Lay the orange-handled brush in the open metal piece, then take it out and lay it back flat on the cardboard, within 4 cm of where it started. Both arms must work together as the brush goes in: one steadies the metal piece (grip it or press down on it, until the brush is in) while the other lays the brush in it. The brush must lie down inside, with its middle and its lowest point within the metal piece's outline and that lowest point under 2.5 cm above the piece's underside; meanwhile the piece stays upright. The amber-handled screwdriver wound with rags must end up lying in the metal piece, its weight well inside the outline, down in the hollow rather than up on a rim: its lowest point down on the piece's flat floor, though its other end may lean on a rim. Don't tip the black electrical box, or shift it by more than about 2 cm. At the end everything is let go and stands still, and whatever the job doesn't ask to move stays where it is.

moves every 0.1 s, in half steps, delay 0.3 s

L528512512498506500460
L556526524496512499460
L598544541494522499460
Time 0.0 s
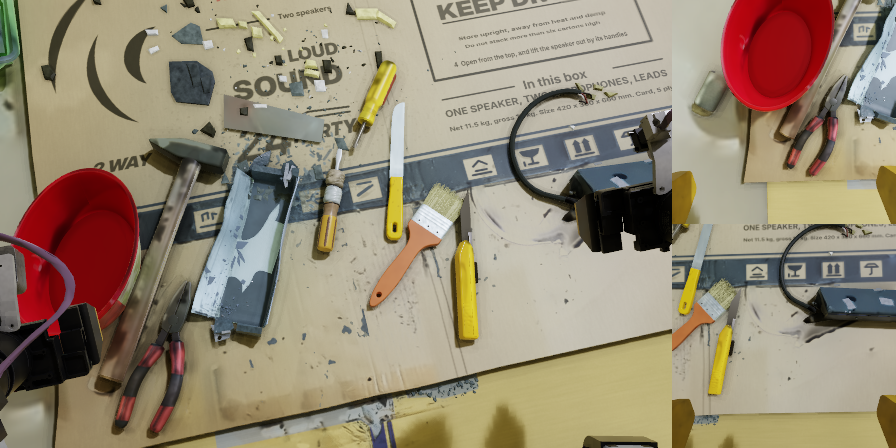C571 R579687319490587548598499521095 L420688283491590543598499522095

L617552548494524499478
L625554556496524499488
L626554563496522501500
L623558566496520501500
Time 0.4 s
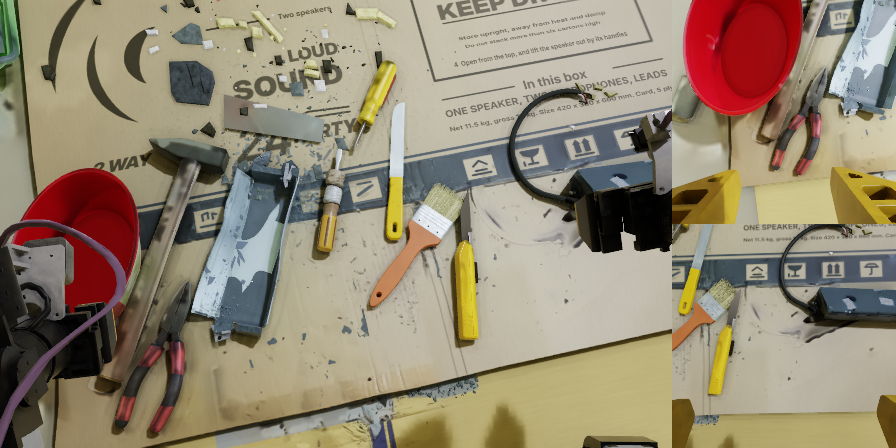C571 R579687319490587548598499521095 L435695288499592540600498507036

L625560569496518501500
L625560567496518501500
L627560567496520501500
L629556569498522502500
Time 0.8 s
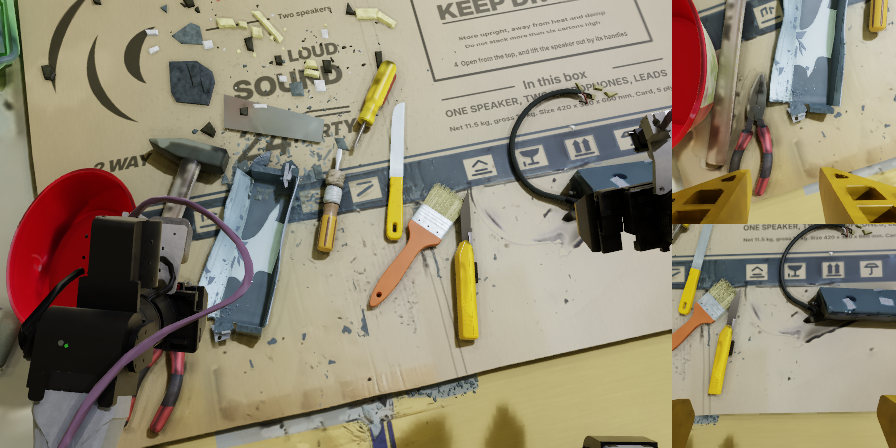C571 R579687319490587548598499521095 L458705297505594534599499488035

L632546574500524502500
L636540575502526500500
L636542573500526500500
L635546569498528502500
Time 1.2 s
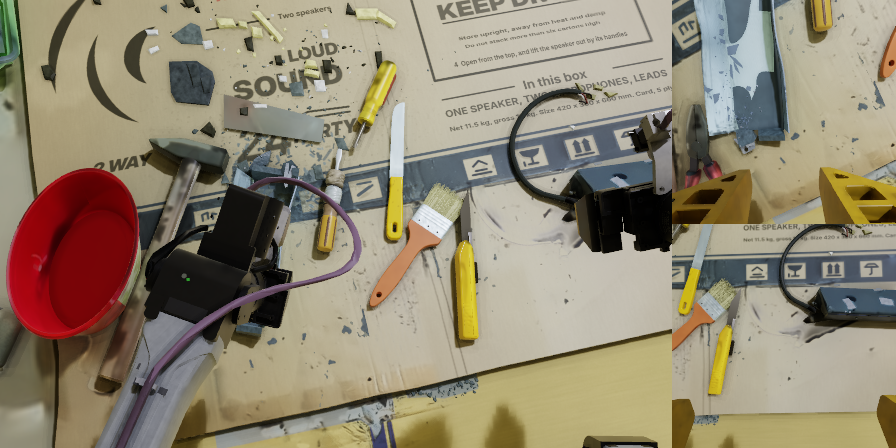C571 R579687319490587548598499521095 L480718305508596526596499473035

L636550565495530503500
L633558558495532503500
L627568549491532506500
L594582530488526508500
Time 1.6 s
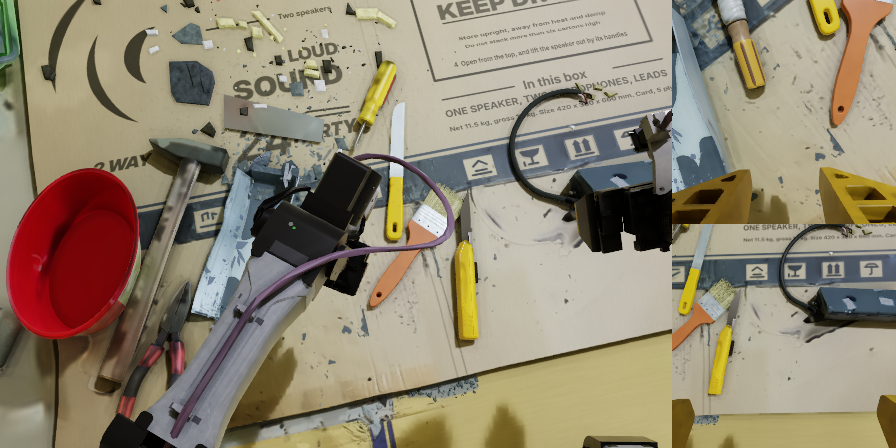C571 R579687319490587548598499521095 L503727318512596524591499459035

L564594517488520508500
L526584495486512507500
L511564496491508504500
L508532502496506501500
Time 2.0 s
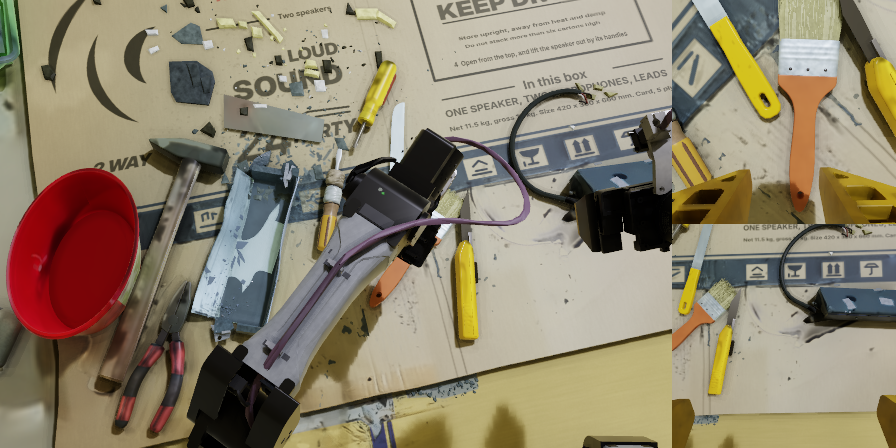C571 R579687319490587548598499521095 L522740327513597521584501446035

L506516499
L503514496
L503514496
L503514496
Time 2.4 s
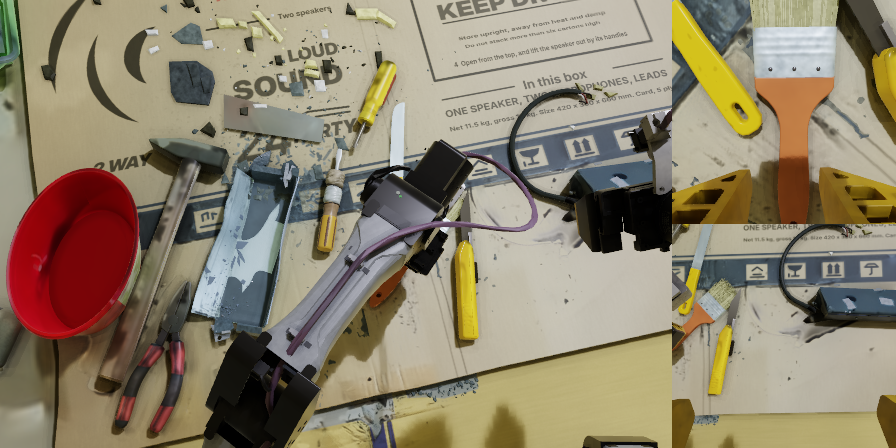C571 R579687319490587548598499521095 L523746326511598518583501444035

L503514496
L503512496
L503504496
L500494498
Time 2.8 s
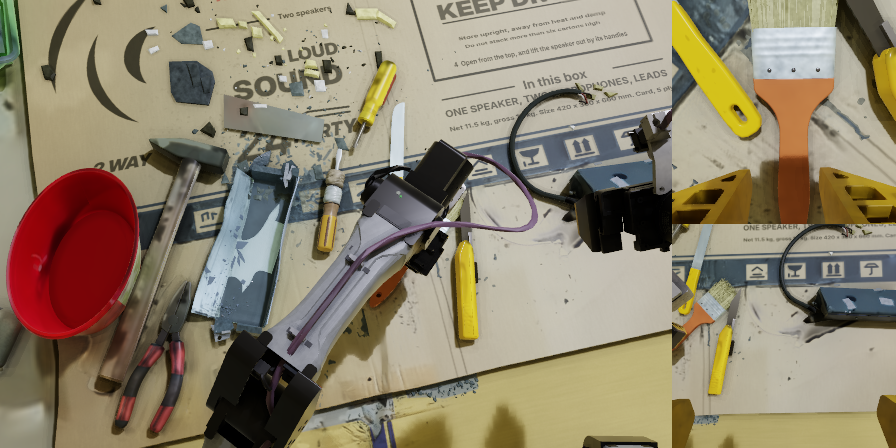C571 R579687319490587548598499521095 L523748326511598517583501444035

L500492498
L498494500
L498496498
hold
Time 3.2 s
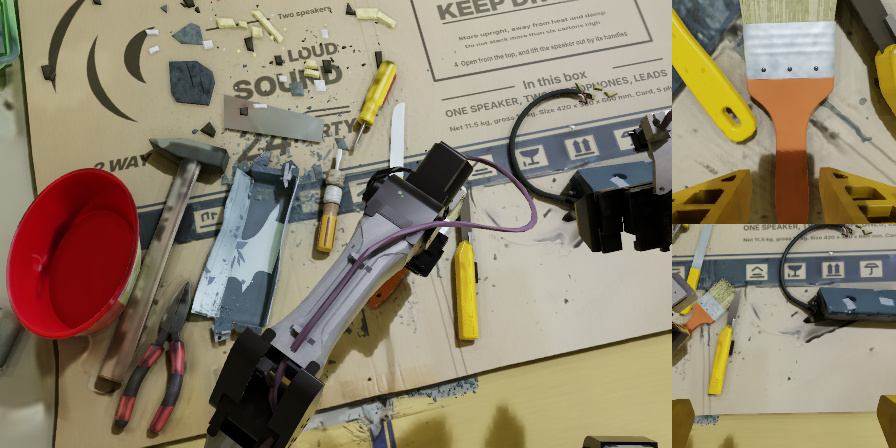C571 R579687319490587548598499521095 L524748326511598516582500443035

hold
hold
hold
L502518498
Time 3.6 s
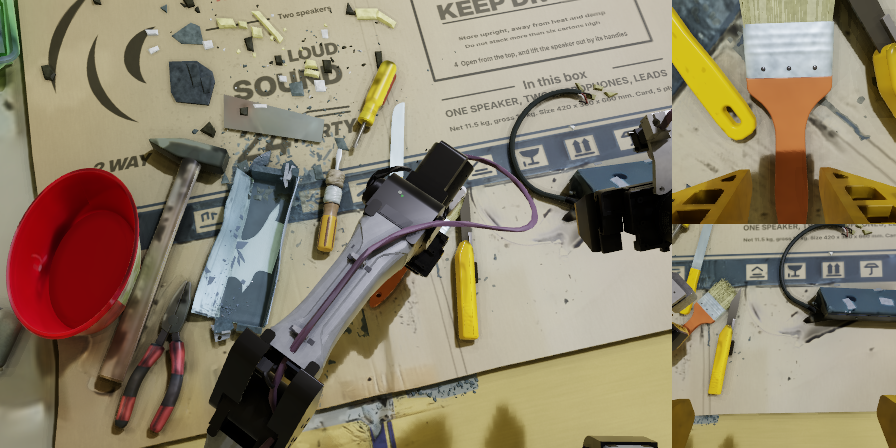C571 R579687319490587548598499521095 L524748326511598516582500443035

L507536497500502498500
L508552500
L510556502
L512540511
L512536511
L509532506
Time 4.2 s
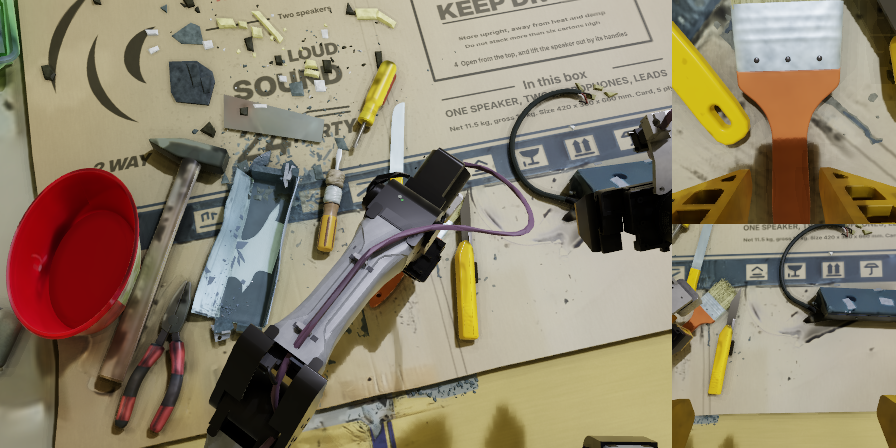C571 R579687319490587548598499521095 L523754325510598514582500443035

L506532501
L502530498
L501528496
L501526496
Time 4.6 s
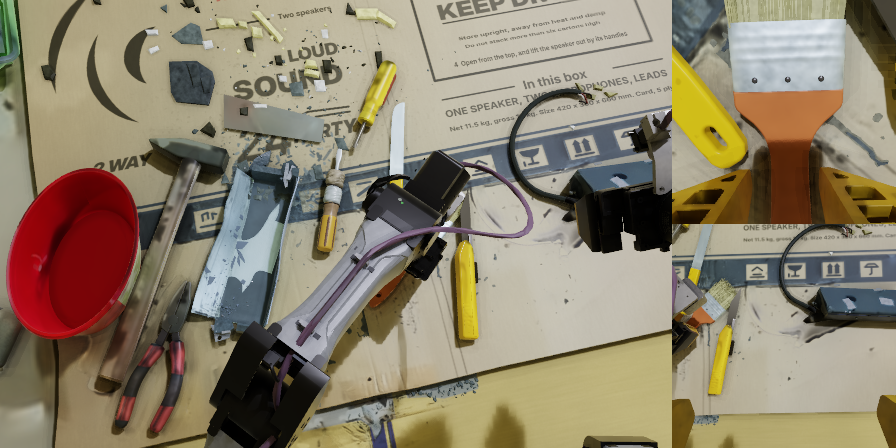C571 R579687319490587548598499521095 L525756327512598517582500443035

L501524496
L499524494
L499522494
L501514496
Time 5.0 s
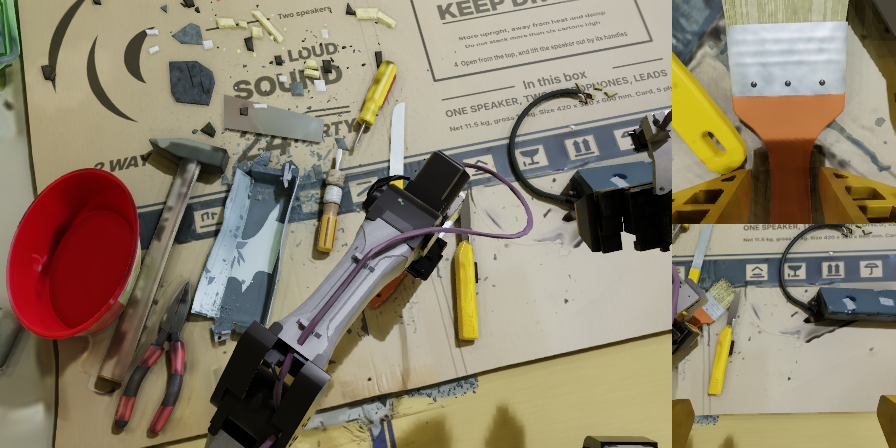C571 R579687319490587548598499521095 L525756327513598517582499443035

L502506500
hold
hold
L502498500502500500466
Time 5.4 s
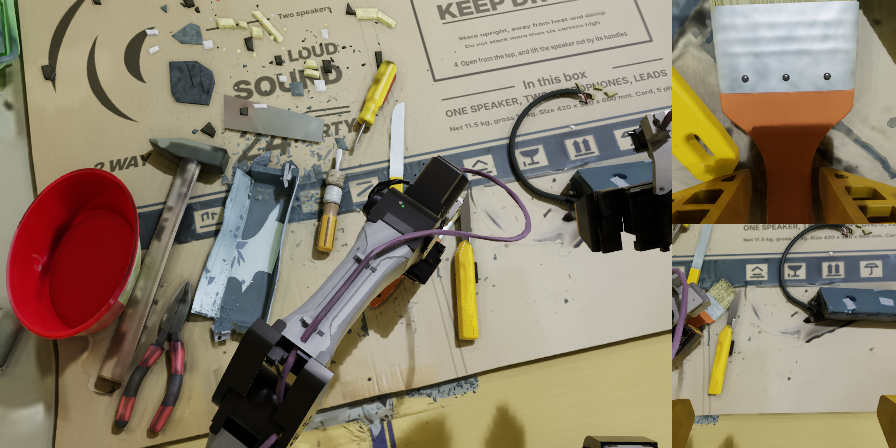C571 R579687319490587548598499521095 L524759326512598516582499443035

L502498500502500500466
L500500500500500500479
L498498502500500502479
L498498502500500502479
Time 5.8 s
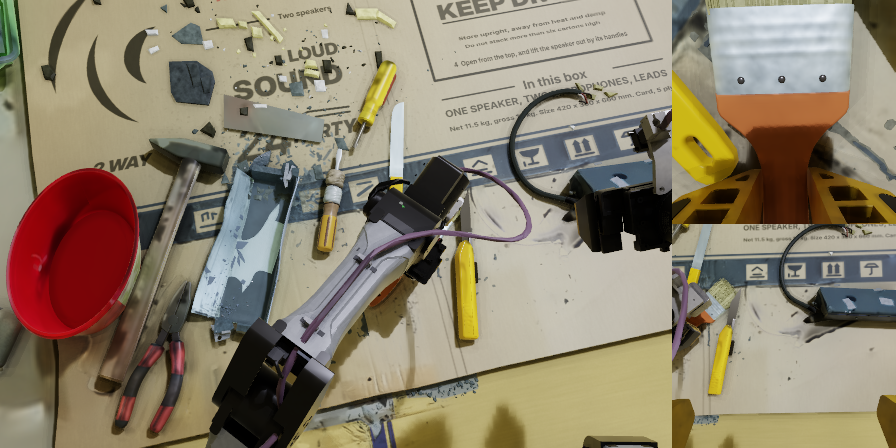C571 R579687319490587548598499521095 L525759326512598516582499442023

L504498503500484502490
L507496504500466502490
L509496504500462500490
L508494502500462500490
R473512494502504502460 L502492500500474502490
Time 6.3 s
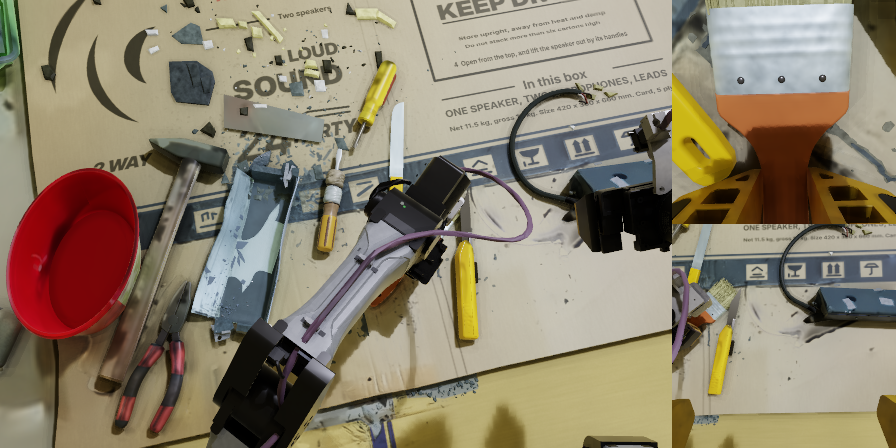C571 R579687319490587548598499521095 L526759327511598516584499446023

R445526489503506505460 L498488502500482502490
R404542478507512507460 L496454501502488498490
R383544474512518511473 L496422501507492497490
R376544477516528513483 L477376503511492494490
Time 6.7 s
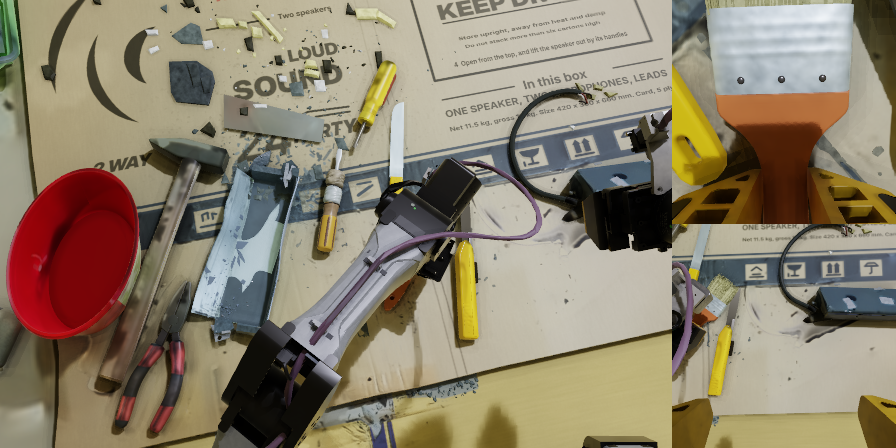C571 R575689318490588547598500521055 L527759327510598517590499457023

R378544485518536514500 L458336506514492491490
R381544494519540516500 L407348503512490490490
R380546496521542517500 L363378502508490491490
R378548497521544517500 L324430501501488496490
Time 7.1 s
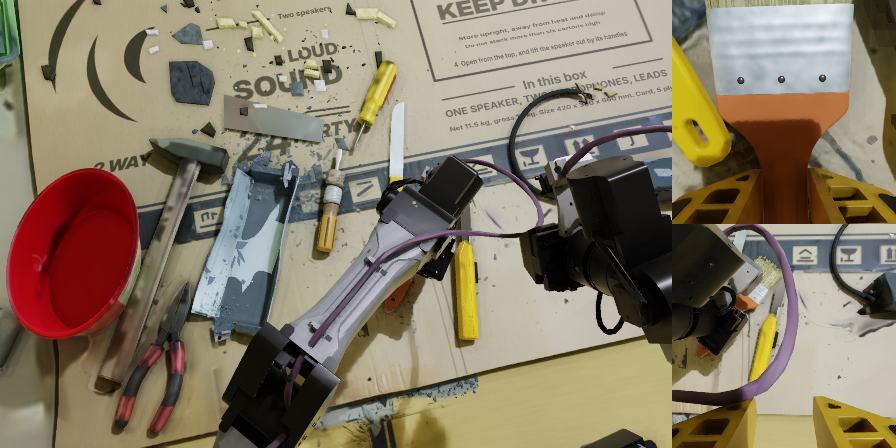C571 R553700310487587548597502523029 L526753325509598517591499459023

R376550497521544517500 L323466506497490495490
R374550497521544519500 L336482505497494495490
R375550495521542519500 L349480500499498494490
R373548492521540519500 L351470498502500492490
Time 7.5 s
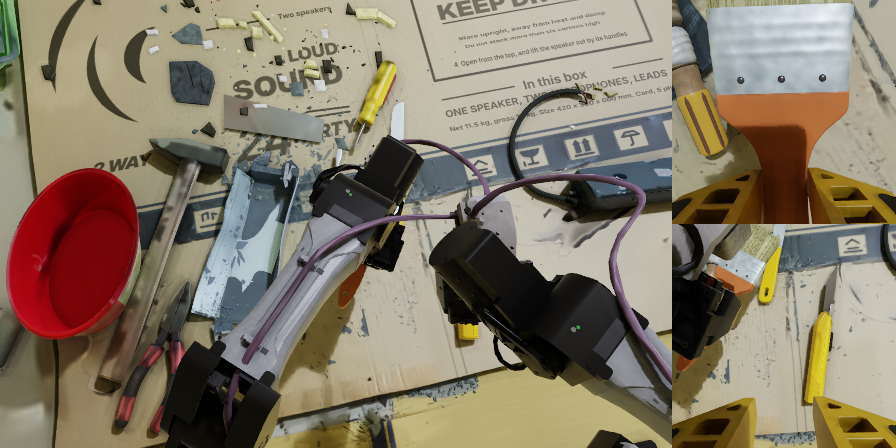C571 R530710305489584553599505513029 L500742324508598516594498467023

R369542491523538519500 L351466500504500493490
R365532493524536521500 L363466502504500493490
R363532490526534522500 L378470499503502495490
R367538489525532519500 L413472494503504496490
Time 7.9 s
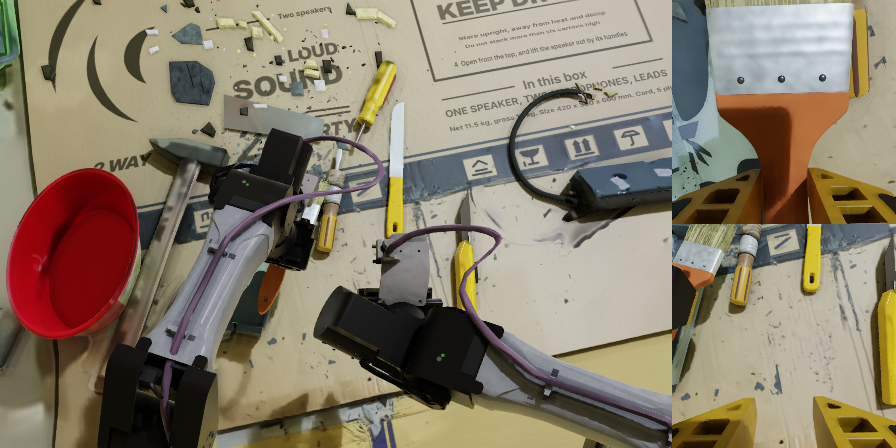C571 R509723301494581559600507500029 L474745323508599509596495473023

R372546488523532517500 L441472490503506496490
R400556500520528512500 L471468490503506496490
R428562512519524508500 L492466490505506495490
R469554522516516503500 L500466490505506495490
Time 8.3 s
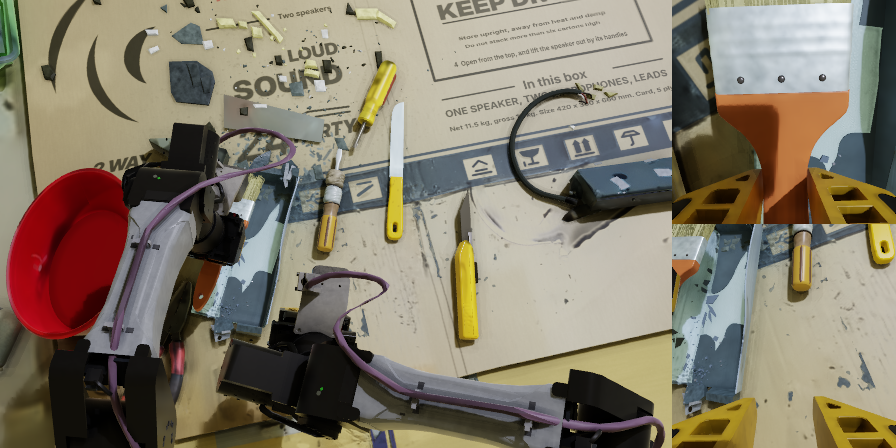C571 R485732297495575566598516489029 L455746325508599508597494476023

R487540526514512501500 L502466490505504495490
R498514522512506502500 L502466492505502497490
R503504515510504500500 L501464494505500497490
R508504512509504496500 L501468494
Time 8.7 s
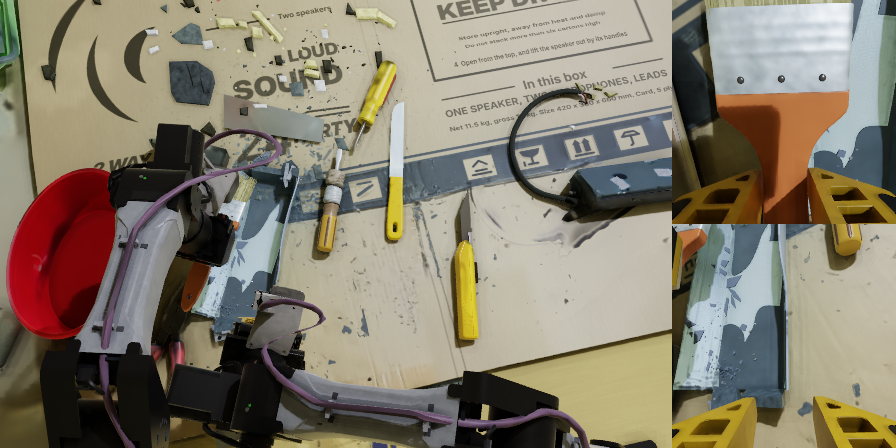C571 R475743298497572569596521482029 L454746324509599508596493473023

R512502511507504493500 L501480496
R512502511508504491500 L498492498
R512502511508504491500
R511502508506504493500
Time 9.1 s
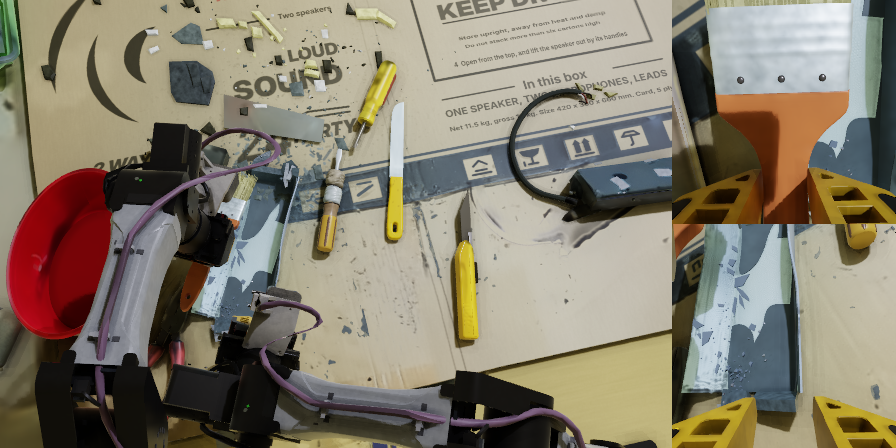C571 R474744298496571570596523482029 L455741323510599510596493473023

R507502506503502495500 L497502504
R505500503 L497500504
R504496503 L499502504
hold
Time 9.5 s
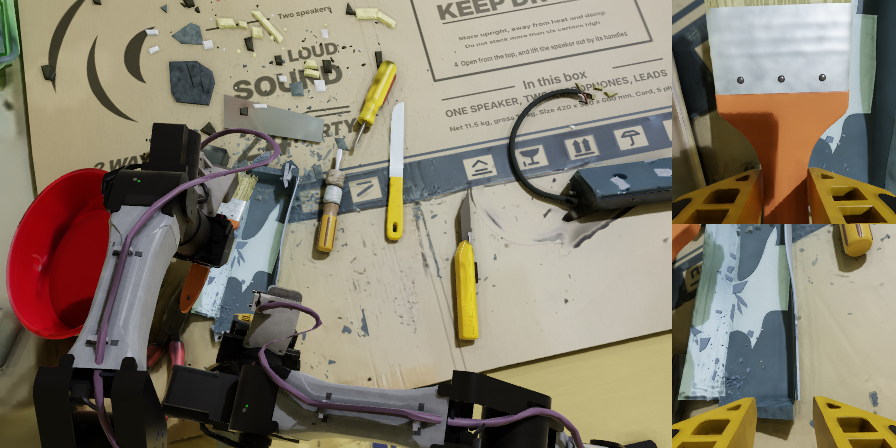C571 R475744299498570572596522482029 L455741323510599510596492473023

hold
hold
hold
hold
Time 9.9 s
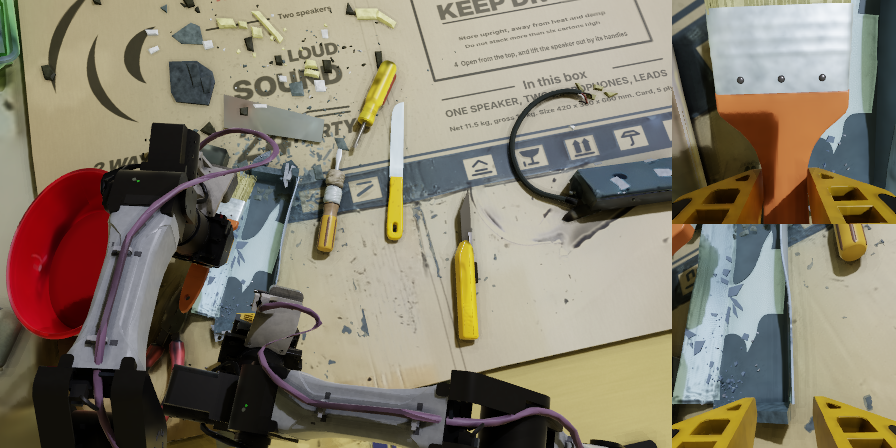C571 R475744299499569572596521481029 L455741323510599510596492473023

hold
R503512513
R509524526
R509534535
R509542535
R501536525
R495534513
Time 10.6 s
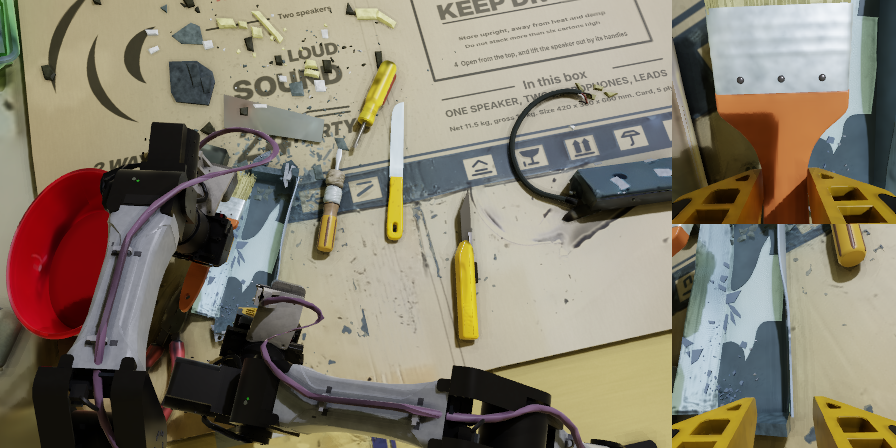C571 R477746303500569572596521480029 L455741323510599510596493473023

R495528505498494500500
R496524499496494499500
R499520496496496499500
R501520496
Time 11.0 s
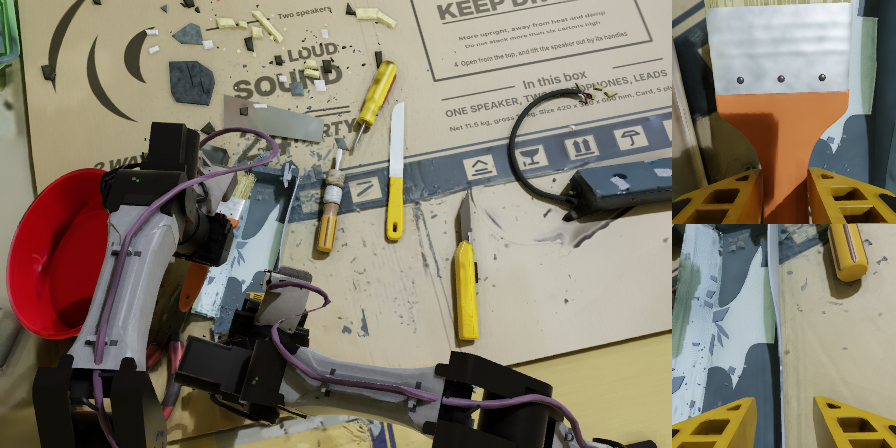C571 R477748307500568573596521480029 L455741323510599510596493473023

R501520494496496497500
R501520494496496497500
R501518494496496497471
R499512494496498499471
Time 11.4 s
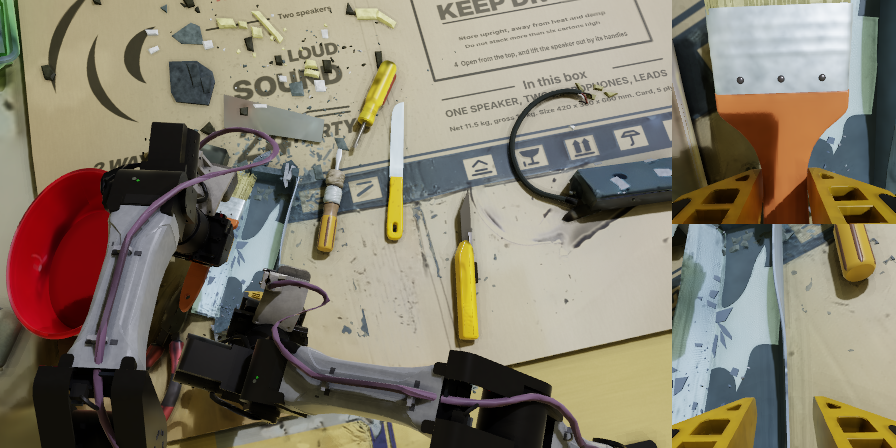C571 R477749308500568573596522480029 L455741323510599510596493473023

R498506498498498502490 L515520497
R501504496 L531540496
R501504496 L540556492
R501504496 L545564491
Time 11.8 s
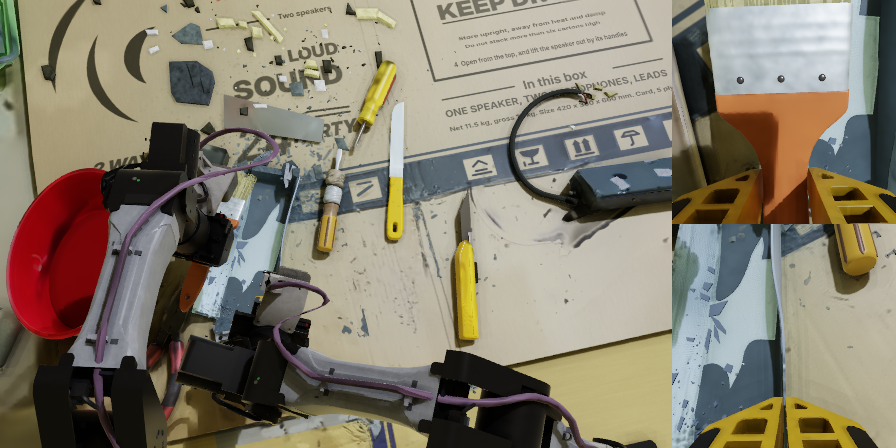C571 R477750307499569573596521481001 L455742323510599510596493473023

R501504496 L540562494
R501504496 L533558499
R501504496 L524546501
R501504496 L516538499
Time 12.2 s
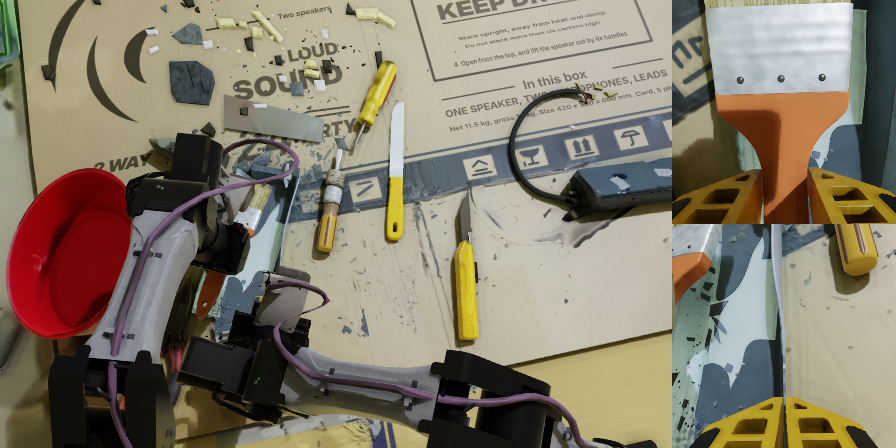C571 R477750307499569573596520482001 L461749322511599508596492472023

R501504496 L510528500
R501504496 L505522497
R501504496 L501518496
R501504496 L499516494
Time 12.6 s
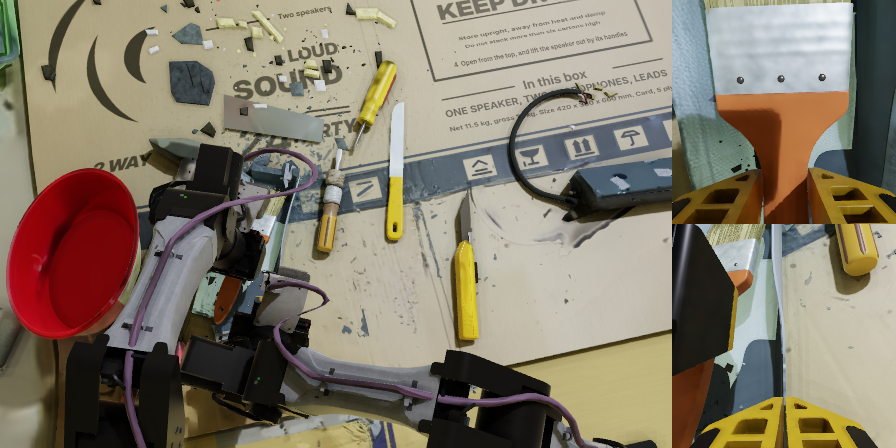C571 R477750307499569573596520482001 L465754322511599509596492473023

R501504496 L500514492
R501504496 L500514492
R501504496 L500514492
R501504496 L500512492
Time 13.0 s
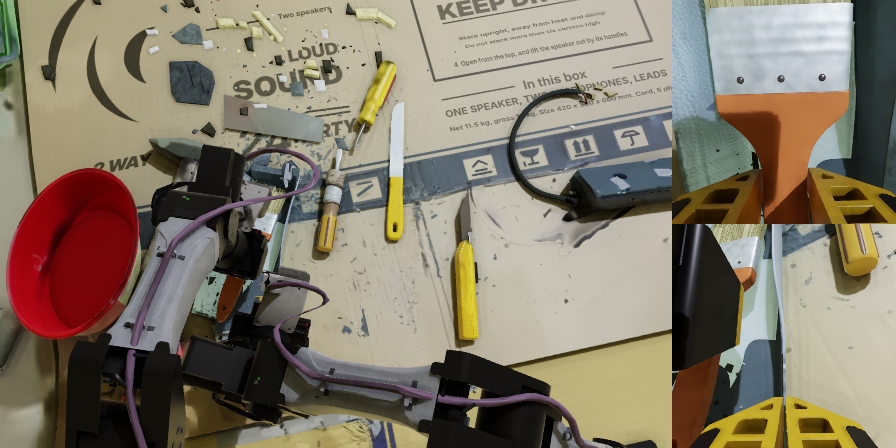C571 R477750307499569573596520482001 L465754323511599510596492473023

R501504496 L499508496500498502515
R501504496 L498504498500498500515
R501504496 L500500500502500500513
R501504496
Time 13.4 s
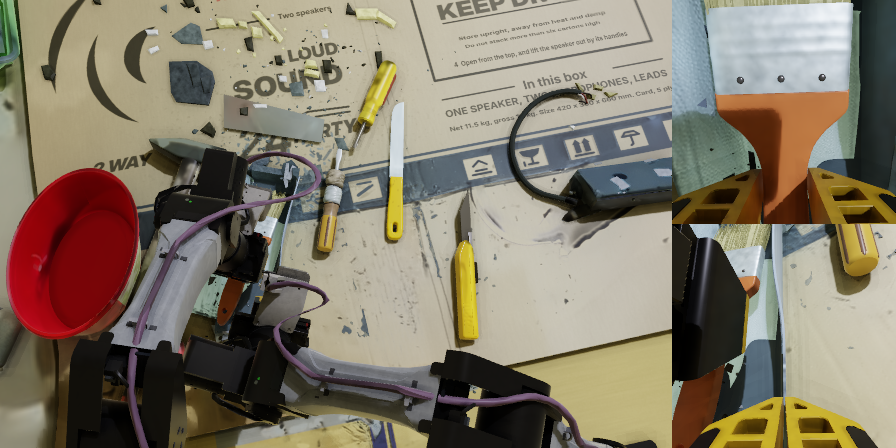C571 R477750307499569573596520482001 L465756321510599509596492474023

R501504496 L496486497
R501504496 L495470497
R501504496 L480458500498500500500
R501504496 L466444505
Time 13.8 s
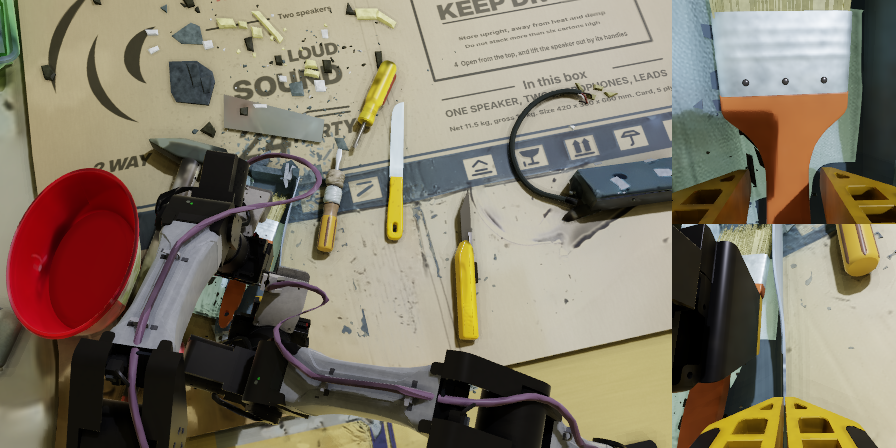C571 R477750307499569573596520482001 L465756322511599510596492474036

R501504496 L465438511
R501504496 L461444510
R501504496 L475456501
R501504496 L488464500502506500500
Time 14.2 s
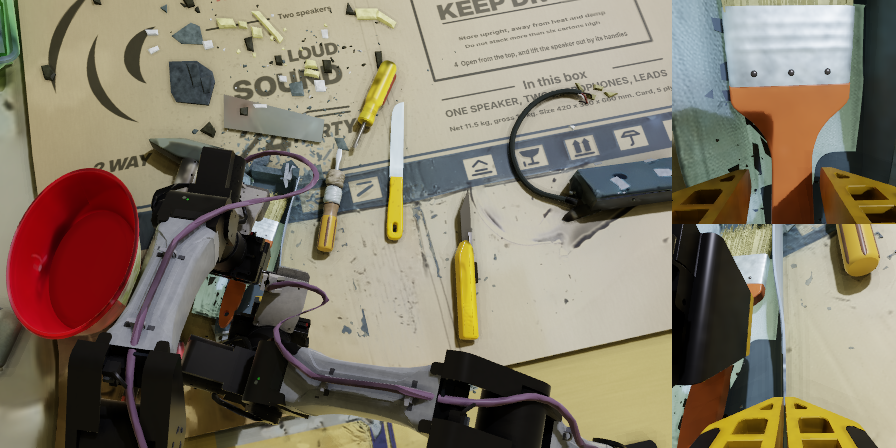C571 R477750307499569573596520482001 L462753322510599509597492475036

R501504496 L496466501502506500500
R501504496 L497466505504504499500
R501504496 L496468507506504499500
R501504496 L497472505506504499500
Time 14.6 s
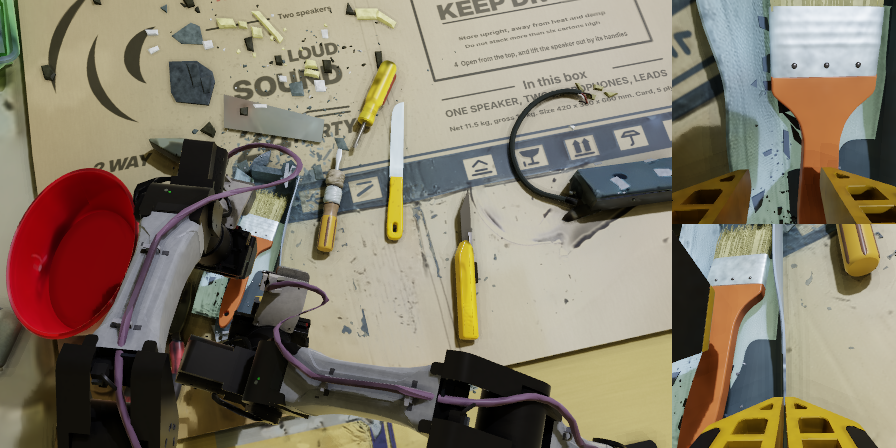C571 R477750307499569573596520482001 L460752322510599507597492475036

R501504496 L497474505504502499500
R501504496 L497476505
R501504496 L497482505
R501504496 L498492500
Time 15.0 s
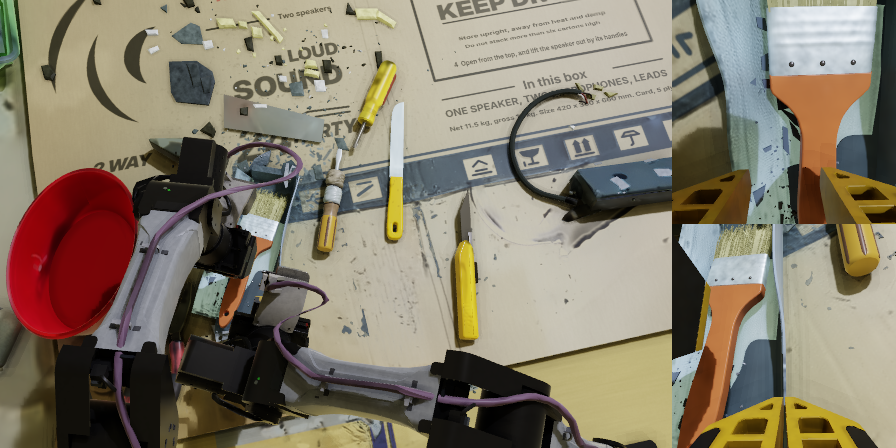C571 R477750307499568573596520482001 L460750322510599507596493473036

R501504496
R501504496 L502504498
R501504496 L502504498
R501504496
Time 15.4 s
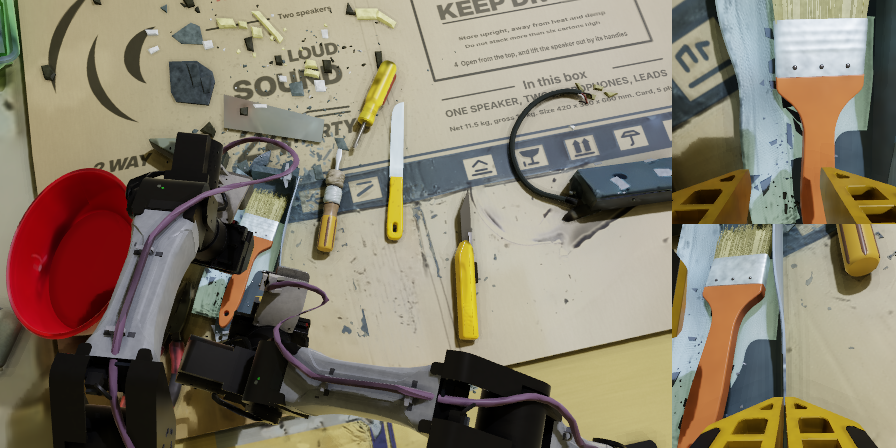C571 R477750307499568573596520482001 L459747323510599509596493473036

R501504496
R501504496
R501504496
R501504496
R501504496
R503504496
R501504496 L500504498
R501504496 L500504498
R501504496 L500502498
R501504496 L500504498
R501504496
R501504496 L515514495500502500500
R501506496 L531524490
R501504496 L537538491500504500500
R501504496 L537540499
R501504496 L527536510
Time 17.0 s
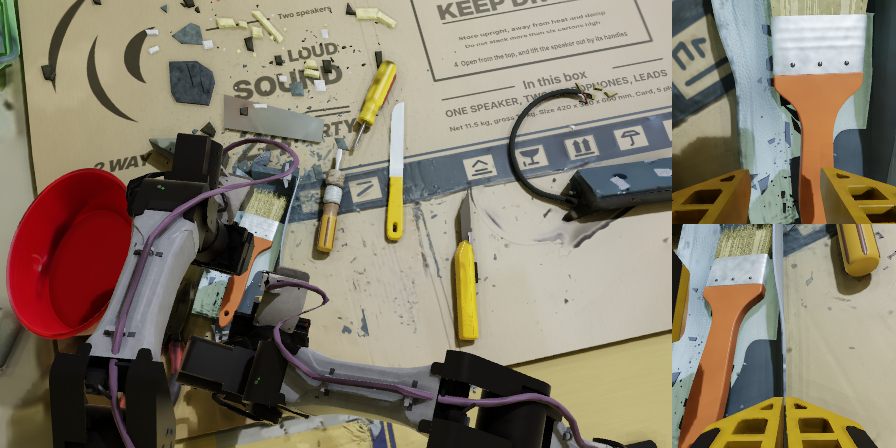C571 R477750307499568573596520482001 L460749321510599507596492473036

R501504496 L514538513
R503504496 L508534512
R501504496 L506532509
R501504496 L505528507
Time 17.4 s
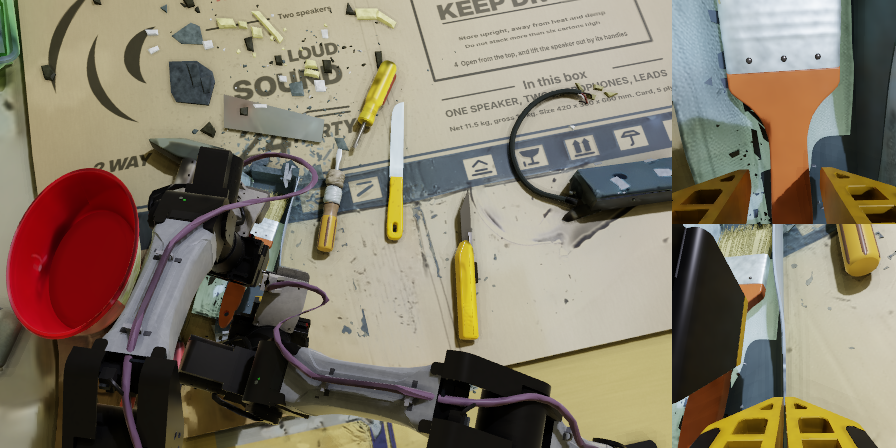C571 R477750307499568573596520482001 L464753320511599508595492471036

R501504496 L504526503
R501504496 L504524501
R503504496 L504522501
R503504496 L504522501
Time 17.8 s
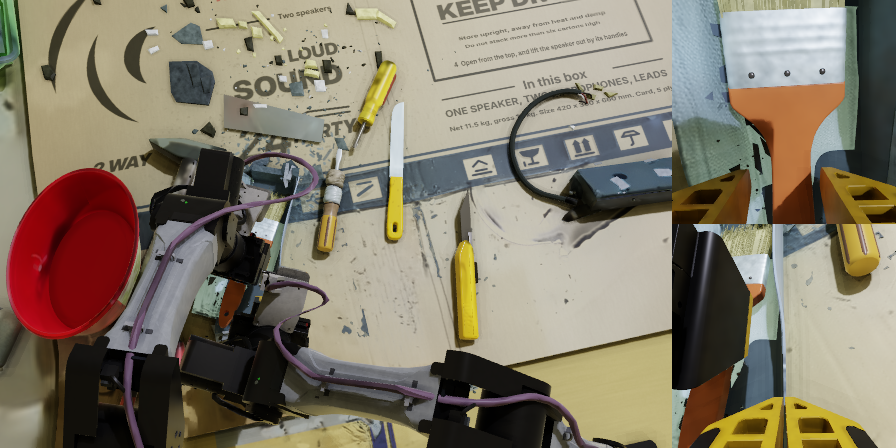C571 R477750307499568573596520482001 L464754321511599510596492472036

R501504496 L504518499
R501504496 L502510500
R503504496 L498506500
R503504496 L496504499
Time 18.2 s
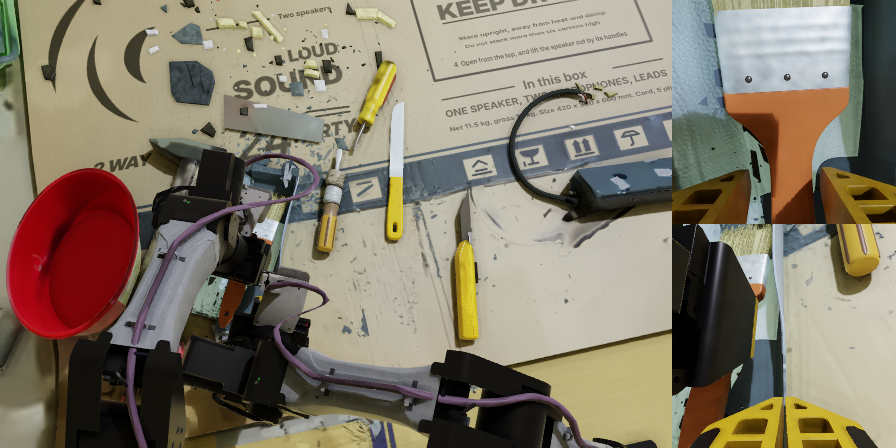C571 R477750307499568573596520482001 L465757321511599509596492472036

R501504496 L496504499
R503504496 L496504499
R503506496 L498504500
R501504496 L498504500
R503504496 L498504500
R503504496 L498504500
R501504496
R503504496
R503504496
R503504496
R501504496498502502522 L498502498500500500464
R503504496498502502522 L498500498500500500464
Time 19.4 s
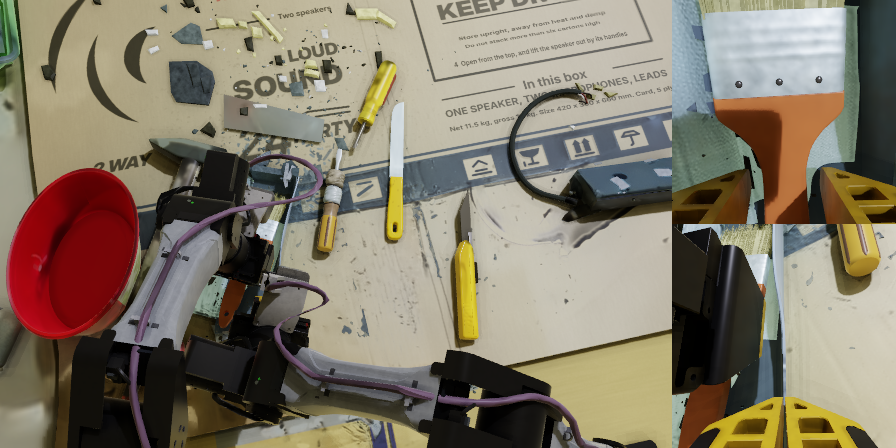C571 R477750307499568573596520482001 L466757322511599509596492471036

R501504496498502502515 L498498498500500500478
L498498498500500500478
R500494502 L498498498500500500478
R500494502
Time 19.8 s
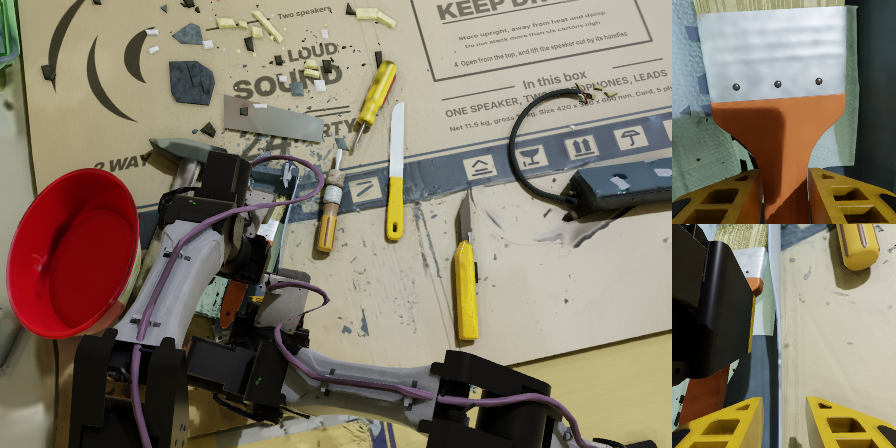C571 R477752307499570571596520482022 L466758322511599509596492471023

R499466485
R500438469
R515392458500498498500
R529354449
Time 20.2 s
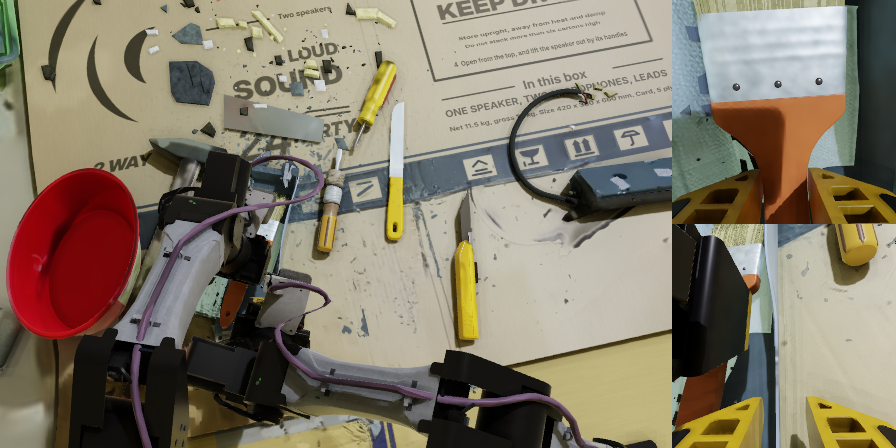C571 R477752307499570571596521481022 L466757322511599509596492472023

R579352471496494501500 L498466498
R625370499489494502500 L498434498
R662410519483492494500 L502382500
R669442531480490490500 L505334505
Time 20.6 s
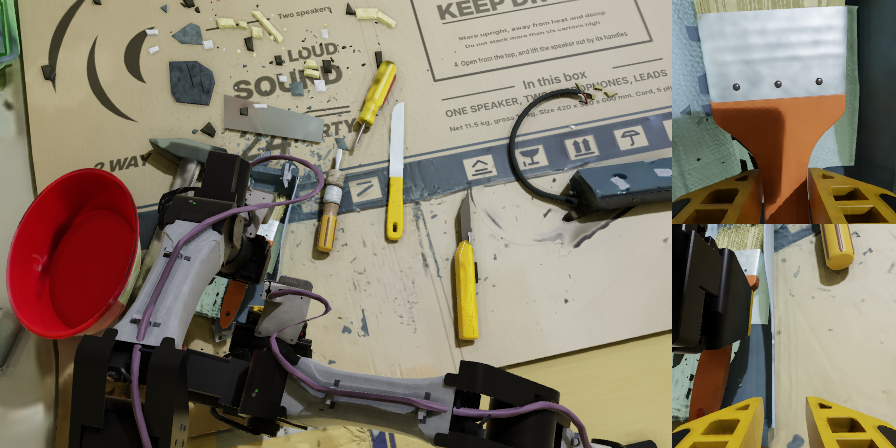C571 R480739300499571570596519482022 L466757322511599509596492472023

R659458529478486489500 L551342510509502498490
R653462521478482489500 L593370503509504498490
R649458518477478491500 L633428489507506497490
R650458516477478491500 L655472491505506495490
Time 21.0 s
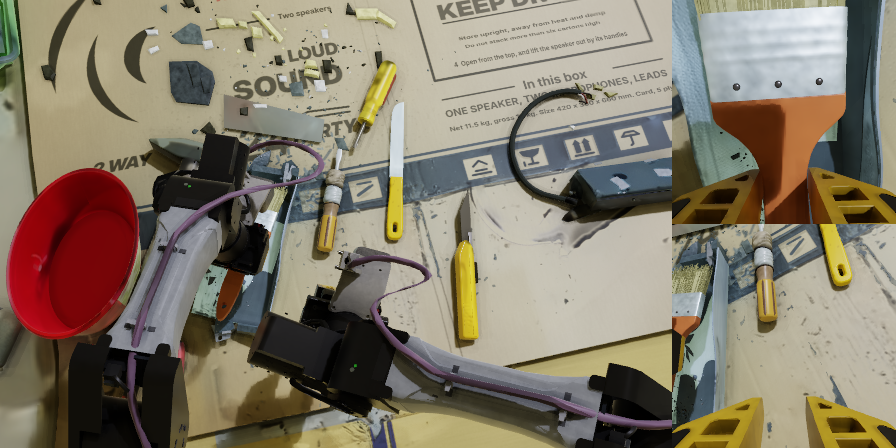C571 R508727306501577564596516479022 L466744325510599510596493472023

R650460515477476491500 L651506500505500495490
R648464514476474489500 L646516514507496493490
R649468512476472489500 L648506526514496493490
R645470509474470488500 L652494535520496490490
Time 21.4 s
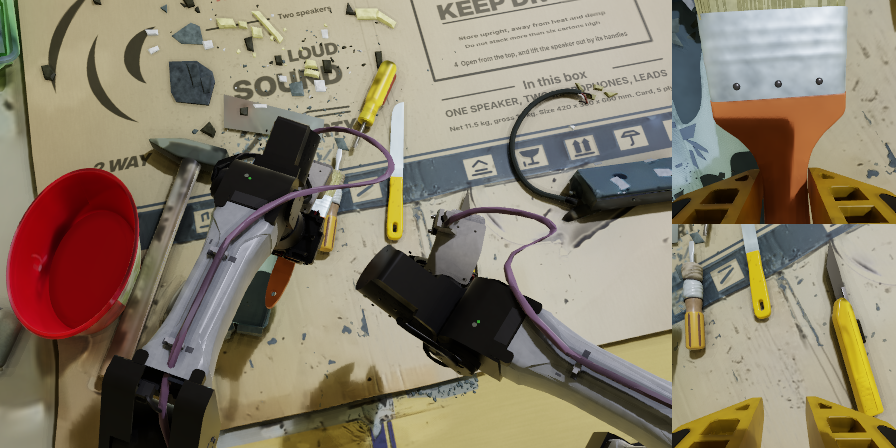C571 R535720312502584555597512478022 L491740323512599509593492464023

R642468507475468491500 L642486535520496490490
R635458509477466493500 L627486530518496490490
R616452512483466494500 L589482524514494493490
R598456512487466495500 L562478517511494494490
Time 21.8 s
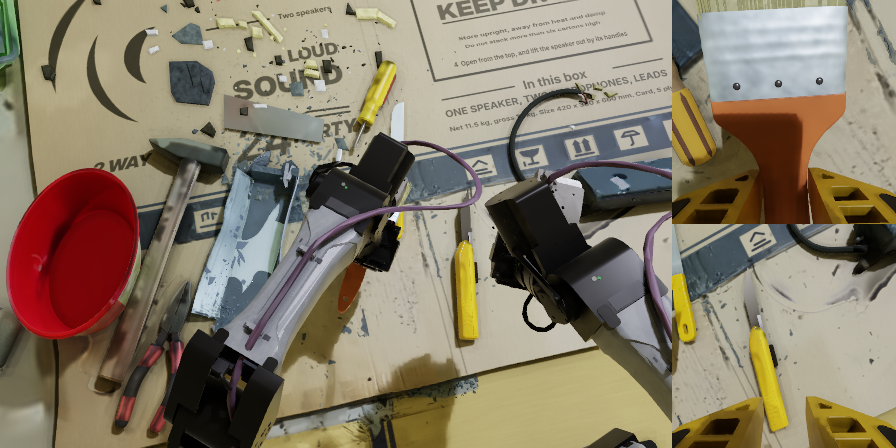C571 R563717316507591542597503477022 L515747325513598512592492462023

R566472507486466497500 L526472512507494497490
R544480503490470498500 L508466510507494497490
R516482499496476501500 L502464509507496497490
R498482498502480502500 L501464506507498497490
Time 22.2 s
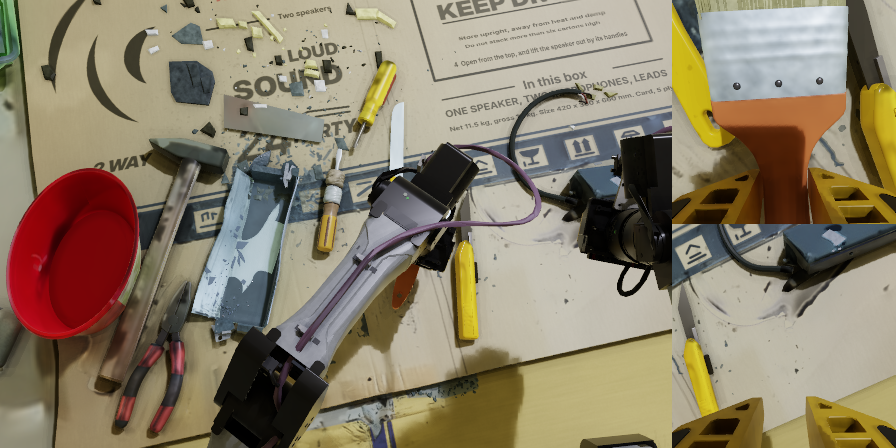C571 R584712319507594534598499482022 L528750327516597516592491462023

R490482500504486503500 L503464507507498497490
R491482502505490503500 L503464507507500497490
R493480505505492503500 L505466507507500497490
R493480505508494502500 L503472507505500497490
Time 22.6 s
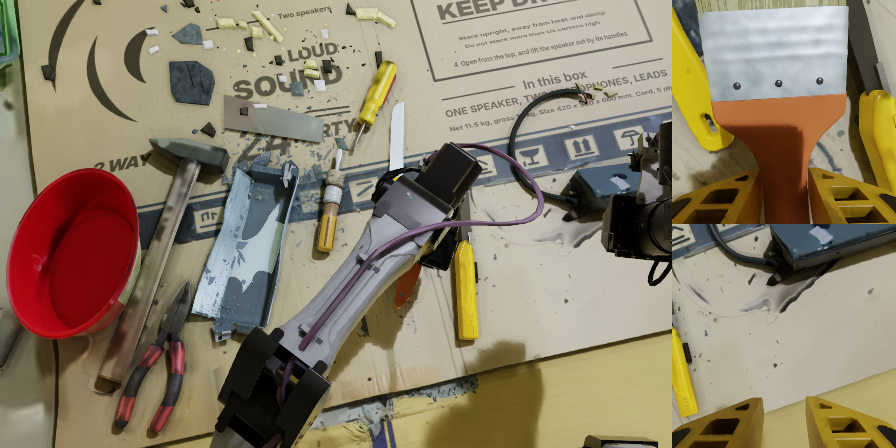C571 R587712319505595530599498489022 L528750327515598516593492463023

R495484505506496501500 L502482502
R498492502 L500488500
R498492502 L500492498
R500494500 L500492500
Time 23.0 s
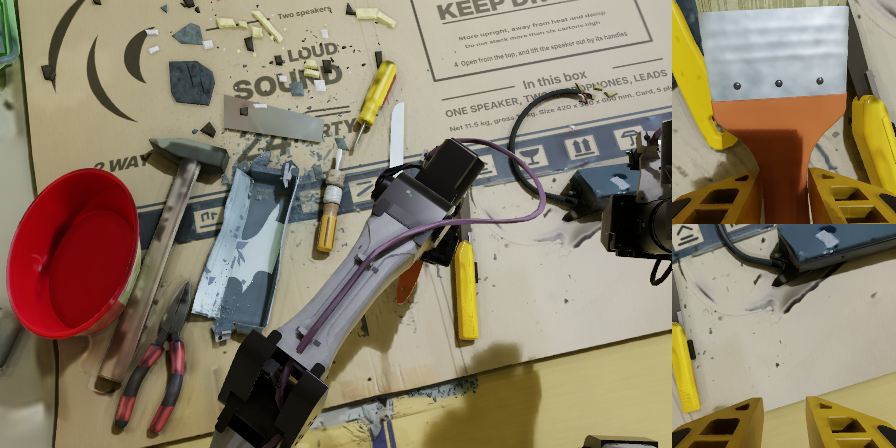C571 R586710319504595531600499492022 L529747328516597518593492463023

R500494500 L502492502
R500496500 L502492500
R500496500 L502492500
L502492502
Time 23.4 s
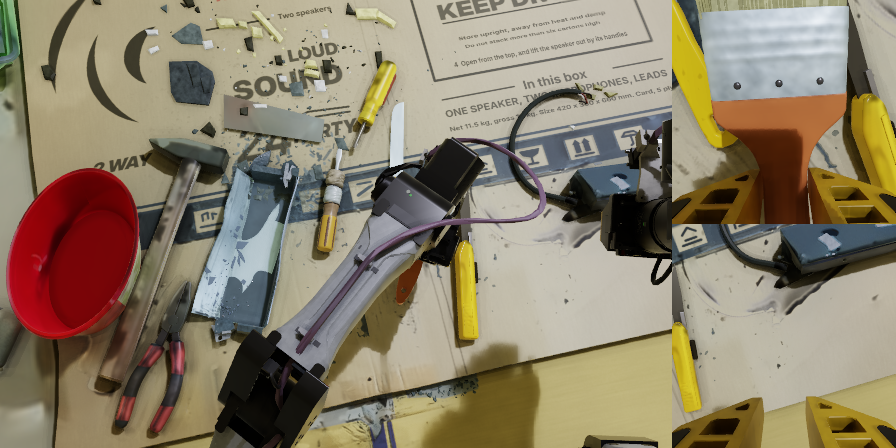C571 R586710320503595532600499493022 L528747327516597518593492463023

L502492502
L502492500
L502494500
L500496500
L500496500
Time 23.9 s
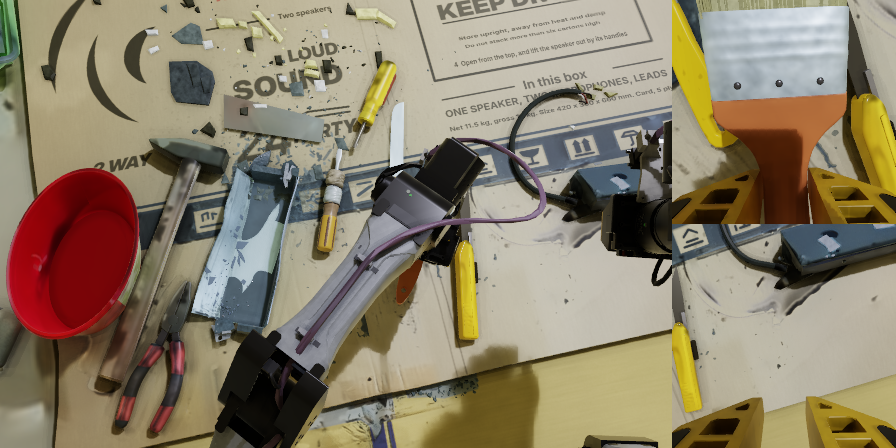C571 R586709319503595532600499493022 L529746328516597518593492463023

L500496500
hold
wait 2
L500506500
L500504500
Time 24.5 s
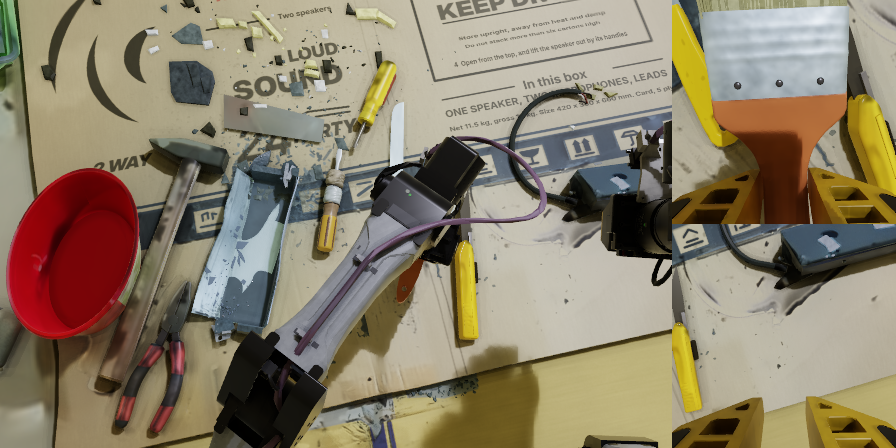C571 R586709319503595532600499493022 L529745328516597519593492463023

L500528498495500503490
L500552498493500505490
L500572498493500507490
L498592498491500506490
L498594498490500508490
L498586500493498507490
L502570500495500505490
L498562500495498505490
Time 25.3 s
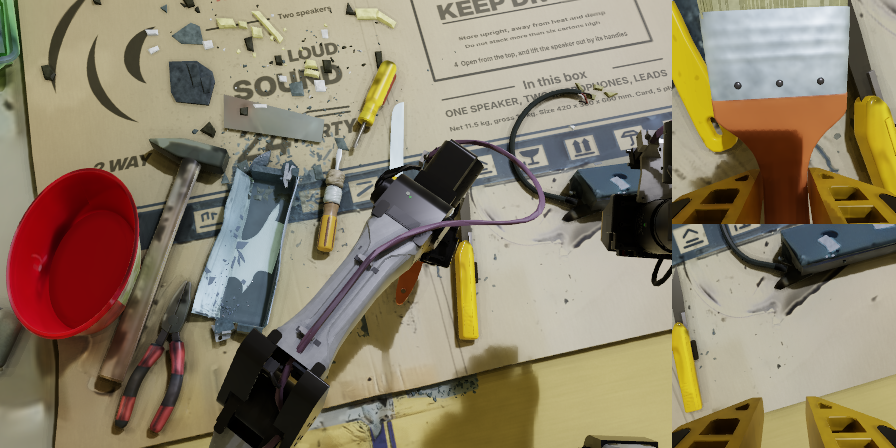C571 R586709319503595532600499493022 L528750327515597517593492463023

L498550500495498505490
L498546500495498505490
L496546497493498505490
L495546497493498505490
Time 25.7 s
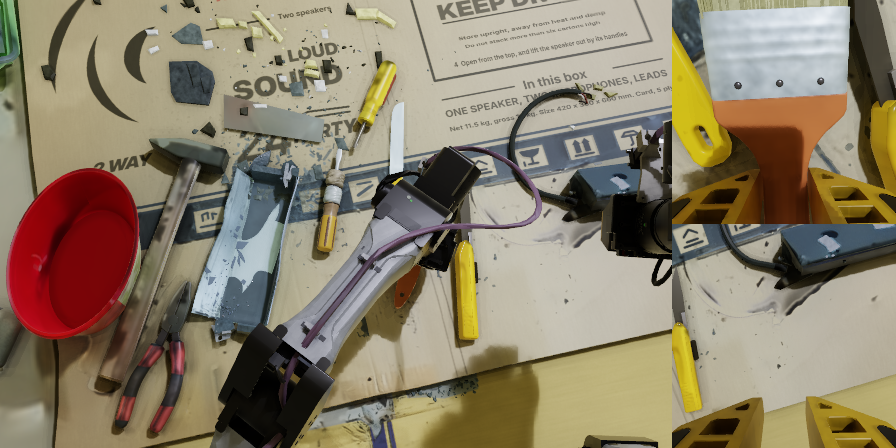C571 R586709319503595532600499493022 L529753328515597518593492463023

L495544497493500505490
L497532495495500505490
L499516496497500504516
L498502498500500500516
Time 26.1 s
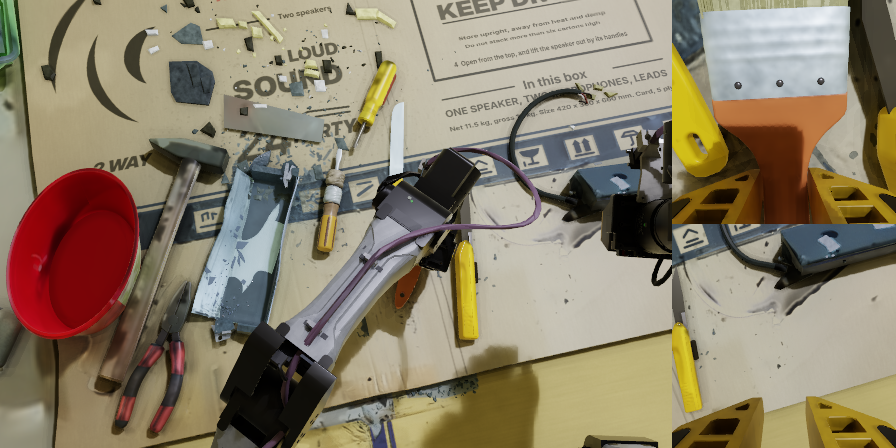C571 R586709319503595532600499493022 L529757328514598516593492464023

L498500500500500500514
L494502499
L493472496
L489442494502500500500
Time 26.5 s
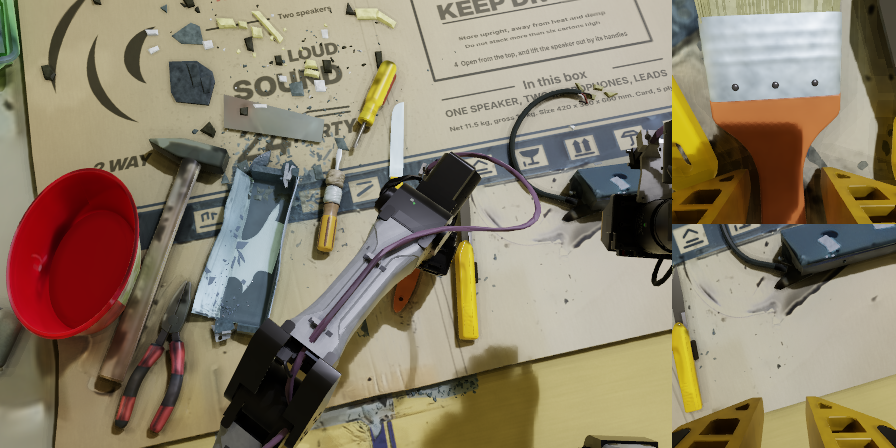C571 R586709319503595532600499493022 L529759327514598516593492464037

L467404503506494499500
L445364517513488497500
L411356545521478496500
L384364568527470497500
L366404577526466501500
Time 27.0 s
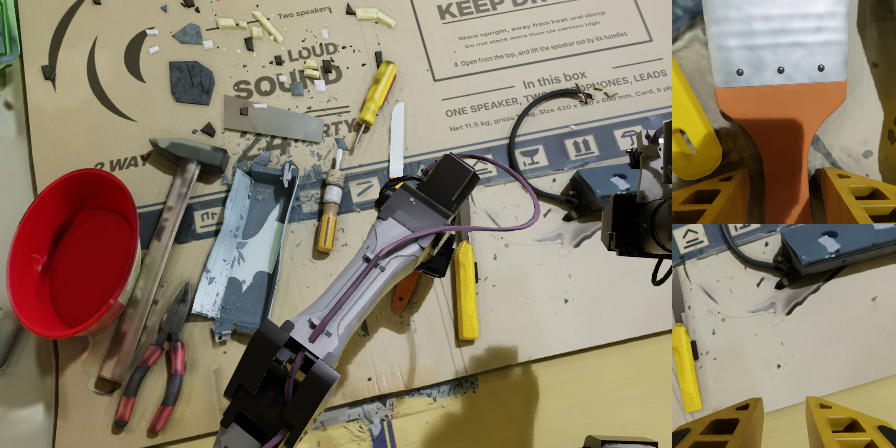C571 R586709320503595532600499493022 L525753327512598515594494466037

L363444578524464505500
L394490568522472504500
L427516558520480502500
L466514544518490500500
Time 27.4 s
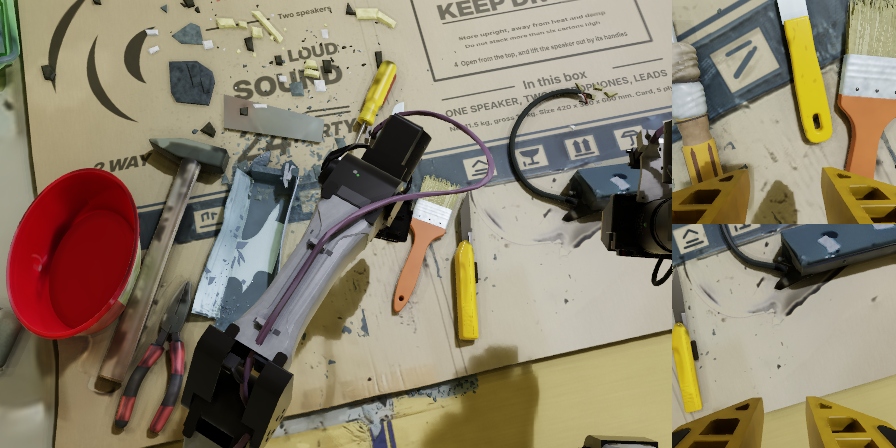C571 R586709320503595532600499493022 L506742337508596526598497481037

L494502538519496496500
L510482531518500493500
L508480522513500495500
L507474516511500496500
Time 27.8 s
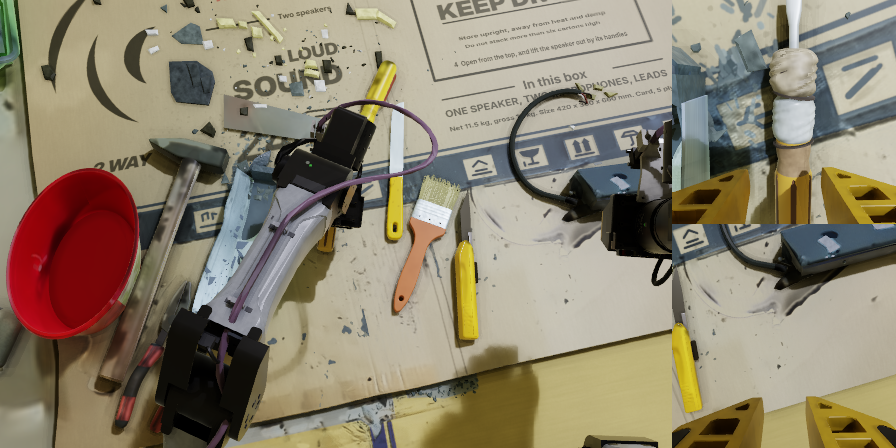C571 R586709320503595532600499493022 L495751343502596529600501490037

L506474511509500498500
L505476507507500497500
L503476507506500499500
L503476507506500499500
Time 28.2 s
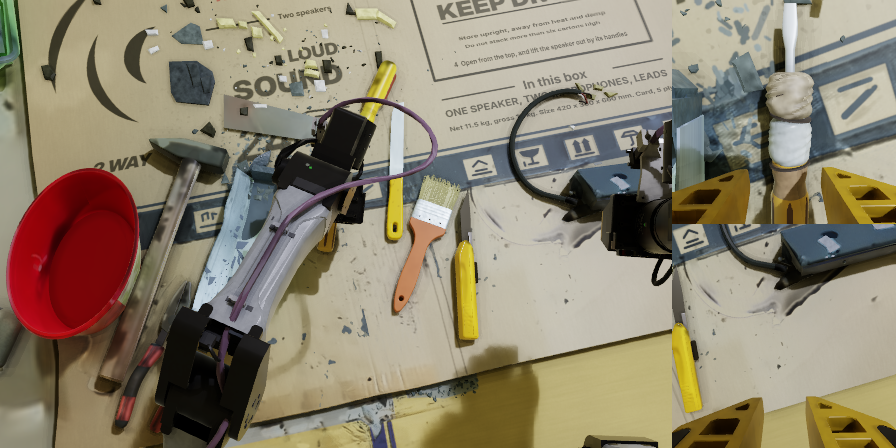C571 R586709320503595532600499493022 L496751344503595532600500490037

L503478505506500499500
L503478505506500499500
L503478505
L504482503
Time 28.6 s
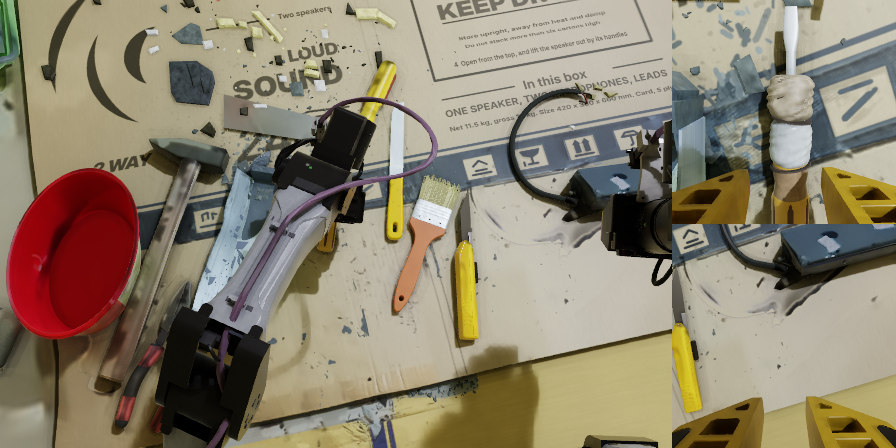C571 R586709320503595532600499493022 L496751345503595532600501490037

L504488501
L502496500
hold
hold
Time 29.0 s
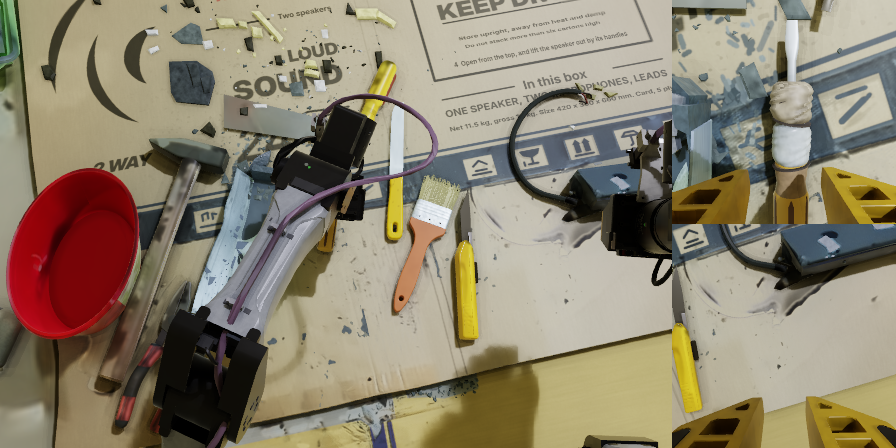C571 R586709320503595532600499493022 L496748345503594535600500491037

hold
L501520504500502500500
L503538507500506500500
L504554511498506500500
L504568511496506501500
L504568511496506501500
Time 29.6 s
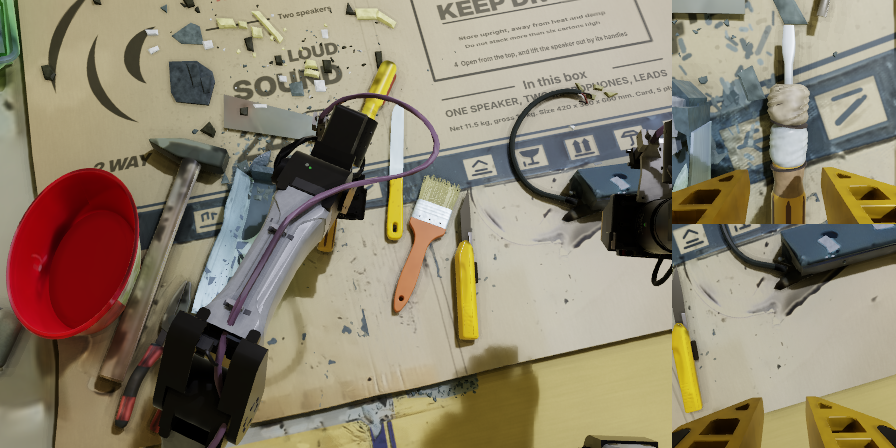C571 R586709320503595532600499493022 L497748346504593536600500490037

L503576507491506502500
L500572500489504502500
L499564496489504502500
L499554494491504502500
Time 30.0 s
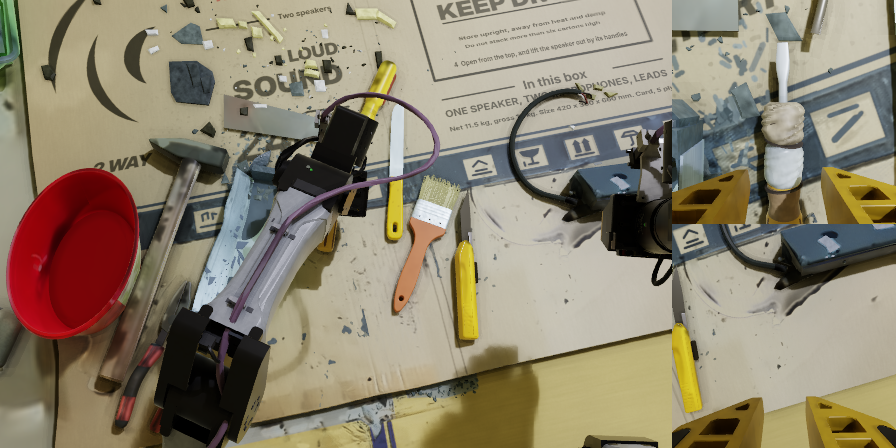C571 R586709320503595532600499493022 L498750349505592539599499489037

L499550494491504502500
L500550492489504502500
L498552491489504502500
L498548489489504502500
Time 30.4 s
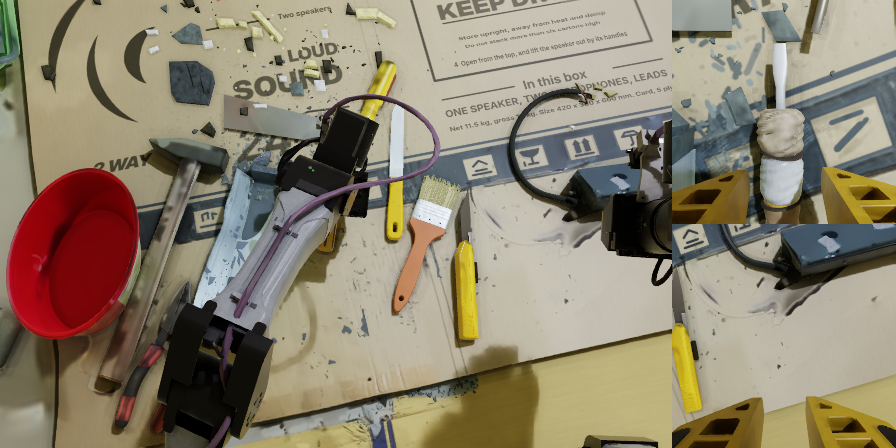C571 R586709320503595532600499493022 L498752349505592539599499489037

L498532491492504500500
L499514496
hold
hold
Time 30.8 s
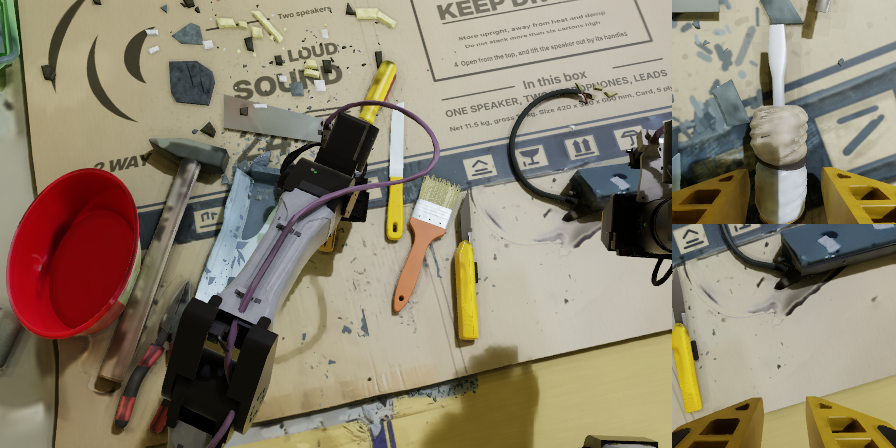C571 R586709320503595532600499493022 L498758348504594535599500487037

L496498501
L496498501
L498498502
hold
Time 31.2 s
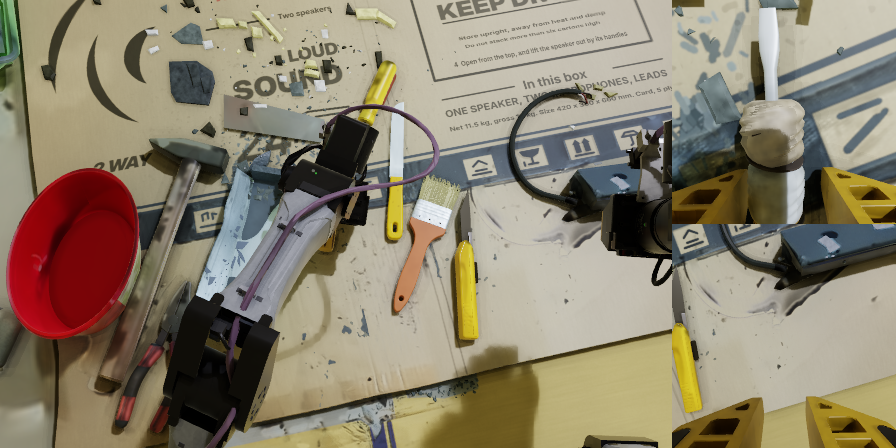C571 R586709320503595532600499493022 L498759348505594534599500486037

hold
L500498500500498500463
L500498500500498500463
L502498500500500500475
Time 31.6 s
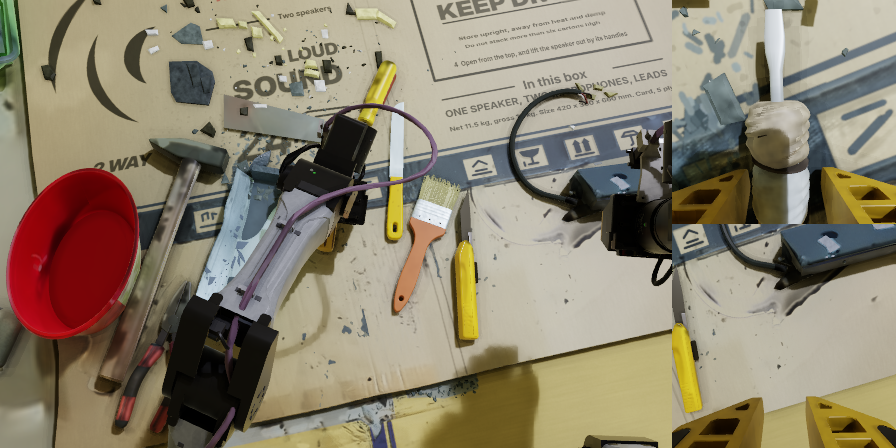C571 R586709320503595532600499493022 L497759348505594534599500487037

L502498500500500500475
L502498500500500500475
L502468500
L502440500
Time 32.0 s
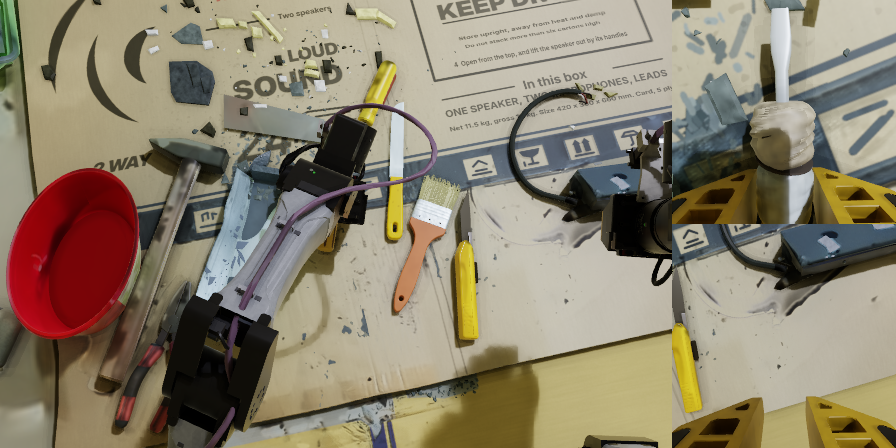C571 R586709320503595532600499493022 L497759348505594534599500487027

L493396494
L484366487
L444388454501504494490
L411408429500506490490
L383436413502508488490
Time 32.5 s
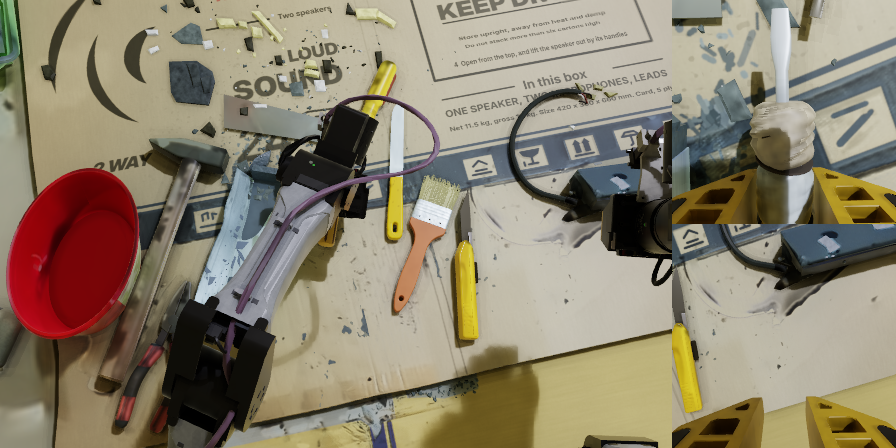C571 R586709320503595532600499493022 L497751348505594533599500487027

L386456428509508486490
L412476443513512484490
L432482453513514484490
L459476473515516485490
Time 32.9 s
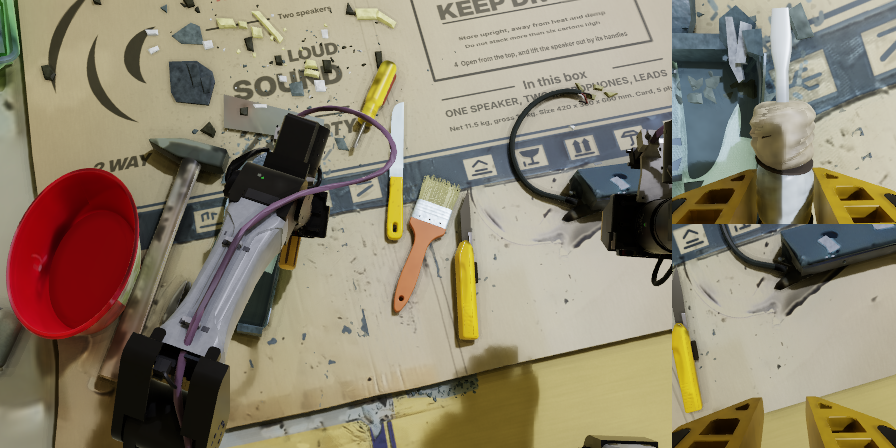C571 R586709320503595532600499493022 L479744333507596527599496488027

L472470486517514487490
L492466500516512491490
L505468505514510493490
L509470508513508495490
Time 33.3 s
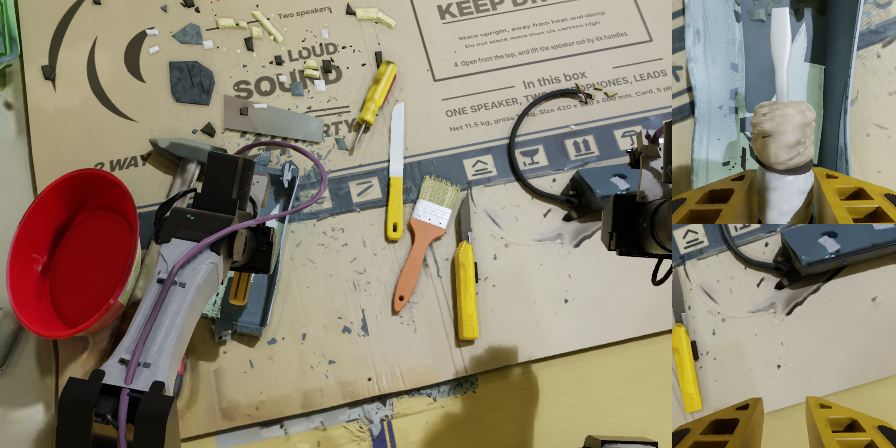C571 R586709320503595532600499493022 L467746324513596527598491485027

L507472506511506496490
L505474505511504498490
L505472505509502498490
L505474505509502498490
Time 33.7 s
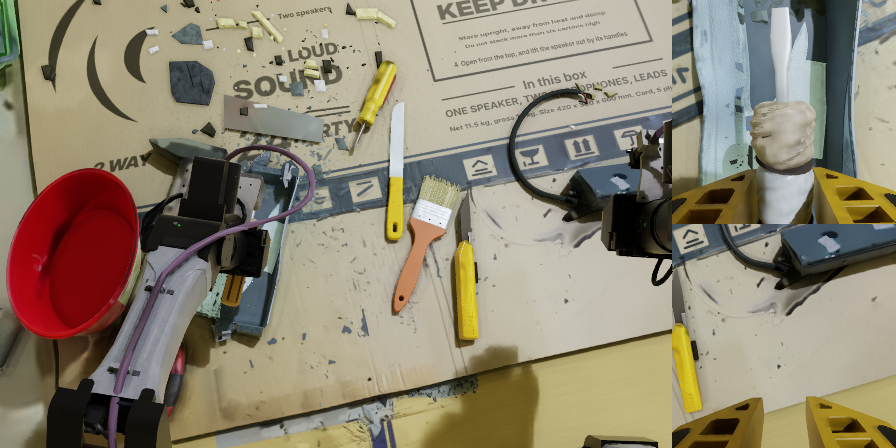C571 R586709320503595532600499493022 L467745324515595528598489482027

L504484503507502497490
L504494501
hold
hold
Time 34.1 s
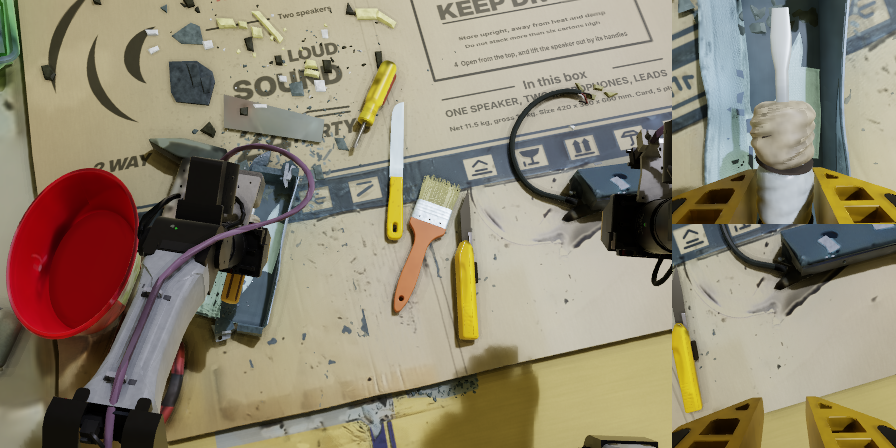C571 R586709320503595532600499493022 L467742325517593532598489481027

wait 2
L501528504
L504552509498502502490
L506572511
L507586516
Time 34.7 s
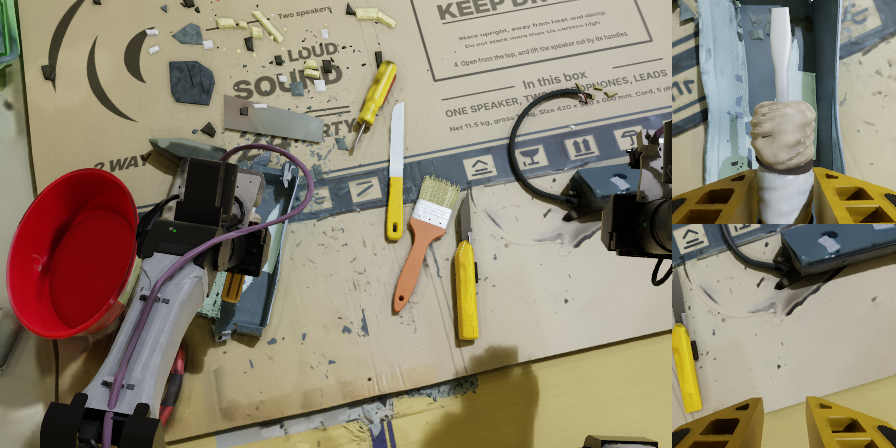C571 R586709320503595532600499493022 L467742325517593533597489480027

L503578513
L504560511
L504536511
L504526511
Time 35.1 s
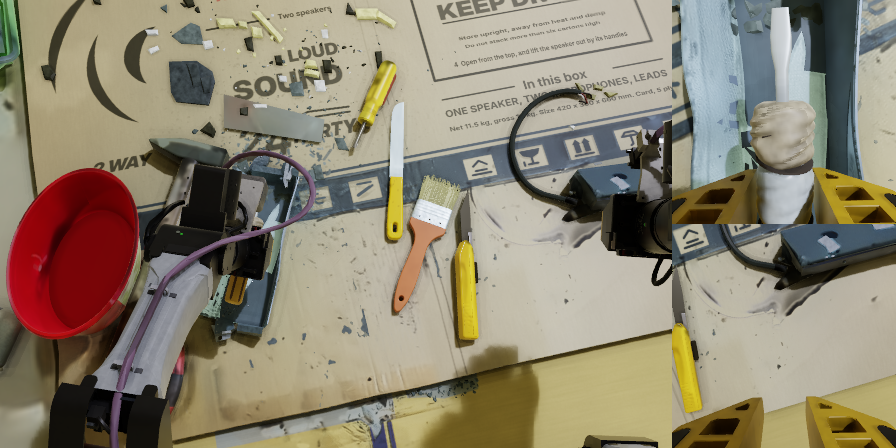C571 R586709320503595532600499493022 L467751325517593532597489480027

L503526505
L502528500
L502526498
L503526496
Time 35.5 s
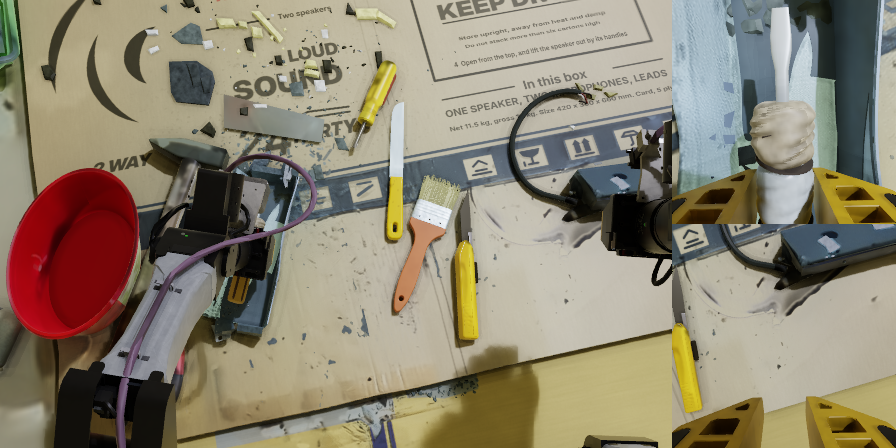C571 R586709320503595532600499493022 L468753327517592534597489480027

L501526496
L503526496
L501522496496500501514
L500510498498500500512
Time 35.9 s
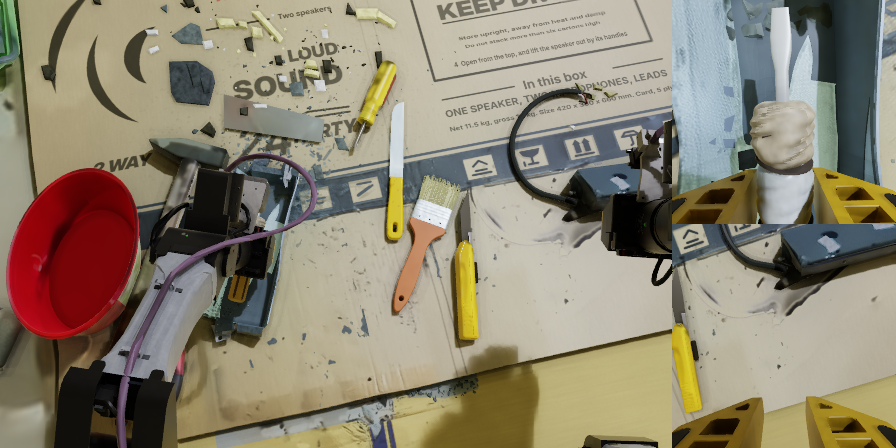C571 R586709320503595532600499493022 L468754328517592534597489480027

L500502500500500500511
hold
L495476493
L493452486
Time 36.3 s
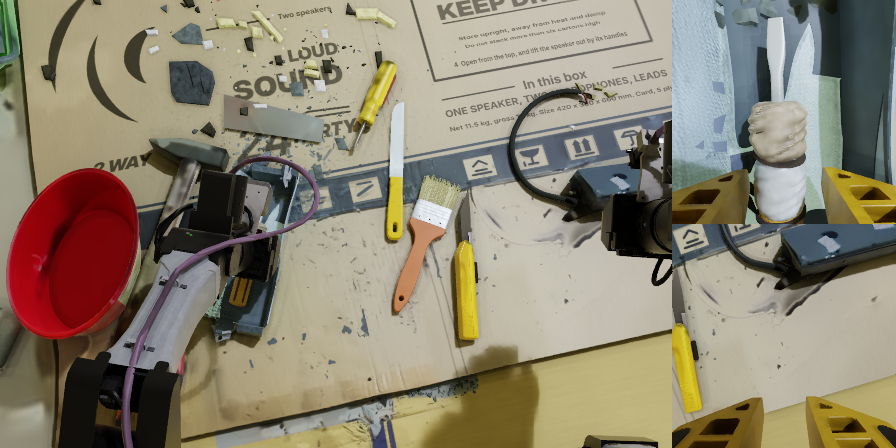C571 R586709320503595532600499493022 L468756327517593532597489480038

L488412471
L483372462504500503500
L482348449507500506500
L478348438508500510500
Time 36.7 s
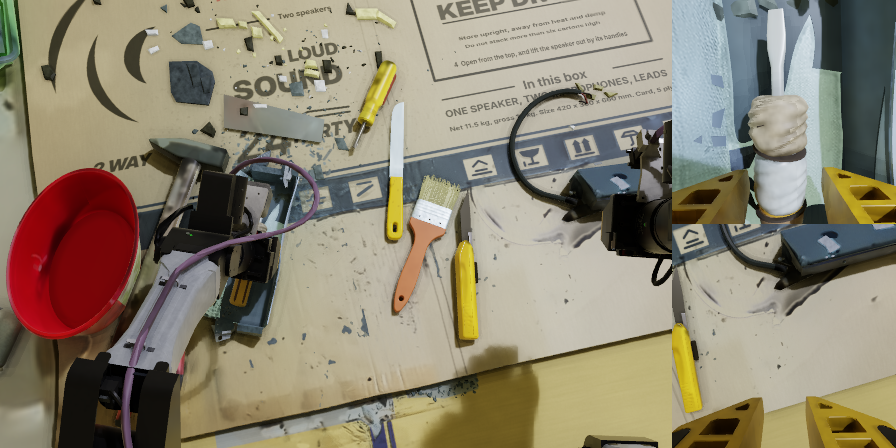C571 R586709320503595532600499493022 L468755325517594529597489480038

L475378425503500515500
L471406421498500518500
L477432434496500518500
L480446447497500514500
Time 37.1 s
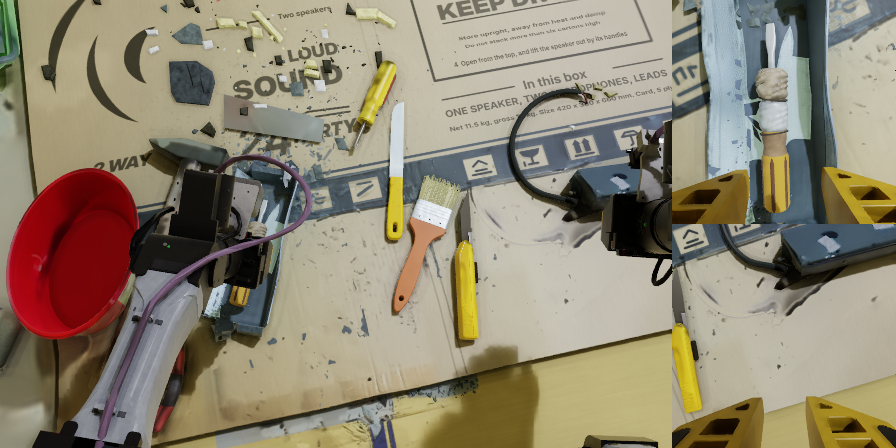C571 R586709320503595532600499493022 L466732316515593535597492479038

L483462466500498510500
L486470481502498509500
L490474490503498507500
L491478492
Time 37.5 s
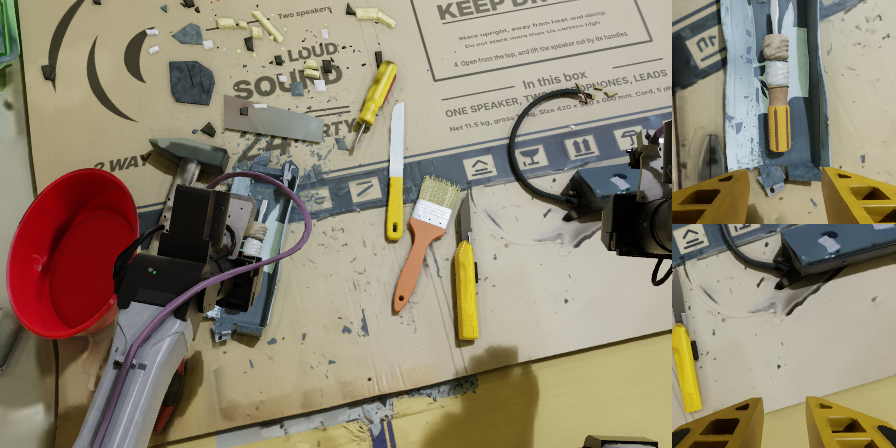C571 R586709320503595532600499493022 L464727310511594533598496479038

L493478494
L493476496
L494476499
L496478501
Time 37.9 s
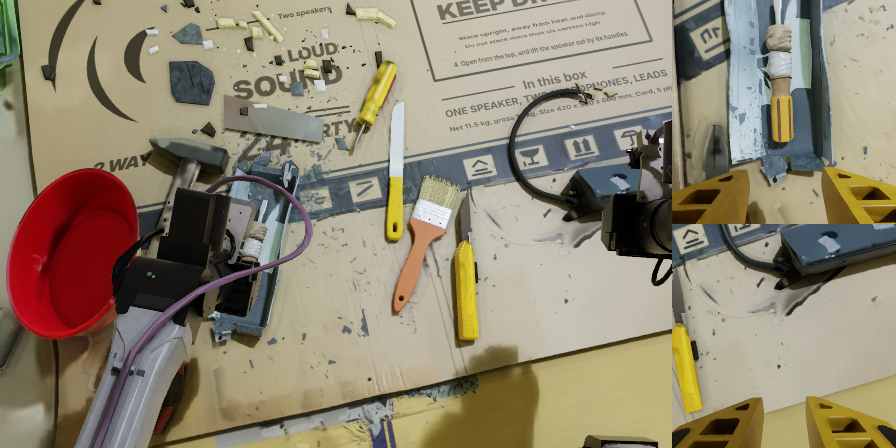C571 R586709320503595532600499493022 L464727309509594532598498479038

L498488500
hold
hold
hold
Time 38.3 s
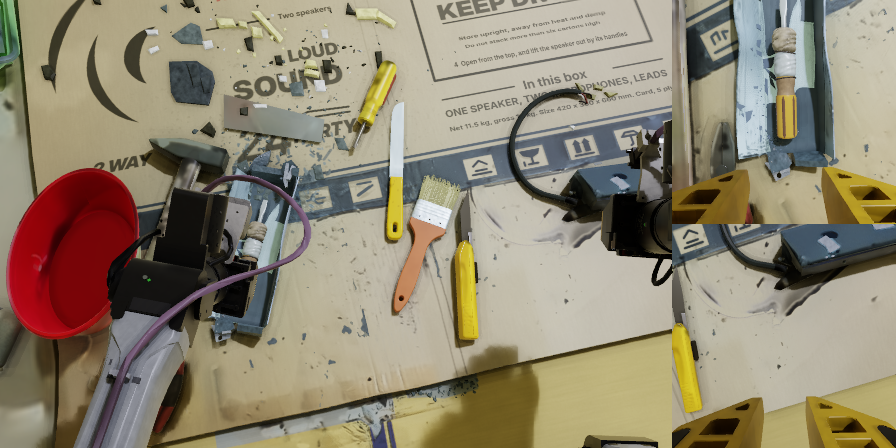C571 R586709320503595532600499493022 L463723309508594534598499480038

hold
hold
hold
hold
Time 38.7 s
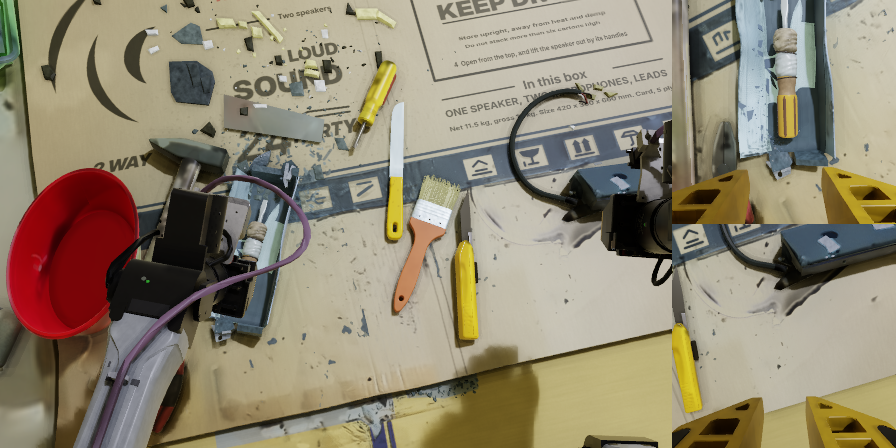C571 R586709320503595532600499493022 L463723309508594534598499480038

hold
hold
hold
hold
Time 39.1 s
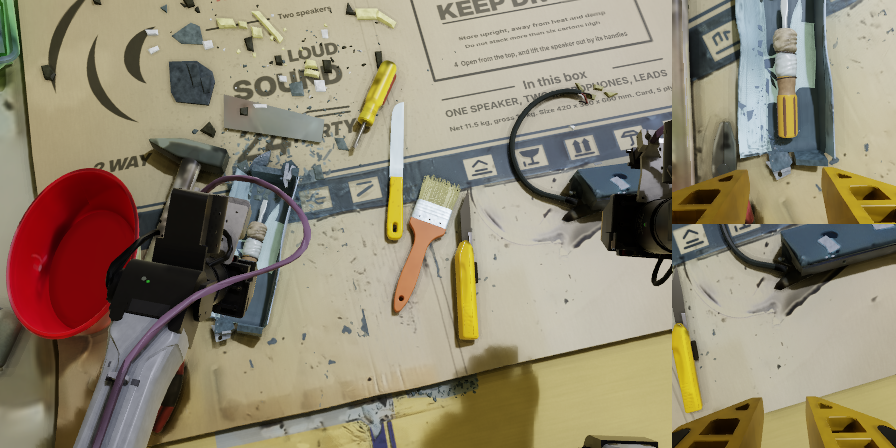C571 R586709320503595532600499493022 L463723309508594534598499480038

hold
hold
hold
hold
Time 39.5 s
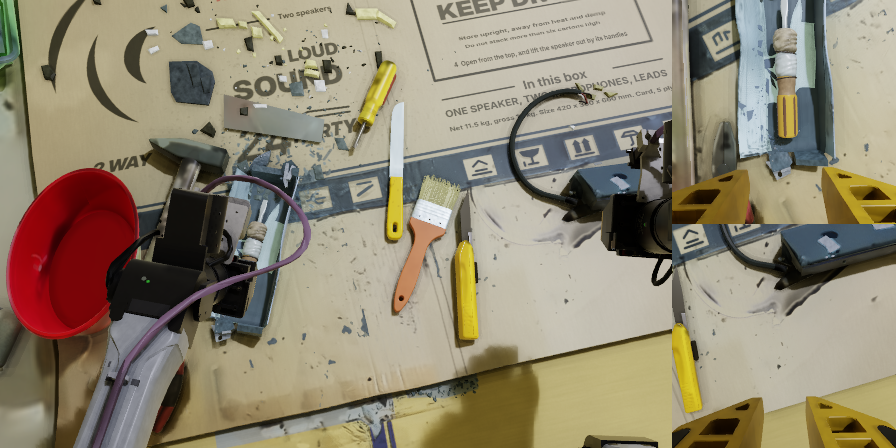C571 R586709320503595532600499493022 L463723308508594534598499480038

done
